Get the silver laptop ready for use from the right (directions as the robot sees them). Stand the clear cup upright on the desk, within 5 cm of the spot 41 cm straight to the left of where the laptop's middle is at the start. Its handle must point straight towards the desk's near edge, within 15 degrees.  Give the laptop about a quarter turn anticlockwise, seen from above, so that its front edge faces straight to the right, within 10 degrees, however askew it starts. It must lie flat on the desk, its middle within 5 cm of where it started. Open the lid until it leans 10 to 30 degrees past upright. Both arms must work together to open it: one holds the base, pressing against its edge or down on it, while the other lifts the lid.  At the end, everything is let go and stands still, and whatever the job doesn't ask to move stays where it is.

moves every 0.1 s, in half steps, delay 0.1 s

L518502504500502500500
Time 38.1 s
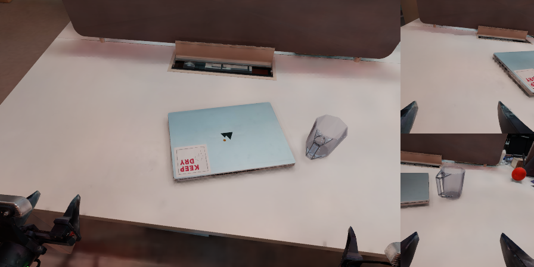C553 R584621287517518597598488485088 L433621308516515598599493485088

L535502511500504500500
L548498518502504502500
L554490521506504499500
L577488527510508499495
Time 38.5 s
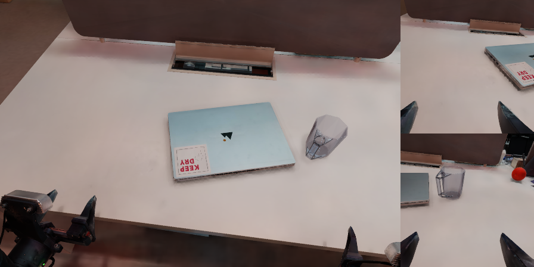C553 R584621287517518597598488485088 L442624309522519596598494479088

L595486533510510497495
L606478536514510495494
L608470540515510493500
L608474540513510493495
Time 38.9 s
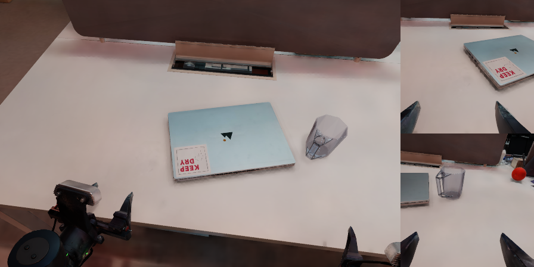C553 R584621287517518597598488485088 L462627314530520593595497469082

L610482536510512495500
L610490534506514497495
L609496532504514500500
L611500530504514500495
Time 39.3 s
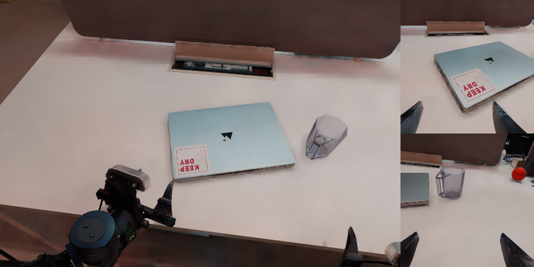C553 R584621287517518597598488485088 L484626321540517590592497460076

L611504528504514502500
L611506528504516502495
L611506526502516502500
L612510522502518502500
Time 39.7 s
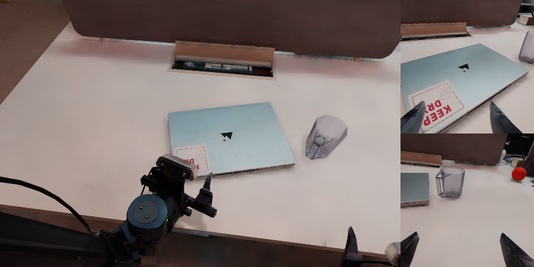C553 R584621287517518597598488485088 L506627327547516587588498452070

L614514520500518504500
L614520520501518506494
L616518517500518504494
L614520516500518504494
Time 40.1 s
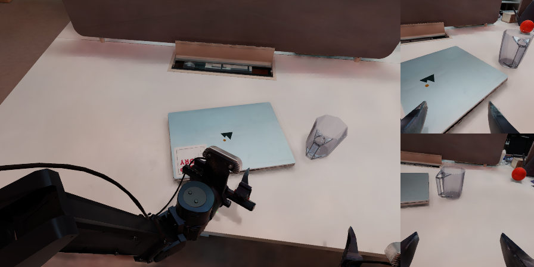C553 R584621287517518597598488485088 L528630332556516581582500443066

L614520514502518504500
L614522516502518504500
L616522513501518506500
L602518513501518506495
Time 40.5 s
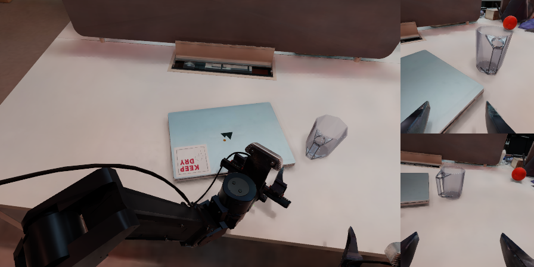C553 R584621287517518597598488485088 L551634336565516575575501434062

L589516510500516504495
L563512506500510504500
L542508502500508504500
L524500500
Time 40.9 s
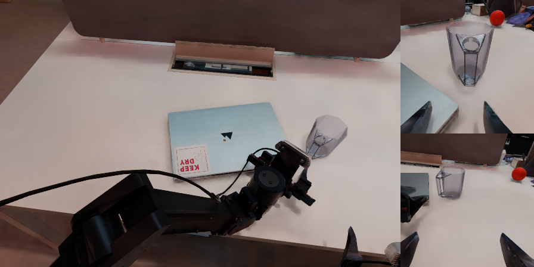C553 R584621287517518597598488485088 L566638338570518569570503428057

L510496499
L504496500
L504494500
L502494500
L502494498
L502494500
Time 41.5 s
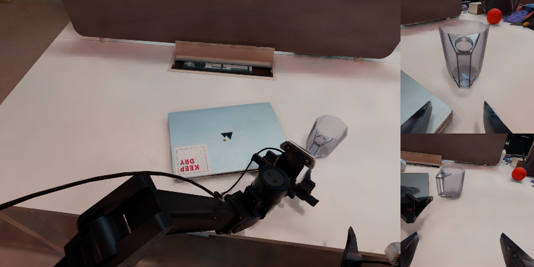C553 R584621287517518597598488485088 L568639338571519568569503427057

L502496500
L502496500
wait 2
L526500516500496498490
L549502532500494498490
L546512536498496502490
L533520535496496504494
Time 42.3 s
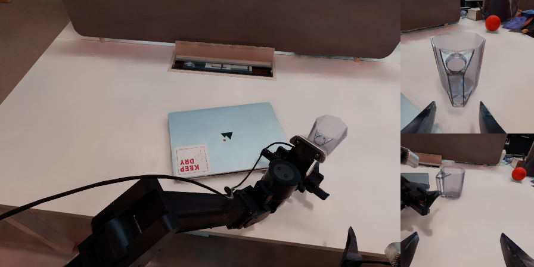C553 R584621287517518597598488485088 L575636341571516568569503428047

L521514530
L512510523
L505508512498498502460
L498508504498498502460
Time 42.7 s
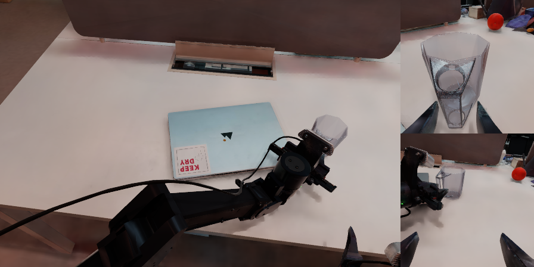C553 R584621287517518597598488485088 L580638346570517569570503428035

L496508502498498502473
L496506502500498502482
L496506502498500502482
L496506502498498500482
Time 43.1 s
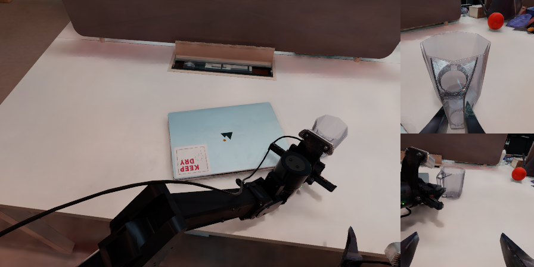C553 R584621287517518597598488485088 L580638346570517569570503428019

L496488502
L498470502
L492444497
L487418491
L493426493504500496490
L500448496505500491490
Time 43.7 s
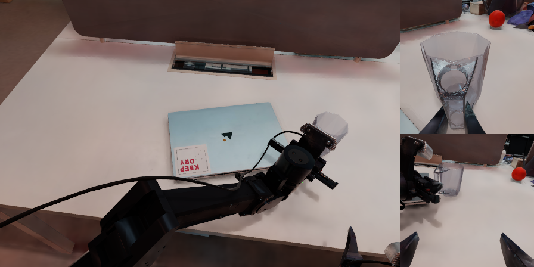C553 R584621287517518597598488485088 L578632345569521569570504428019

L502478498
L502484500
L502478500
L502478500
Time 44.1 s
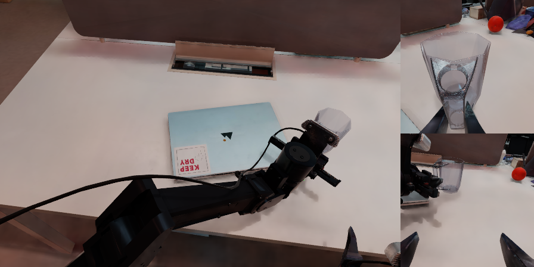C553 R584621287517518597598488485088 L578630345570520569570504428019

L502480500
L502482500
L502486500
L500490500
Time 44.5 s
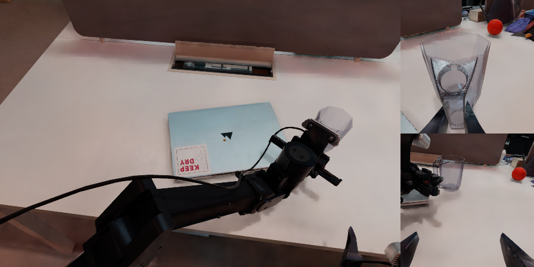C553 R584621287517518597598488485088 L578629345570518569570504428019

L500494502
L500496502
hold
hold
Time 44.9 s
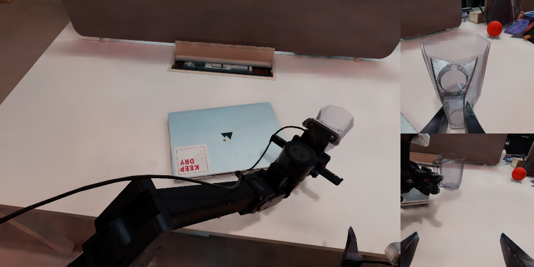C553 R584621287517518597598488485088 L578628345570518569570504428019

L480498502500498500490
L458498504500494500490
L442496507500492500490
L435496510500492500490
L414496508500490500490
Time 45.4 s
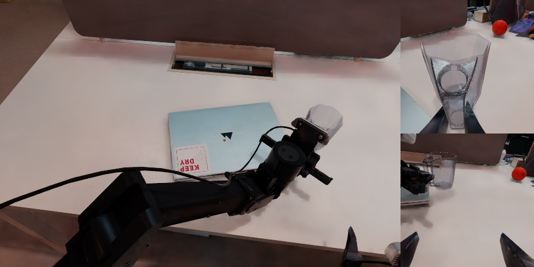C553 R584621287517518597598488485088 L570627345568518571572504431019

L394496508500486498490
L384494511502484498490
L385494513502484498490
L384498511500486498490
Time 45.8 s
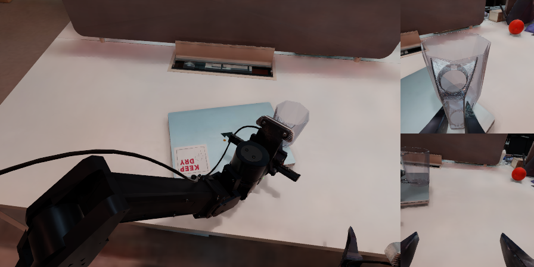C553 R584621287517518597598488485088 L550626346561518577578504437019

L384498509500486498490
R490504517496502502493 L384500509500486500490
R481508534492502503493 L386500507500488500490
R482498542496506504489 L388502506500488500490
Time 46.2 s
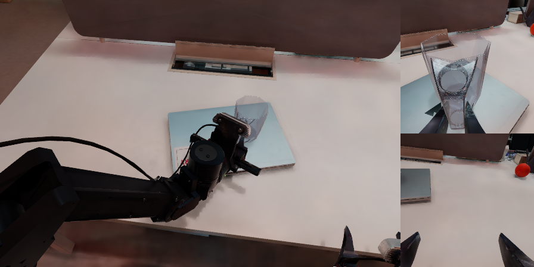C553 R582624289516524596598487487083 L526624348553518583584504446019

R484486546501508506492 L388504506500488500490
R482484548501508506489 L390506506498488500490
R480488548501508506493 L388508508498488500490
R482490546499508506490 L388510510498488500490
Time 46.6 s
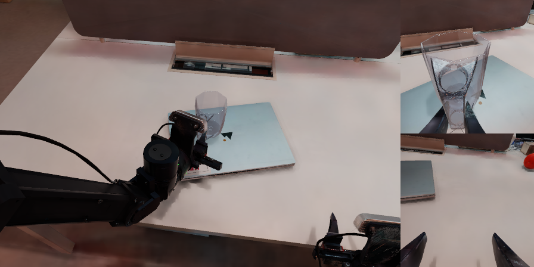C553 R578626297518531593598488485069 L503623350544517588589504455019

R480492546499506506493 L389514512498488500490
R480498546497506506489 L391516514498488500490
R480502546497506506492 L391516516498488500490
R480504546497506506489 L391516516498488502490
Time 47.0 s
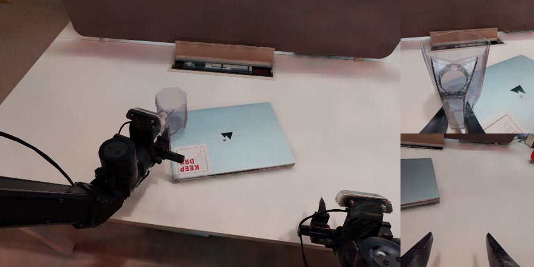C553 R574627306519537591598490483056 L480623354535517592593502464019

R480504544495506507493 L391518516498490502490
R480506544495506507490 L393520516498490502490
R480512542492506505493 L393520516498490502490
R482518540492506505490 L393518516498488500490
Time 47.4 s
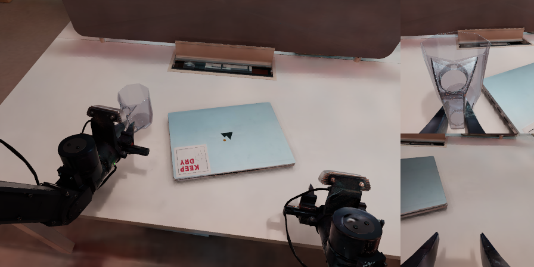C553 R569630314520542589598493482043 L458624358525517595597503474019

R481518538492506505493 L393518516498488500490
R481518538492506505490 L393522516498490500490
R481520538490506505493 L395530516496492502490
R481522538490506505490 L401548515496496502490
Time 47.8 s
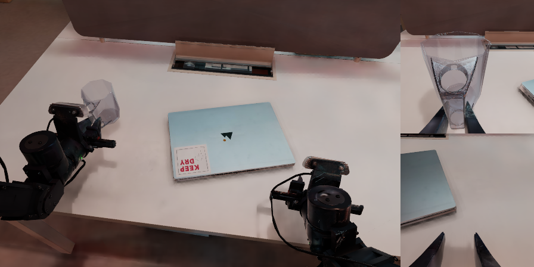C553 R565634322520548586598495480030 L435625362515516598599502485019

R481522538490506503493 L405556517498498500490
R485520534492506503492 L445554509
R489516529494504503495 L482544502
R494512519494504503495 L508534497498508500490
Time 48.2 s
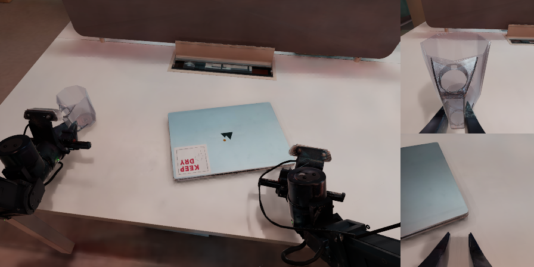C553 R561638330521553582597496478019 L418633365510516598599502489019

R495506513 L506534497498506500490
R497502506 L504532496
L502532496
L502524496
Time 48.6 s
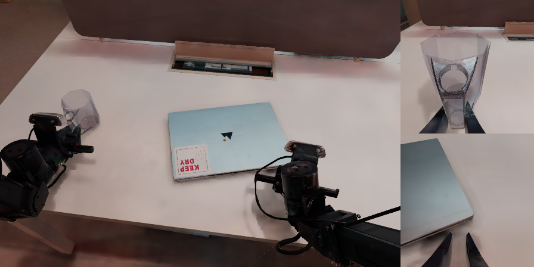C553 R560640332521555581597497477015 L419637365512515598599502487019

L502518496
L504516496496502500527
L503516494496502500527
L501518494494502501521
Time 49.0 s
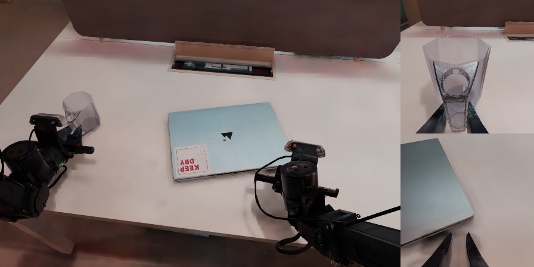C553 R559640332521555581597497477015 L419637365512514598599503487032

L501524494492502501500
L503522494492502499500
L501518494
L502510496
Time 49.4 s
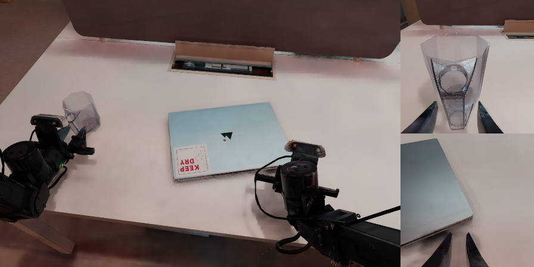C553 R560640332521555581597496477015 L419638365513516598599503486045

L500506498
hold
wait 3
L496498476500500500506
L494496452500500500506
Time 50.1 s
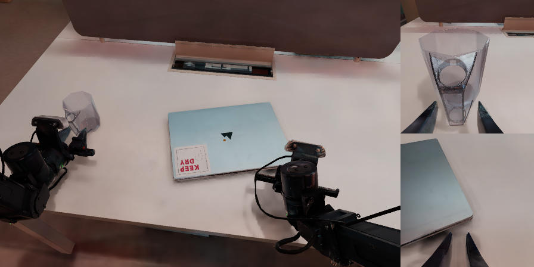C553 R560640332521555581597496477015 L419640364513518597599502486046

L519480444500512500510
L547468447498526500507
L577474467492540501514
L595486485484548501511
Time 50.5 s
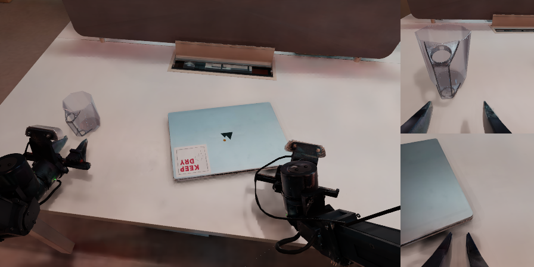C553 R560640332521555581597496477015 L424637354523520595597501476058

L602490495482550502516
L600490497482550500511
L599494501480550500513
L599494507480550500509
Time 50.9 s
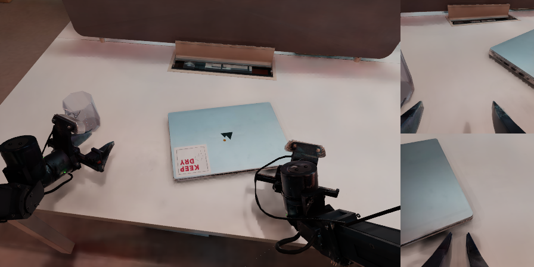C553 R560640332521555581597496477015 L444635353551530581585496447078

L598498519482550502508
L595508529482550502500
L592514544480550500500
L591514552480552500500
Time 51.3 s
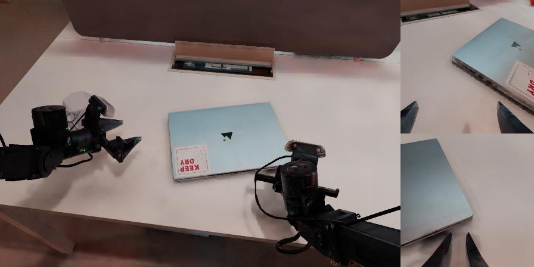C553 R560640332521555581597496477015 L462634359573537557564489424087

L589516554480552500500
L589516552480552500500
L580516545480546500500
L571512534482542500500
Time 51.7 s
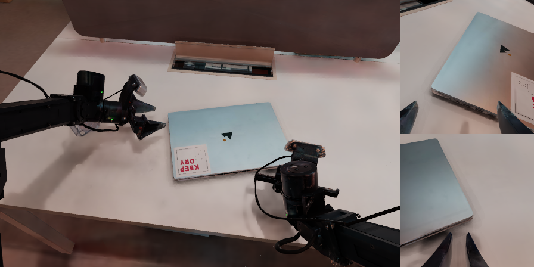C553 R560640332521555581597496477015 L480637373587542527538480410087

L550506517486532497500
L532504503488522497500
L516498497494512499500
L507494491496506498500
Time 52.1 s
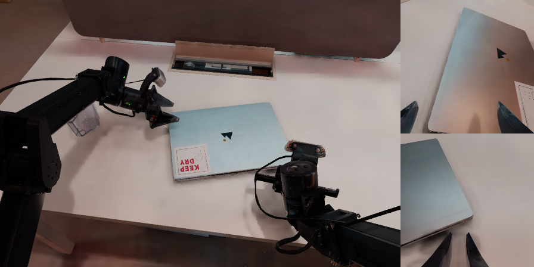C553 R560640332521555581597496477015 L488640378590543509522473406087

L505490493
L506490495
L506492495
L505492493
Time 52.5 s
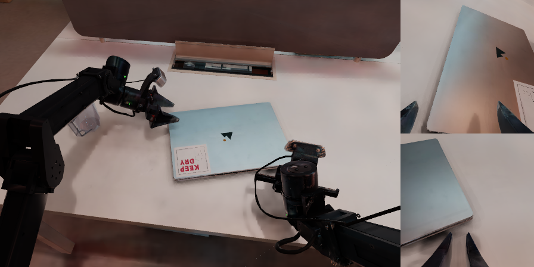C553 R560640332521555581597496477015 L489640378590544507521472406087

L504492496
L502494498
L500496500
hold
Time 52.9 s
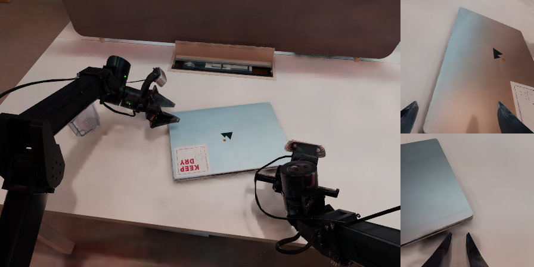C553 R560640332521555581597496477015 L489639377590543506520472406087

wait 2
R494510503 L508512499
R487520507 L516524499
R489530507 L514534499
R496534504 L508538501
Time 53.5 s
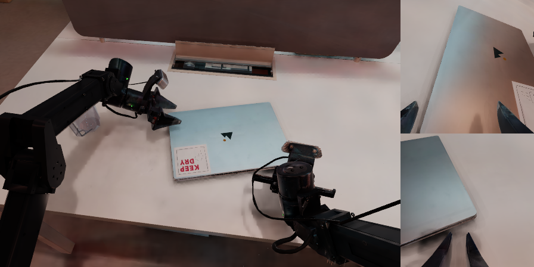C553 R558642333521556580597496477015 L491641377590542506519472406087

R499526508 L500536498
R499522512 L499528492
R497510516 L501512490
R498500518 L503498490
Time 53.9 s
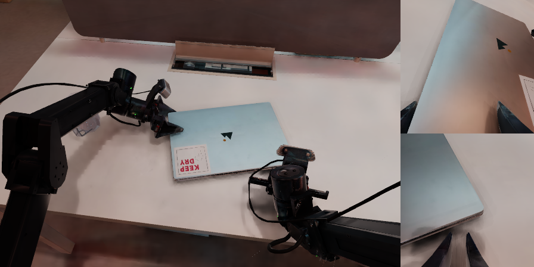C553 R557646334521556580597496477015 L491648375591542505518471406087

R495498514 L507498491
R497500508 L509498489
R504502520498492498500 L509496467498494500500
R509500537498484498500 L509494445496490500500
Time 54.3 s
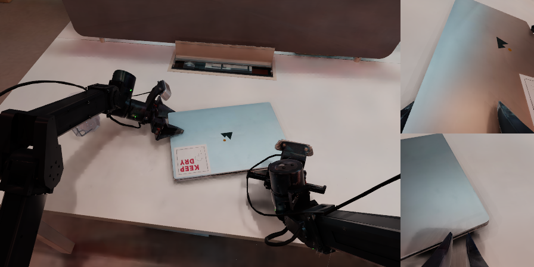C553 R556645337521554581597497477015 L491648374590543508521475405088

R515502553498470500500 L510492431492478499500
R515504555498460500500 L513492426492468499500
R509504555500454500500 L518492430492462499500
R503504554500452498500 L520492432492460499500
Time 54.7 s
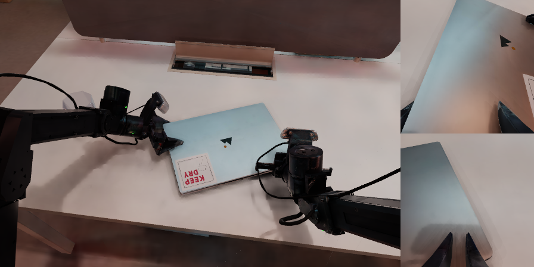C553 R560645347506555583600498494015 L490648364585546525538476411089

R497506555500452498500 L522490436492460499500
R493508553498454498500 L524492436492460499500
R489510551498454498500 L529490439494460499500
R485510550498452500500 L533490441494460499500
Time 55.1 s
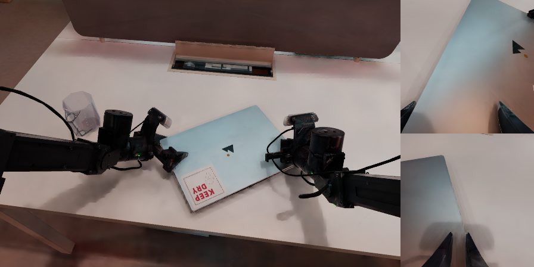C553 R562645359484555582598498520015 L490649354573550547563477426089

R480512548498452500500 L537488444494462497500
R478514544496454500500 L541486446496462496500
R472516543496454498500 L547486445497464494500
R470516541496456498500 L549486447499466494500
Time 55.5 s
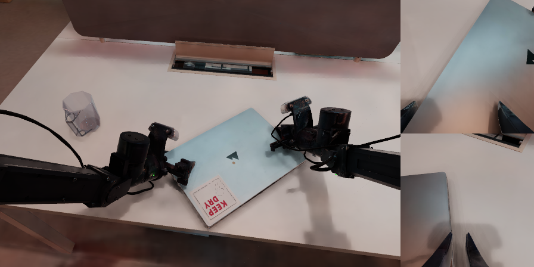C553 R559645370463554575589498546015 L493649345554555564583478449089

R465516539496456500500 L549482445501482492500
R463514536496456500500 L551484439501498492500
R459512534496456502500 L556484437499506490500
R457512534496456502500 L563482438501508490500
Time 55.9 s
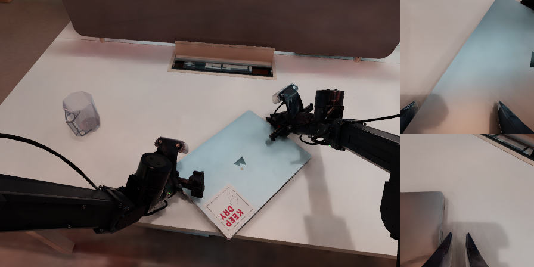C553 R554646381445555563574497567015 L497649336543555571590480461089

R456512526496464502500 L567482442501510488500
R457514518494474503500 L571480445501512486500
R479510508494486503500 L557482463499512486500
R498510496496492502500 L542484476499514484500
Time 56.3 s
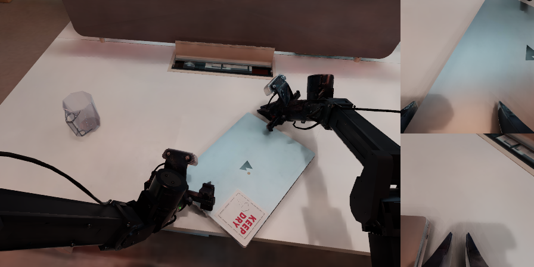C553 R548647389435555553562498578015 L501648330540555573591483463089

R535508489498494502500 L516486497499514484500
R565506486 L497490508499514484500
R563506484 L489492513501512488500
R547492486 L481490508503516494500
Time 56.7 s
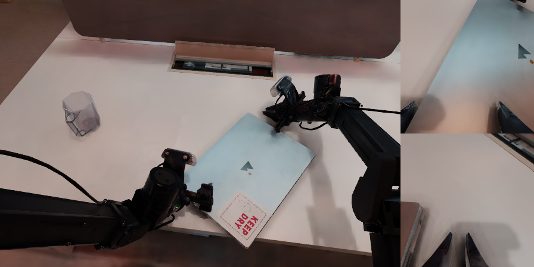C553 R555648388435556552561498579015 L502648329548555569587476458088

R533474485498494504500 L474488500506526497500
R514468459495492507500 L482488498506528497500
R504480431487494507500 L490490497508526497500
R503484419485494507500 L496492496508524497500
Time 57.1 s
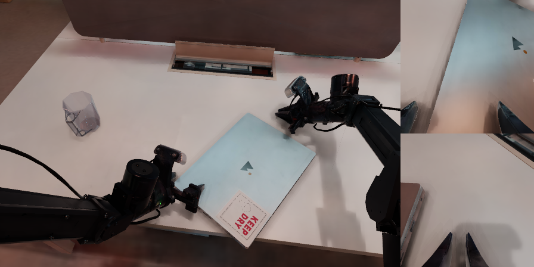C553 R562646383435558549561502579015 L498648328560553560579474445088

R497482450493494507500 L496492500506514499500
R493484448493494509506 L496492500506514499500
R492490430487496507506 L492494499506518499500
R490488419485496509500 L490496499504522500500
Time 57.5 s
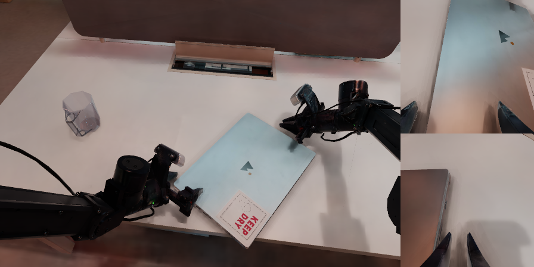C553 R563645371433560543560510579019 L499647327568551552570473434088

R493486448493496507500 L492498499504514500500
R487490447491496507500 L494498499504514500500
R482496431487496507500 L492498499504518500500
R479496420485494509500 L490498499504520500500
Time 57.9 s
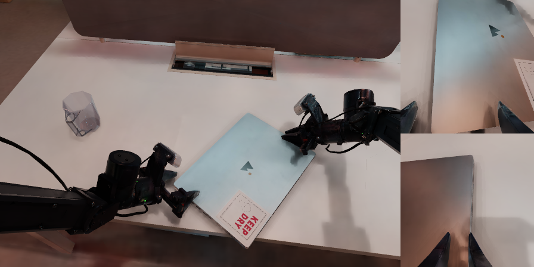C553 R562644360432563538560517578020 L498646326575550544561473426088

R485494447491496509500 L494500501504514500500
R483496445489496509506 L494502499502516500500
R480496432487496509506 L492502499502518500500
R477496420483496510500 L490502497502522500500
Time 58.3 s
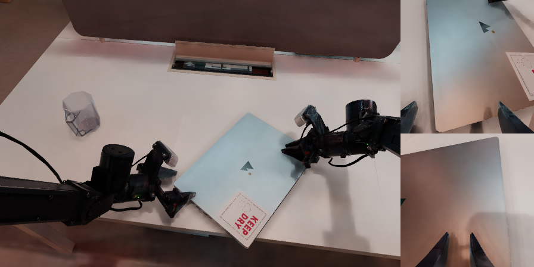C553 R560644349430564533559524577024 L497646325580548535552473419088

R483498443489496507500 L494504499502516500500
R483498443487496507500 L494504497502516500500
R482498437487496507500 L492504497502516500500
R482500435485496507500 L490504499502516500500
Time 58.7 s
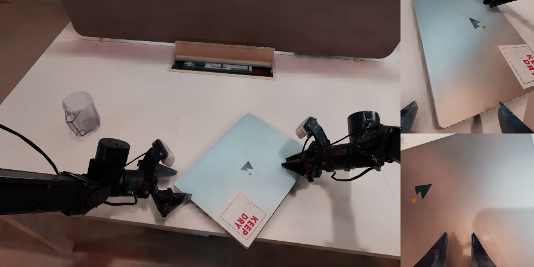C553 R558644338429565527558531575026 L496645324585547525541473413088

R485500445489496507500 L492506499502514500500
R488500459491498507500 L496504498500510500500
R486508477495498507500 L494504497500516500500
R485516487496498504500 L492504497502520500500
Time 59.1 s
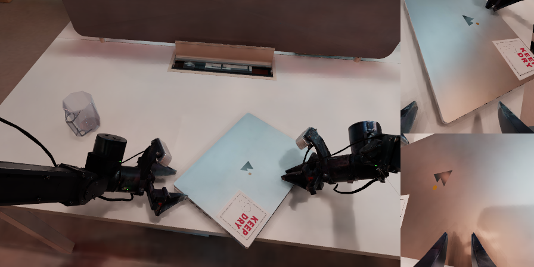C553 R556644330428565523557536574026 L495645324587546517532473409088

R485522491496498504500 L490506497502520500500
R487524489494498503500 L492506497500516500500
R493530489492500501500 L496504496500508500500
R495536486490500499500 L498504496
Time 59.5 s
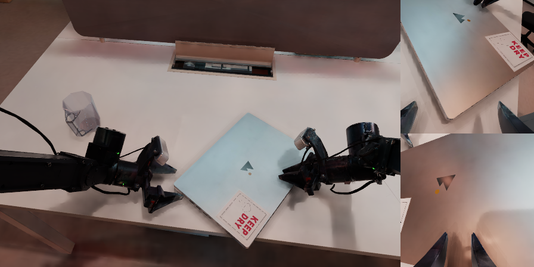C553 R554644331426562525555536576026 L493645323589545508522473406088

R497542484490500497500 L500504498
R501546484487500495500 L500504498
R502546482487502493500 L500504498
R504546480485502491500
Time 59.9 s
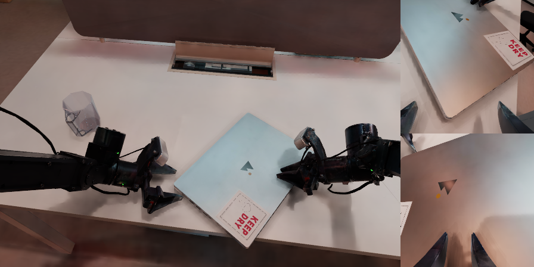C553 R553644332423559525553536577026 L493645323589545507522473406088

R504546480485502487500
R506546479485502487500
R506546479485502487500
R506546479485502487500
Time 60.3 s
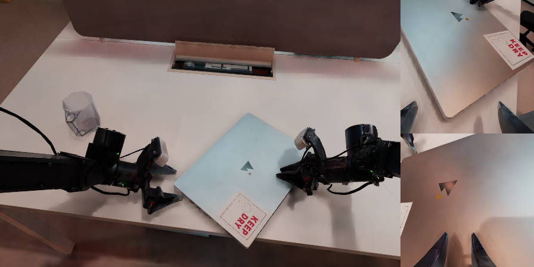C553 R553644332423558526553536577026 L493646323589545507521473406088

R506546479485502487500
R506546479485502487500
R506546479485502487500
R506546479485502487500
R506546479485502487500
R506546479483502488500
R506546479483502488500
R500500500500500500500
hold
R500506498
R500506496
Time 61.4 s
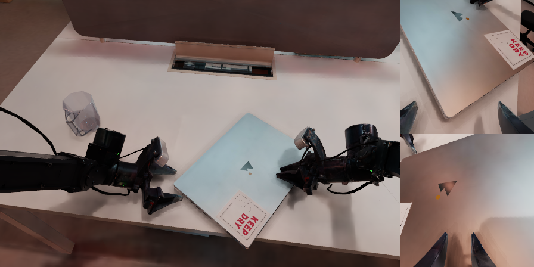C553 R553644332423558526553536577026 L493646323589545508522473406088

R500506496
R506496495
R512486495 L502502500
R508496481487500493500
R507508471481500490500
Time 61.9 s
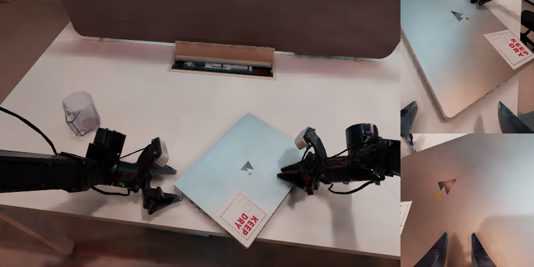C553 R554644331424560525554537576026 L493646323589545507522473406088

R496520478485500493500
R489530487492500497500
R489540489494500497500
R495550488491500495500
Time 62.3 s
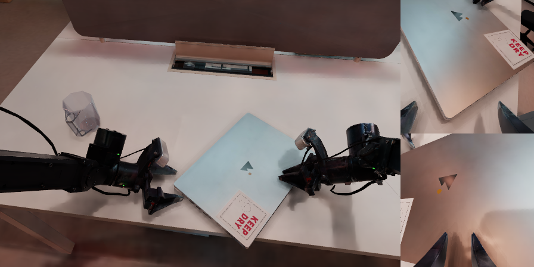C553 R554644330425561524554538575026 L494646323589545507521473406088

R501548486489500493500
R504548482487500489500
R506548481487502487500
R506548481485502485500
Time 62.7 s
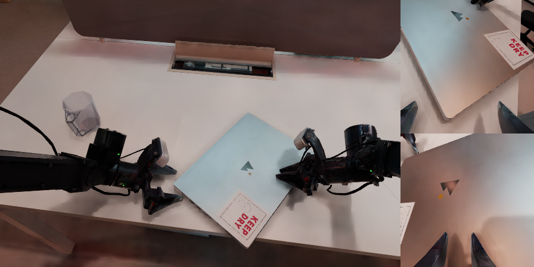C553 R553644331422558525552538577026 L494646323589545508522473406088

R508548479485502485500
R508548479485502485500
R508548479485502485500
R508548479485502485500
R508548479485502485500
R508548479484502483500
R508548479484502483500
R508548479484502483500
R508548479484502483500
R500500500500500500500
hold
R500504498
R500504498
R522488502507510493490 L504504502508504501500
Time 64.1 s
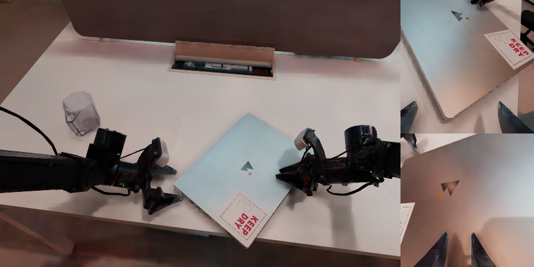C553 R553644331422557525552538577026 L494646323589545508522473406088

R543472508517520488490 L508506501516510503500
R564476516527530485488 L510508503522514502500
R572484523533534487493 L511506505524514502500
R574496523535534485494 L511504505524514502500
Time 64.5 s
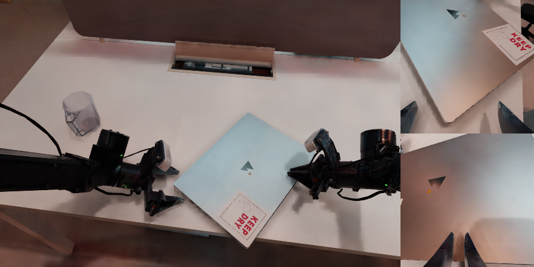C553 R561642331432561541565525572011 L495648323589546506517481403088

R575496525537534485500 L513504505524514502500
R557514525535530485493 L513506505524514502500
R540536524531526487500 L513506505524514502500
R520528518520514494500 L507506505518508500500
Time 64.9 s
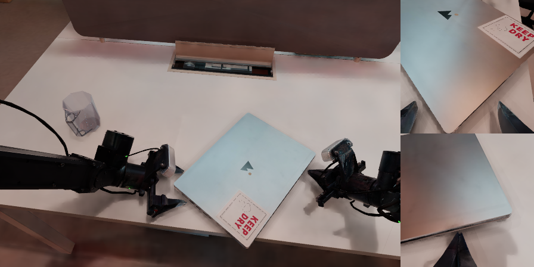C553 R574647333451558565581504558000 L497649323589546505509495401088

R505514514512504499500 L502506504510504499500
R499500508506498501500 L500504502
hold
hold
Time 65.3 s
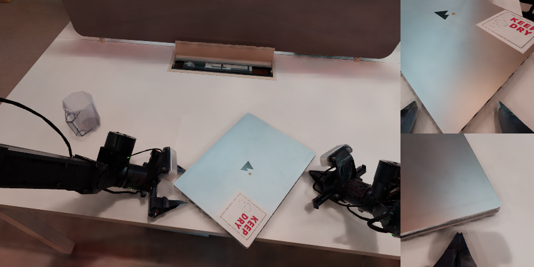C553 R576650335455554571584498554000 L497650323589546506506500400088

R496500498
R496500498
R496500498
R496500498
hold
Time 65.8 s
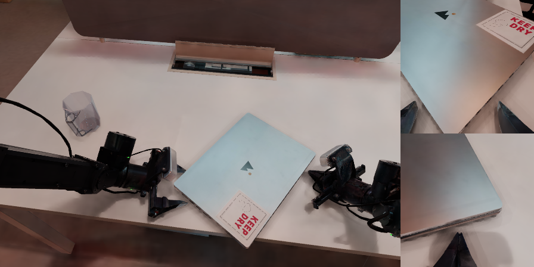C553 R575650335454554571584499555000 L497650323589546506506501400088

hold
hold
hold
R496498504 L508500501
R495498509 L516498503
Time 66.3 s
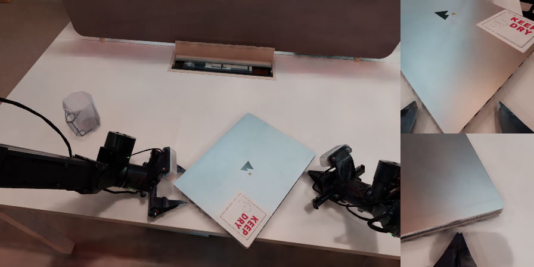C553 R575650335454554570583499555000 L497650323589546506506501400088

R491498511 L518498504
R487496511 L515496507
R485494509 L513496505
R481494510 L512494503
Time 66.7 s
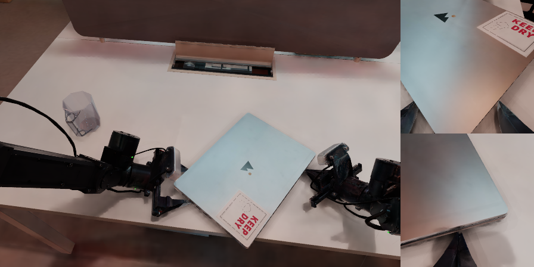C553 R574650336453554570583500556000 L499650324589546505506501400088

R472492525 L513494507500496500500
R463492540504494498500 L515492509500490500500
R500500500500500500500 L500500500500500500500
R500500500500500500500 L500500500500500500500
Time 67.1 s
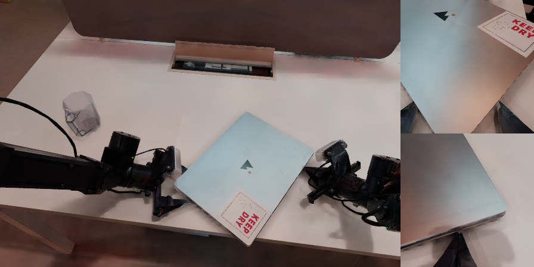C553 R574650337454555570584501554000 L500651324588546507508499400089

R494498503
hold
R508500499
R508500499
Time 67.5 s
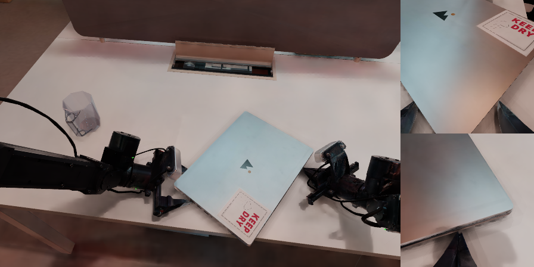C553 R572650337453555569583501555000 L500651324588546507508499400088

R506500499
R506500499
R506500499
R507494511504500496500 L506494501
R506490524508498495500 L512490503504500500500
R492490543506494497500 L513490507504494500500
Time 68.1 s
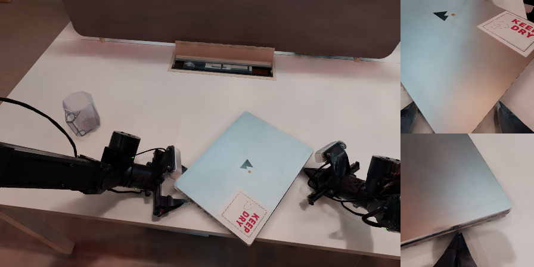C553 R573650338453555570583500555000 L500651324588546507508499400088

R477490554504490500500 L513490513504486500500
R462490568504486500500 L514488517506480499500
R500500500500500500500 L500500500500500500500
R500500500500500500500 L500500500500500500500
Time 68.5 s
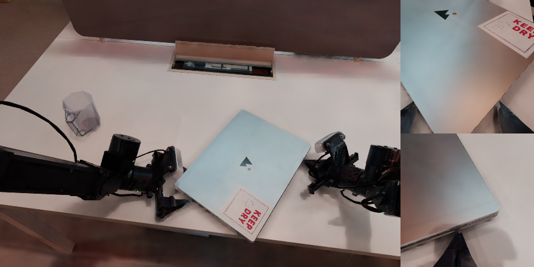C553 R574650344453555569583500556000 L500651325588547512515497401089

R496500496
R497498510
R496498502
R496498502
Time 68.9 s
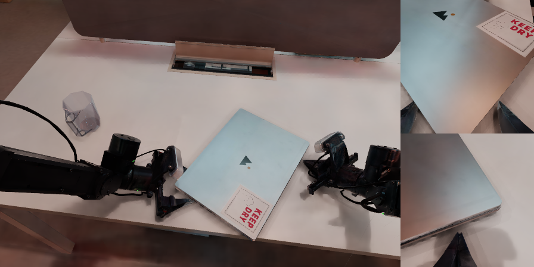C553 R574650343453556569583501556000 L500651325588546511514497401088

R496498502
R492492517504494500500 L504496502504500502500
R489486531508488501500 L509490505508500501500
R467486553506484501500 L509490511508490499500
R446486571506482501500 L508488517506480499500
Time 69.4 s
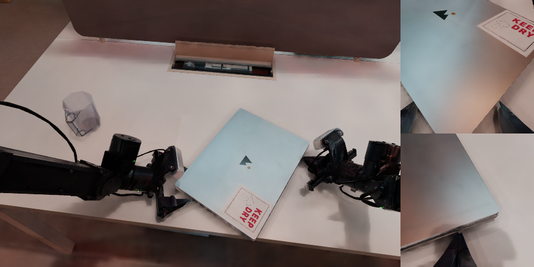C553 R574650347451555567581501558000 L500651325587547513516499401089

R426486587508476499500 L504488522506470497500
R412488588506470503500 L502488526506466497500
R500500500500500500500 L500500500500500500500
R500500500500500500500 L500500500500500500500
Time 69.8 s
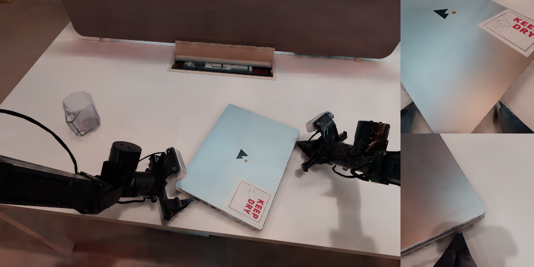C553 R572650359450556566579498561000 L500651326584548525529498404089

R500498502496498504500 L502500496
R500498518
hold
hold
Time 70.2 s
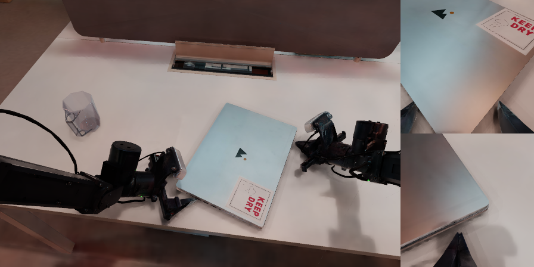C553 R572650359449556565579500562000 L500651326584548525529499404088

hold
R485494509504490504500 L506494503504500498500
R471490517507482505500 L509490507506498497500
R440488544504478504500 L507488515506486497500
R412488570504476502500 L504488524506474497500
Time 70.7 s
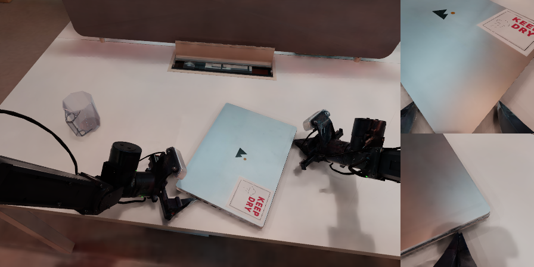C553 R571650360446555564576500565000 L500651326584548526531499405089

R500500500500500500500 L500500500500500500500
R500500500500500500500 L500500500500500500500
R500498496497496506500
R499500512
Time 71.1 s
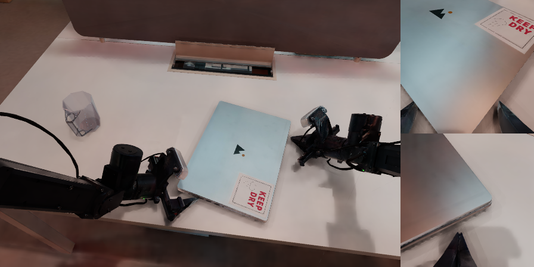C553 R570650364444555562575501566000 L501651326582548530535498406089

R496498500
hold
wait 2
R494496505502492502500 L504494502504496500500
R489494507504484502500 L507490505508492499500
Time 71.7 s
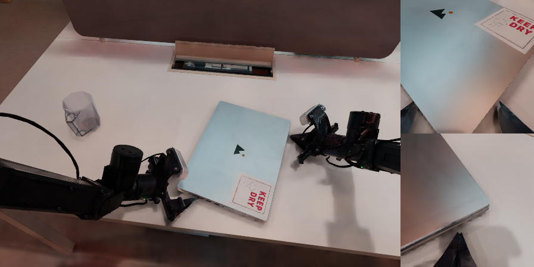C553 R569650365444555562574501567000 L501651326582548531536499407089

R486494503504486502500 L507490505506494497500
R488496501504494502500 L505490506
R490496501 L505490506
R490496501 L505490506
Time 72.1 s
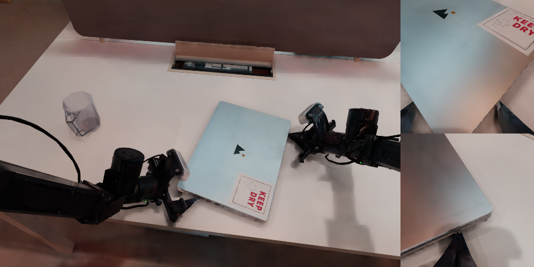C553 R568650366441554560571500571000 L501651326581548534539500408089

R488494499 L505490506
R486494499 L505490506
R482494500 L505490506
R478494498 L505490508
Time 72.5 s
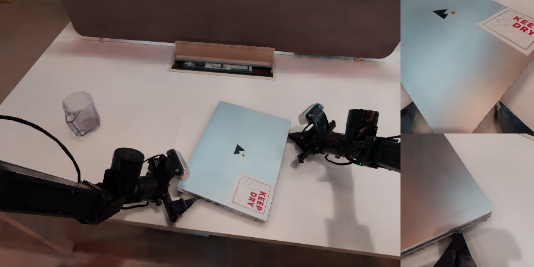C553 R568650366441554560571500570000 L501651326581548534539500408089

R472492499 L505488510
R466492497 L505488512
R458490500502494502500 L505488514
R450490501502492502500 L505488516
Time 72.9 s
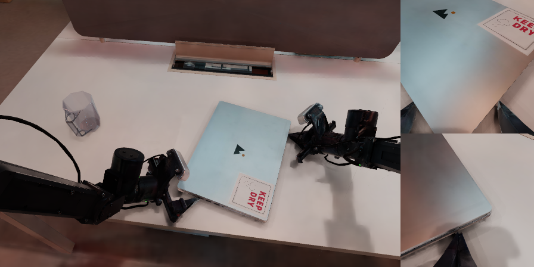C553 R568650366443555561573499569000 L501651326581548534538500408089

R443490511502488504500 L504488518504494498500
R434490522502482504500 L500488518506490497500
R422492529503478506500 L498488520506484499500
R500500500500500500500 L500500500500500500500
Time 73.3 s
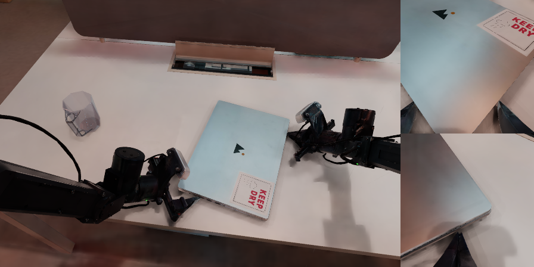C553 R567650368444555562573498568000 L501651327581548535540499408089

R500500500500500500500 L500500500500500500500
R496498498
R496498504
hold
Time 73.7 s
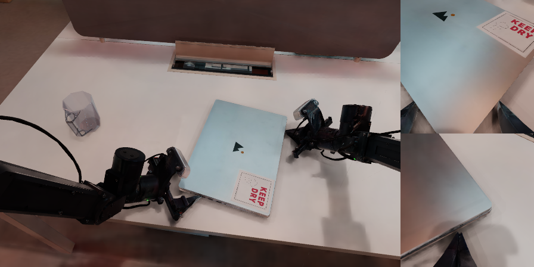C553 R567650369444556561573499568000 L502650327581547536542498409089

hold
R482496500502492504500 L502500504504500502500
R464492501503484506500 L505498510508498503500
R429492531503478506500 L497496516508486503500
R389490560504474504500 L488494525506472503500
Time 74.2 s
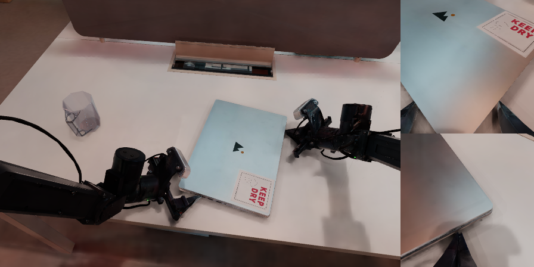C553 R566650370442555559571500570000 L502650327580547537543499409089

R360492567504472504500 L480496528504462504500
R343494557501468508500 L472498527502458502500
R375494520499472512500 L474500522502470502500
R408498486495476513500 L480500520500480502500
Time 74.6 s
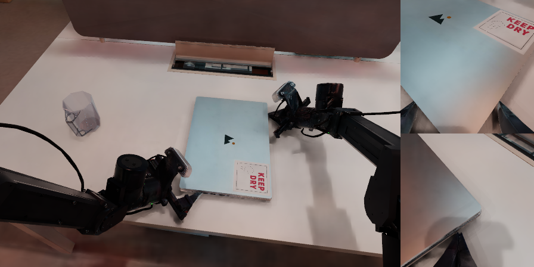C553 R555650386441556558567494574000 L500650329573547550556501417089

R448498479495478514500 L485502511502486502500
R470498483497478514500 L486506503502488502500
R492500475497480512500 L482506498500492502500
R513502467497484508500 L477508492498498504500
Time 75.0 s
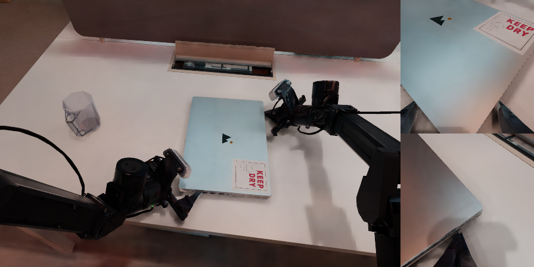C553 R553650387437555555564496577000 L500649329572545552558502419088

R514500475497490506500 L480510496
R507500487 L482512502498496504500
R504500496 L482514506497494506500
R504500496 L482514506497492506500
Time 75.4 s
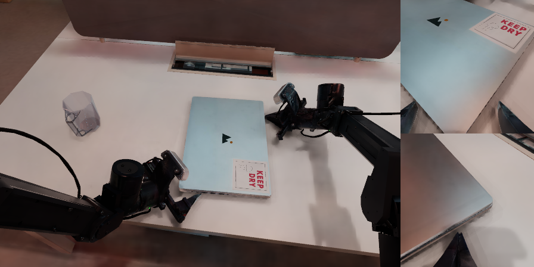C553 R554650384431552550559500581000 L500649328574544551556502417088

R504500496 L482514506497492506500
R504500496 L482514506497492506500
L484512505496492504500
L490508503498494504500
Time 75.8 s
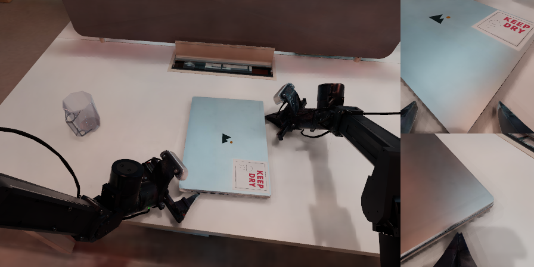C553 R554650383431553550559500581000 L498649328572546552557502418088

L496504500
hold
hold
hold
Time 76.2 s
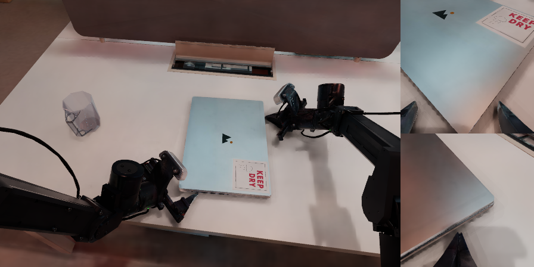C553 R554650383431553550559500581000 L497650328571547553559503419088

R520486500 L497496490494508497500
R538472498 L492492481489516495500
R538470458492498501514 L492490475487522495500
R525466419484494503508 L493492470486524495500
R503470397481490508508 L495494472486524495500
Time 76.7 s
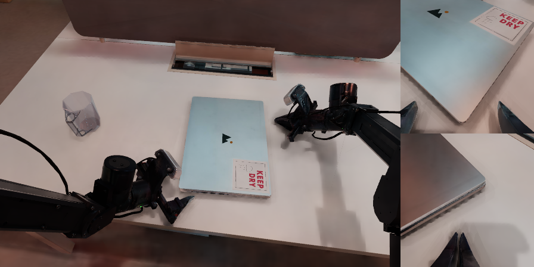C553 R561648377433557547561505579006 L496649325576548544552496415088

R490478392479490510500 L496492476485524493500
R484488391479490510509 L496492478485524493500
R480490391479490508507 L498492480485526493500
R480492393479490508509 L499494484487526493500
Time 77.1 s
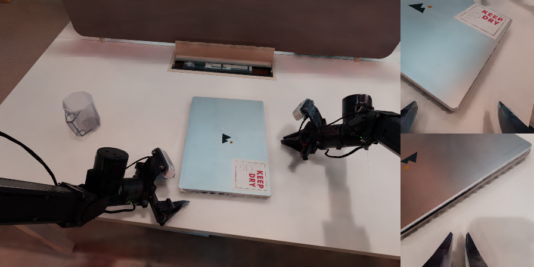C553 R561646356430563535557520580016 L494647322582549529540486410088

R478494394477490510506 L499496486485526493500
R478494394477492510509 L497500486483526494500
R478494392477492510507 L497500484483524494500
R476504438489494509500 L499500484489516495500
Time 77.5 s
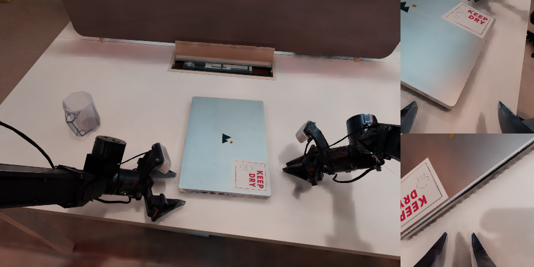C553 R558647335427566520553535577028 L494646321587547514527477406088

R476518482497498508500 L501502488494510497500
R482526506503500506500 L503500492498506496500
R487528507503500506500 L504500496
R492520503 L502498496
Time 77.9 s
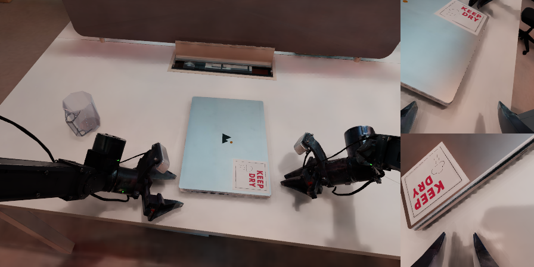C553 R556649330426564518551538577029 L494646320588547509523474406088

R496520500 L502498496
R498520498 L502498496
R498520498
R498520498
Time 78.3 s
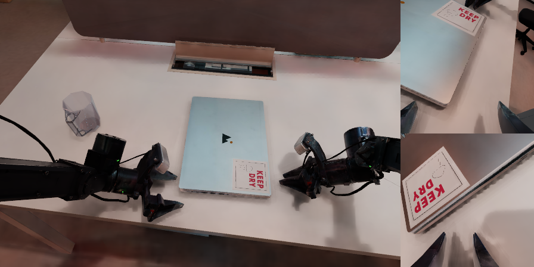C553 R556649330424562519551538577029 L494646319589546507521474406088

R498520498
R500520496
R502518496495498494500
R502518496495498494500
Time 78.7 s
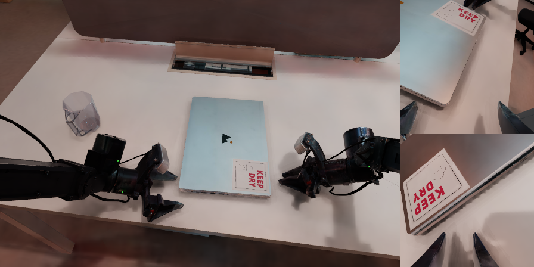C553 R556649331423561519550539577029 L494646319589546507521473406088

R501518494495500494500
R502518496497500492500
R502518496497500492500
R503520494495500492500
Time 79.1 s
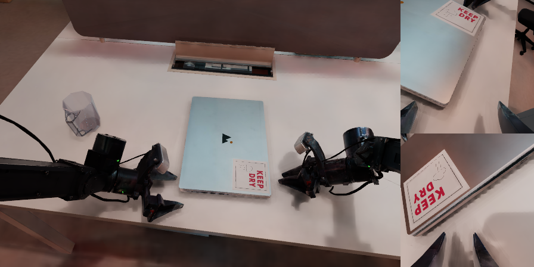C553 R555649331423560519550539578029 L494646319589546507521473406088

R503520494495500492500
R493518487493500489500 L510508499500500496500
R484516477491498487500 L520516498501500494500
R480516478491498487500 L520510496501500494500
R478516482489500493500 L514496497501502494500
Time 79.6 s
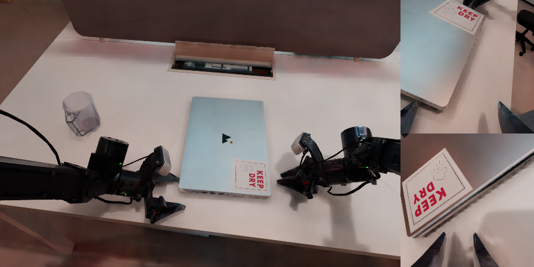C553 R554649330425563519550537578029 L495648319589544507520473406088

R485516487489500495500 L509500491498504496500
R487516487491500495500 L511506485496504498500
R470506483492496503500 L510510483494504501500
R452494480493492513500 L512512481492504501500
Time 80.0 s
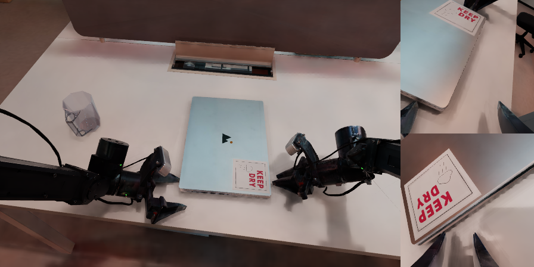C553 R551649330425564518551538578029 L496648319590543507521473406088

R436478478494486521500 L519510470492510499500
R419460473495482531500 L526508459489514495500
R401442469498478542500 L531506449487518493500
R382424465499474552500 L537502442487522491500
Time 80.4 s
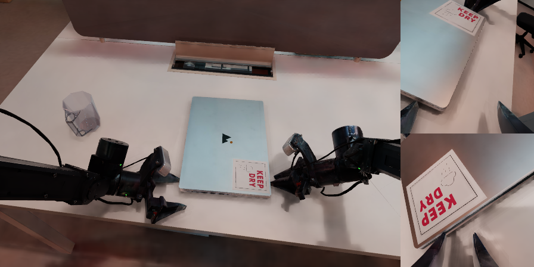C553 R550649329425564517550538578029 L495648319590543507520473406087

R370408462500470560500 L540502436487524489500
R360392459500466568500 L544500430485526489500
R355382457503464572500 L546500429485528489500
R351372457505464578500 L546500428483528490500
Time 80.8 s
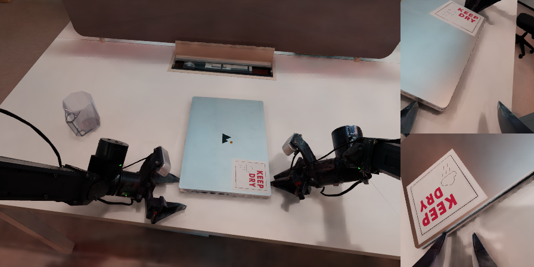C553 R550649329425565517550538577027 L495648319590543507521473406087

R352362459506464582500 L546500428483528490500
R350354460508462586500 L546500428483528488500
R349348458506462584500 L546500428483528488500
R349344456506464582500 L546498428485528487500
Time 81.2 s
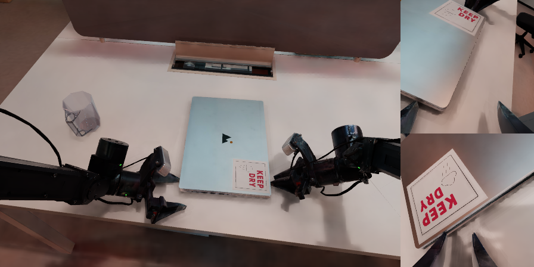C553 R550648329426565516550538577027 L495648319590543507520473406087

R351344455505464580500 L544500430485526489500
R355350457505464576500 L544500432485526489500
R360358459502466570500 L542500434485524489500
R364364458502468566500 L540502438485524491500
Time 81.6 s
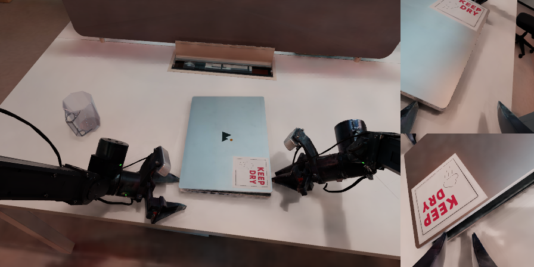C553 R549643329426565517551538577027 L495648319590543507520472406087

R387392468501474554500 L533504449487518493500
R409422476502478544500 L526506459489514495500
R438450484501486532500 L517508470492508499500
R463472491500492518500 L510510481494504503500
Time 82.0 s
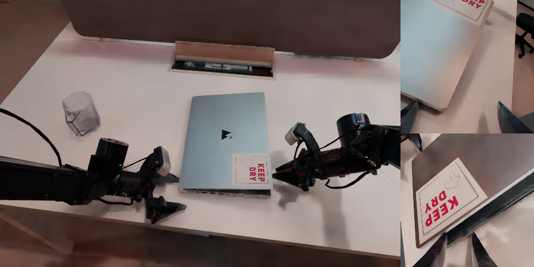C553 R549639329425565517551539577027 L495648319590543507520472406087

R499484494501496510500 L501500492498502502500
R538496497500500502500 L494488503502500502500
R536502497515494509494 L496490502
R524502502534490515493 L498492502
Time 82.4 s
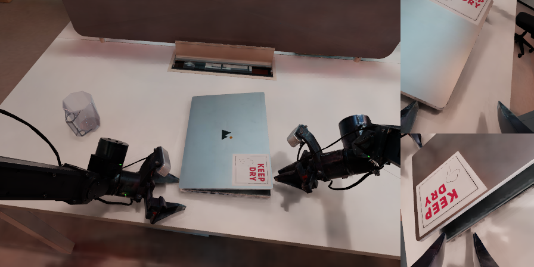C553 R552640328426565516551539577028 L495648318590543506520472406087

R500498504546482524488 L498496502
R493490507551480525492 L498496502
R491490509553482525490 L500496502
R489492507551482525493 L500496502
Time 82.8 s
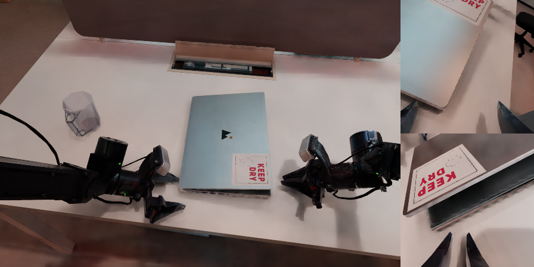C553 R555644327419555523541524588014 L495647319590543507520472406087

R484490505551482525488
R484488505551482525491
R489482507536488519500
R492478505521492514500
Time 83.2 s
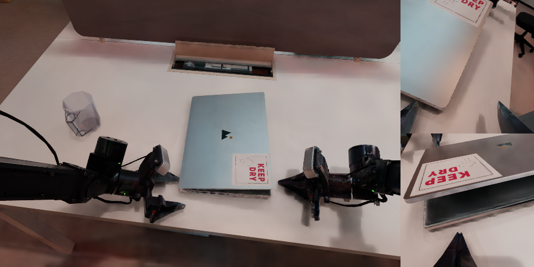C553 R553647326412540527531504595000 L495647319590543507520473406087

R496476504511496511500
R496478502507498509500
R496478502507498509500
R496478502507498509500
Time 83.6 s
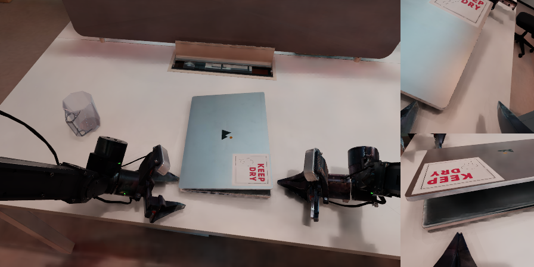C553 R553647326411537527530500596000 L495647319590543507520473406087

R498482502505498508500
R500488502
R500492502
R500494500
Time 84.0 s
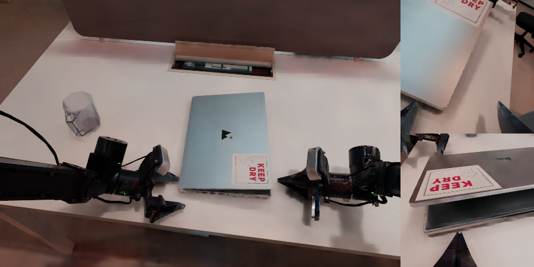C553 R552645326410534527529500596000 L495647319590543507520473406087

R500496500
hold
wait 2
R484498501 L504500498
R468496503 L510498495
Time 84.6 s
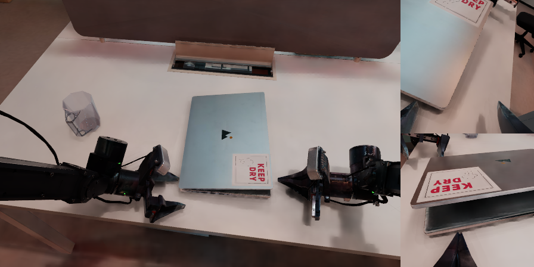C553 R552644327410533528529499596000 L495647319590543507520473406087

R458498504 L512498495
R458500504 L512500495
R466496505 L510500495
R475488508 L510500495
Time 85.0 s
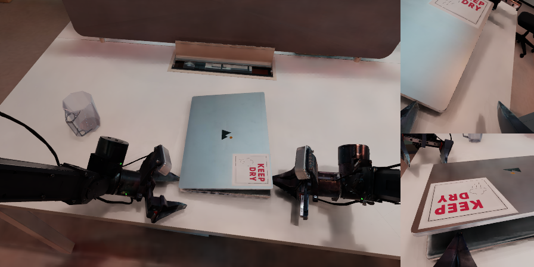C553 R544643326409532526527499596000 L496647319590544508521473406087

R481476508 L510500495
R482466506 L510500495
R474442504502500504500 L510500495
R464422503505496510500 L510500495
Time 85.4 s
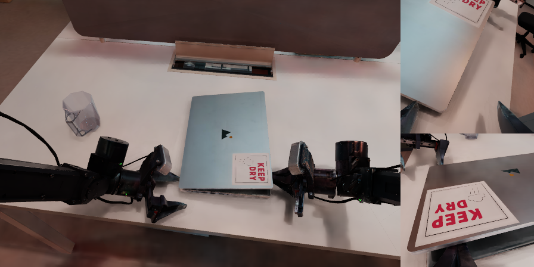C553 R543640327411536529531501595000 L496647319590544508522473406087

R456412502507496509500 L510500495
R450408503507496509500 L510500495
R444410501507496509500 L510500495
R440414502507498509500 L510500495
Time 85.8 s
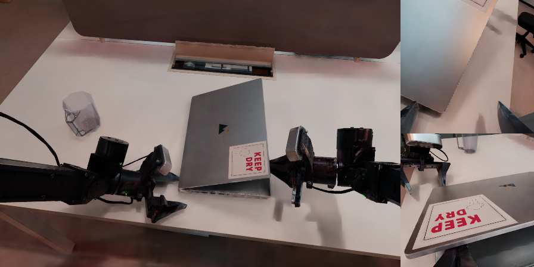C553 R537627328411534531533501594000 L496647319590544508522473406087

R436420502505498508500 L510500495
R432422504507498507500 L510500495
R426426503507498507500 L510500495
R422424503509498509500 L510500495
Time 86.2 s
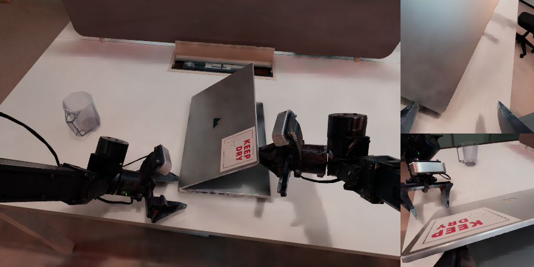C553 R528616328411533532535502594000 L496647319590544508522473406087

R418430504509498509500 L510500495
R416438504509498507500 L509500493
R412446504509500507500 L509500493
R410452502509500507500 L509498493
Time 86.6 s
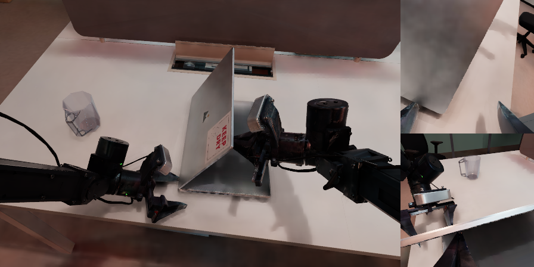C553 R515607329411530534536502593000 L496647319589544509523473406087

R410460502507500507500 L507498493
R408466502507500507500 L507496493500504496500
R406476503507500507500 L474488484500504496500
R404482503507500507500 L442482477499504494500
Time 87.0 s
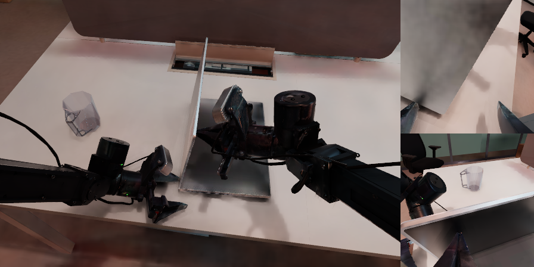C553 R500602330411528536538500593000 L495647319589545509523473406087

R406492503505500506500 L423472469504498496500
R408498502505502506500 L418474465508488499500
R424502501505502506500 L430470456514480499500
R438504500505502506500 L438466456516474497500
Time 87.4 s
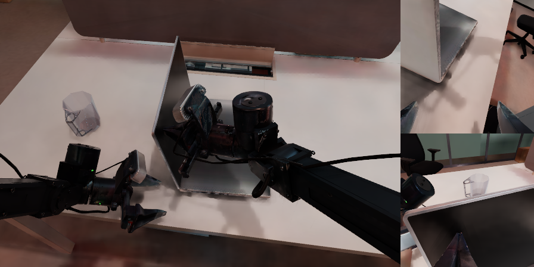C553 R484602331411526538539499592000 L483641312591540513524477405088

R456502500 L442464459520468496500
R466500499 L442466463520466498500
R478498498 L460484484510476501500
R484496499 L480500502500486502500
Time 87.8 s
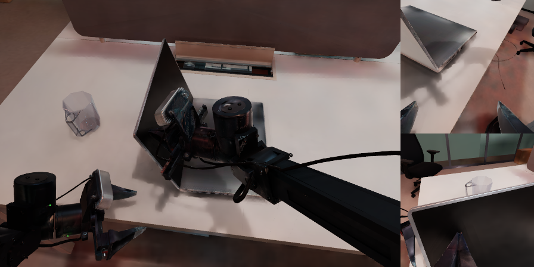C553 R478604331411525539540499592000 L474632302589533531536490407088

R512480497 L487510509494490505500
R538466497 L487510509496490504500
R532470497 L487510509496490504500
R519484508 L489510509496490504500
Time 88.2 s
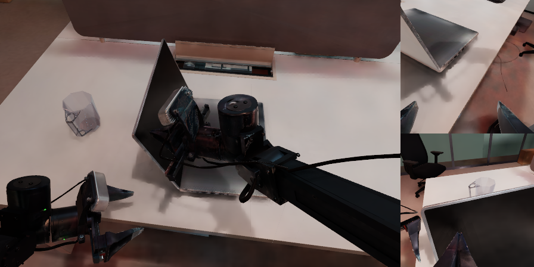C553 R481600330410524537538500593000 L474632302588533533538490408088

R502502504 L492508505496494502500
L494506503
R498498504 L496504500
R498498504
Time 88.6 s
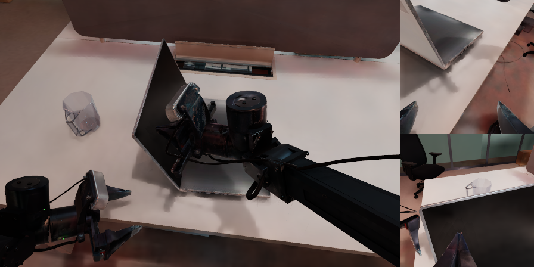C553 R482600330410524537538500592000 L472633303587534535541489409088

R501498506
R501498506
R500498504
hold
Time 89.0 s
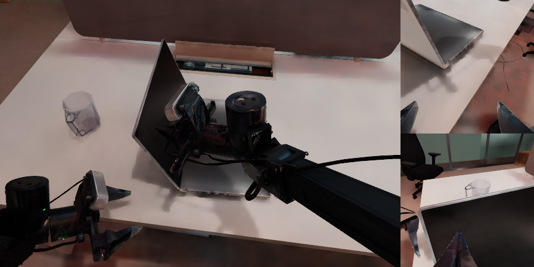C553 R482599331411523538539499592000 L472633303587535535541489409088

hold
hold
R543502488500500500515 L488494503504492500500
R586502474500502500515 L476486506510482499500
R607492460500512500529 L471480511512476499500
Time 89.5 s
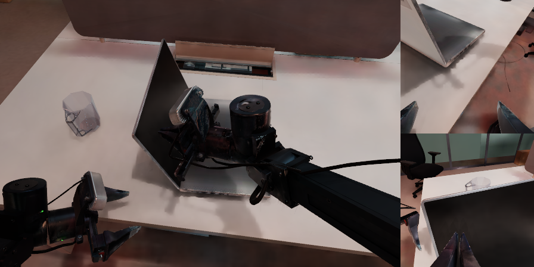C553 R487601329411524538540500592009 L471633303586534538544490411088

R602484450502520502520 L471478515514476499500
R587490442500528500528 L469478515512476499500
R583496442498536498519 L469478513512476499500
R585496444498540498527 L469478513512476497500
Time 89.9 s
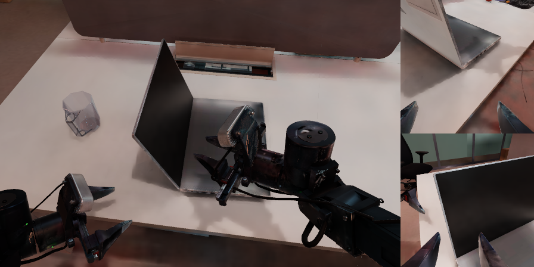C553 R506599318418525551552498585046 L465629305579531554557496418088

R585500444496542496519 L469480513512476497500
R576504451494538497523 L471478513512478499500
R568508456494534497515 L475480510510480499500
R549510469494524499512 L481486508506486499500
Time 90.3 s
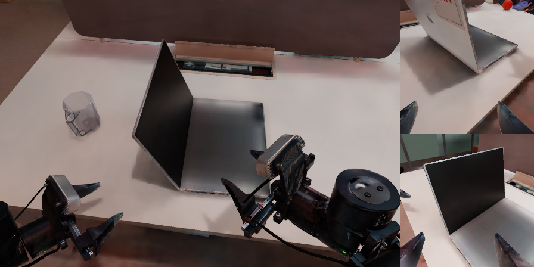C553 R522598307434526570572497569079 L459626307570525566568501427088

R534510479494518499506 L486494505504490500500
R517510490494510501500 L494496505502494500500
R506508497496504500500 L498496504
R500506500 L498494504
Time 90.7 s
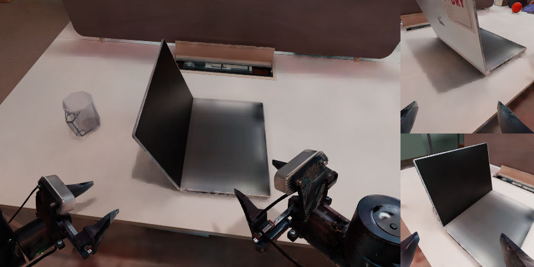C553 R527598303441527576578497562087 L457625308566524571572502431088

R500504500 L498494502
R500504500 L500494502
R500504500 L500494502
R500504500 L500496502
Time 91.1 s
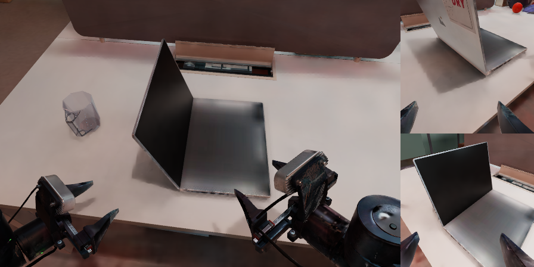C553 R527598303441527576578497562087 L457625308566524571573502431088

L500496502
L500496502
hold
hold
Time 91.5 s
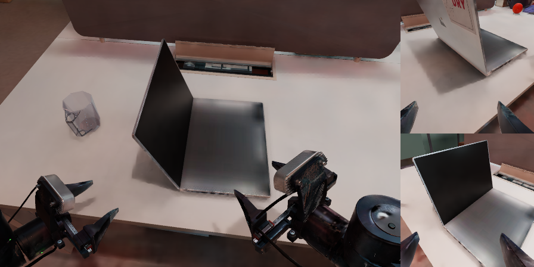C553 R527599303441528576579498562087 L457625308566524571573503432088

hold
hold
hold
hold
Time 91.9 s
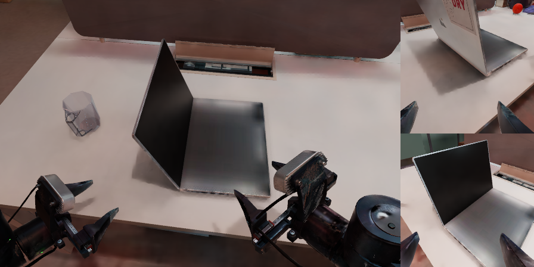C553 R527599303441528576579498562087 L457625308566524571573503432088

hold
hold
hold
hold
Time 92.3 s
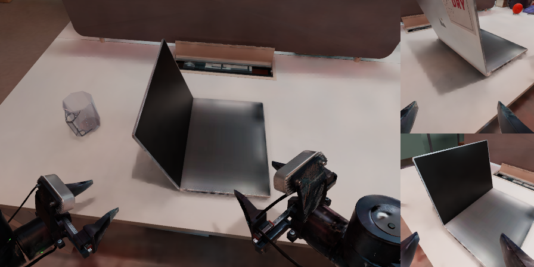C553 R527599303441528576579498562087 L457625308566524571573503432088

hold
hold
hold
hold
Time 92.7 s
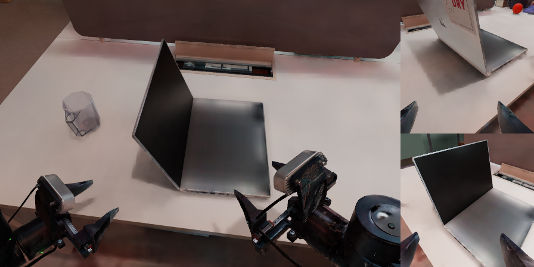C553 R527599303441528576579498562087 L457625308566524571573503432088

done
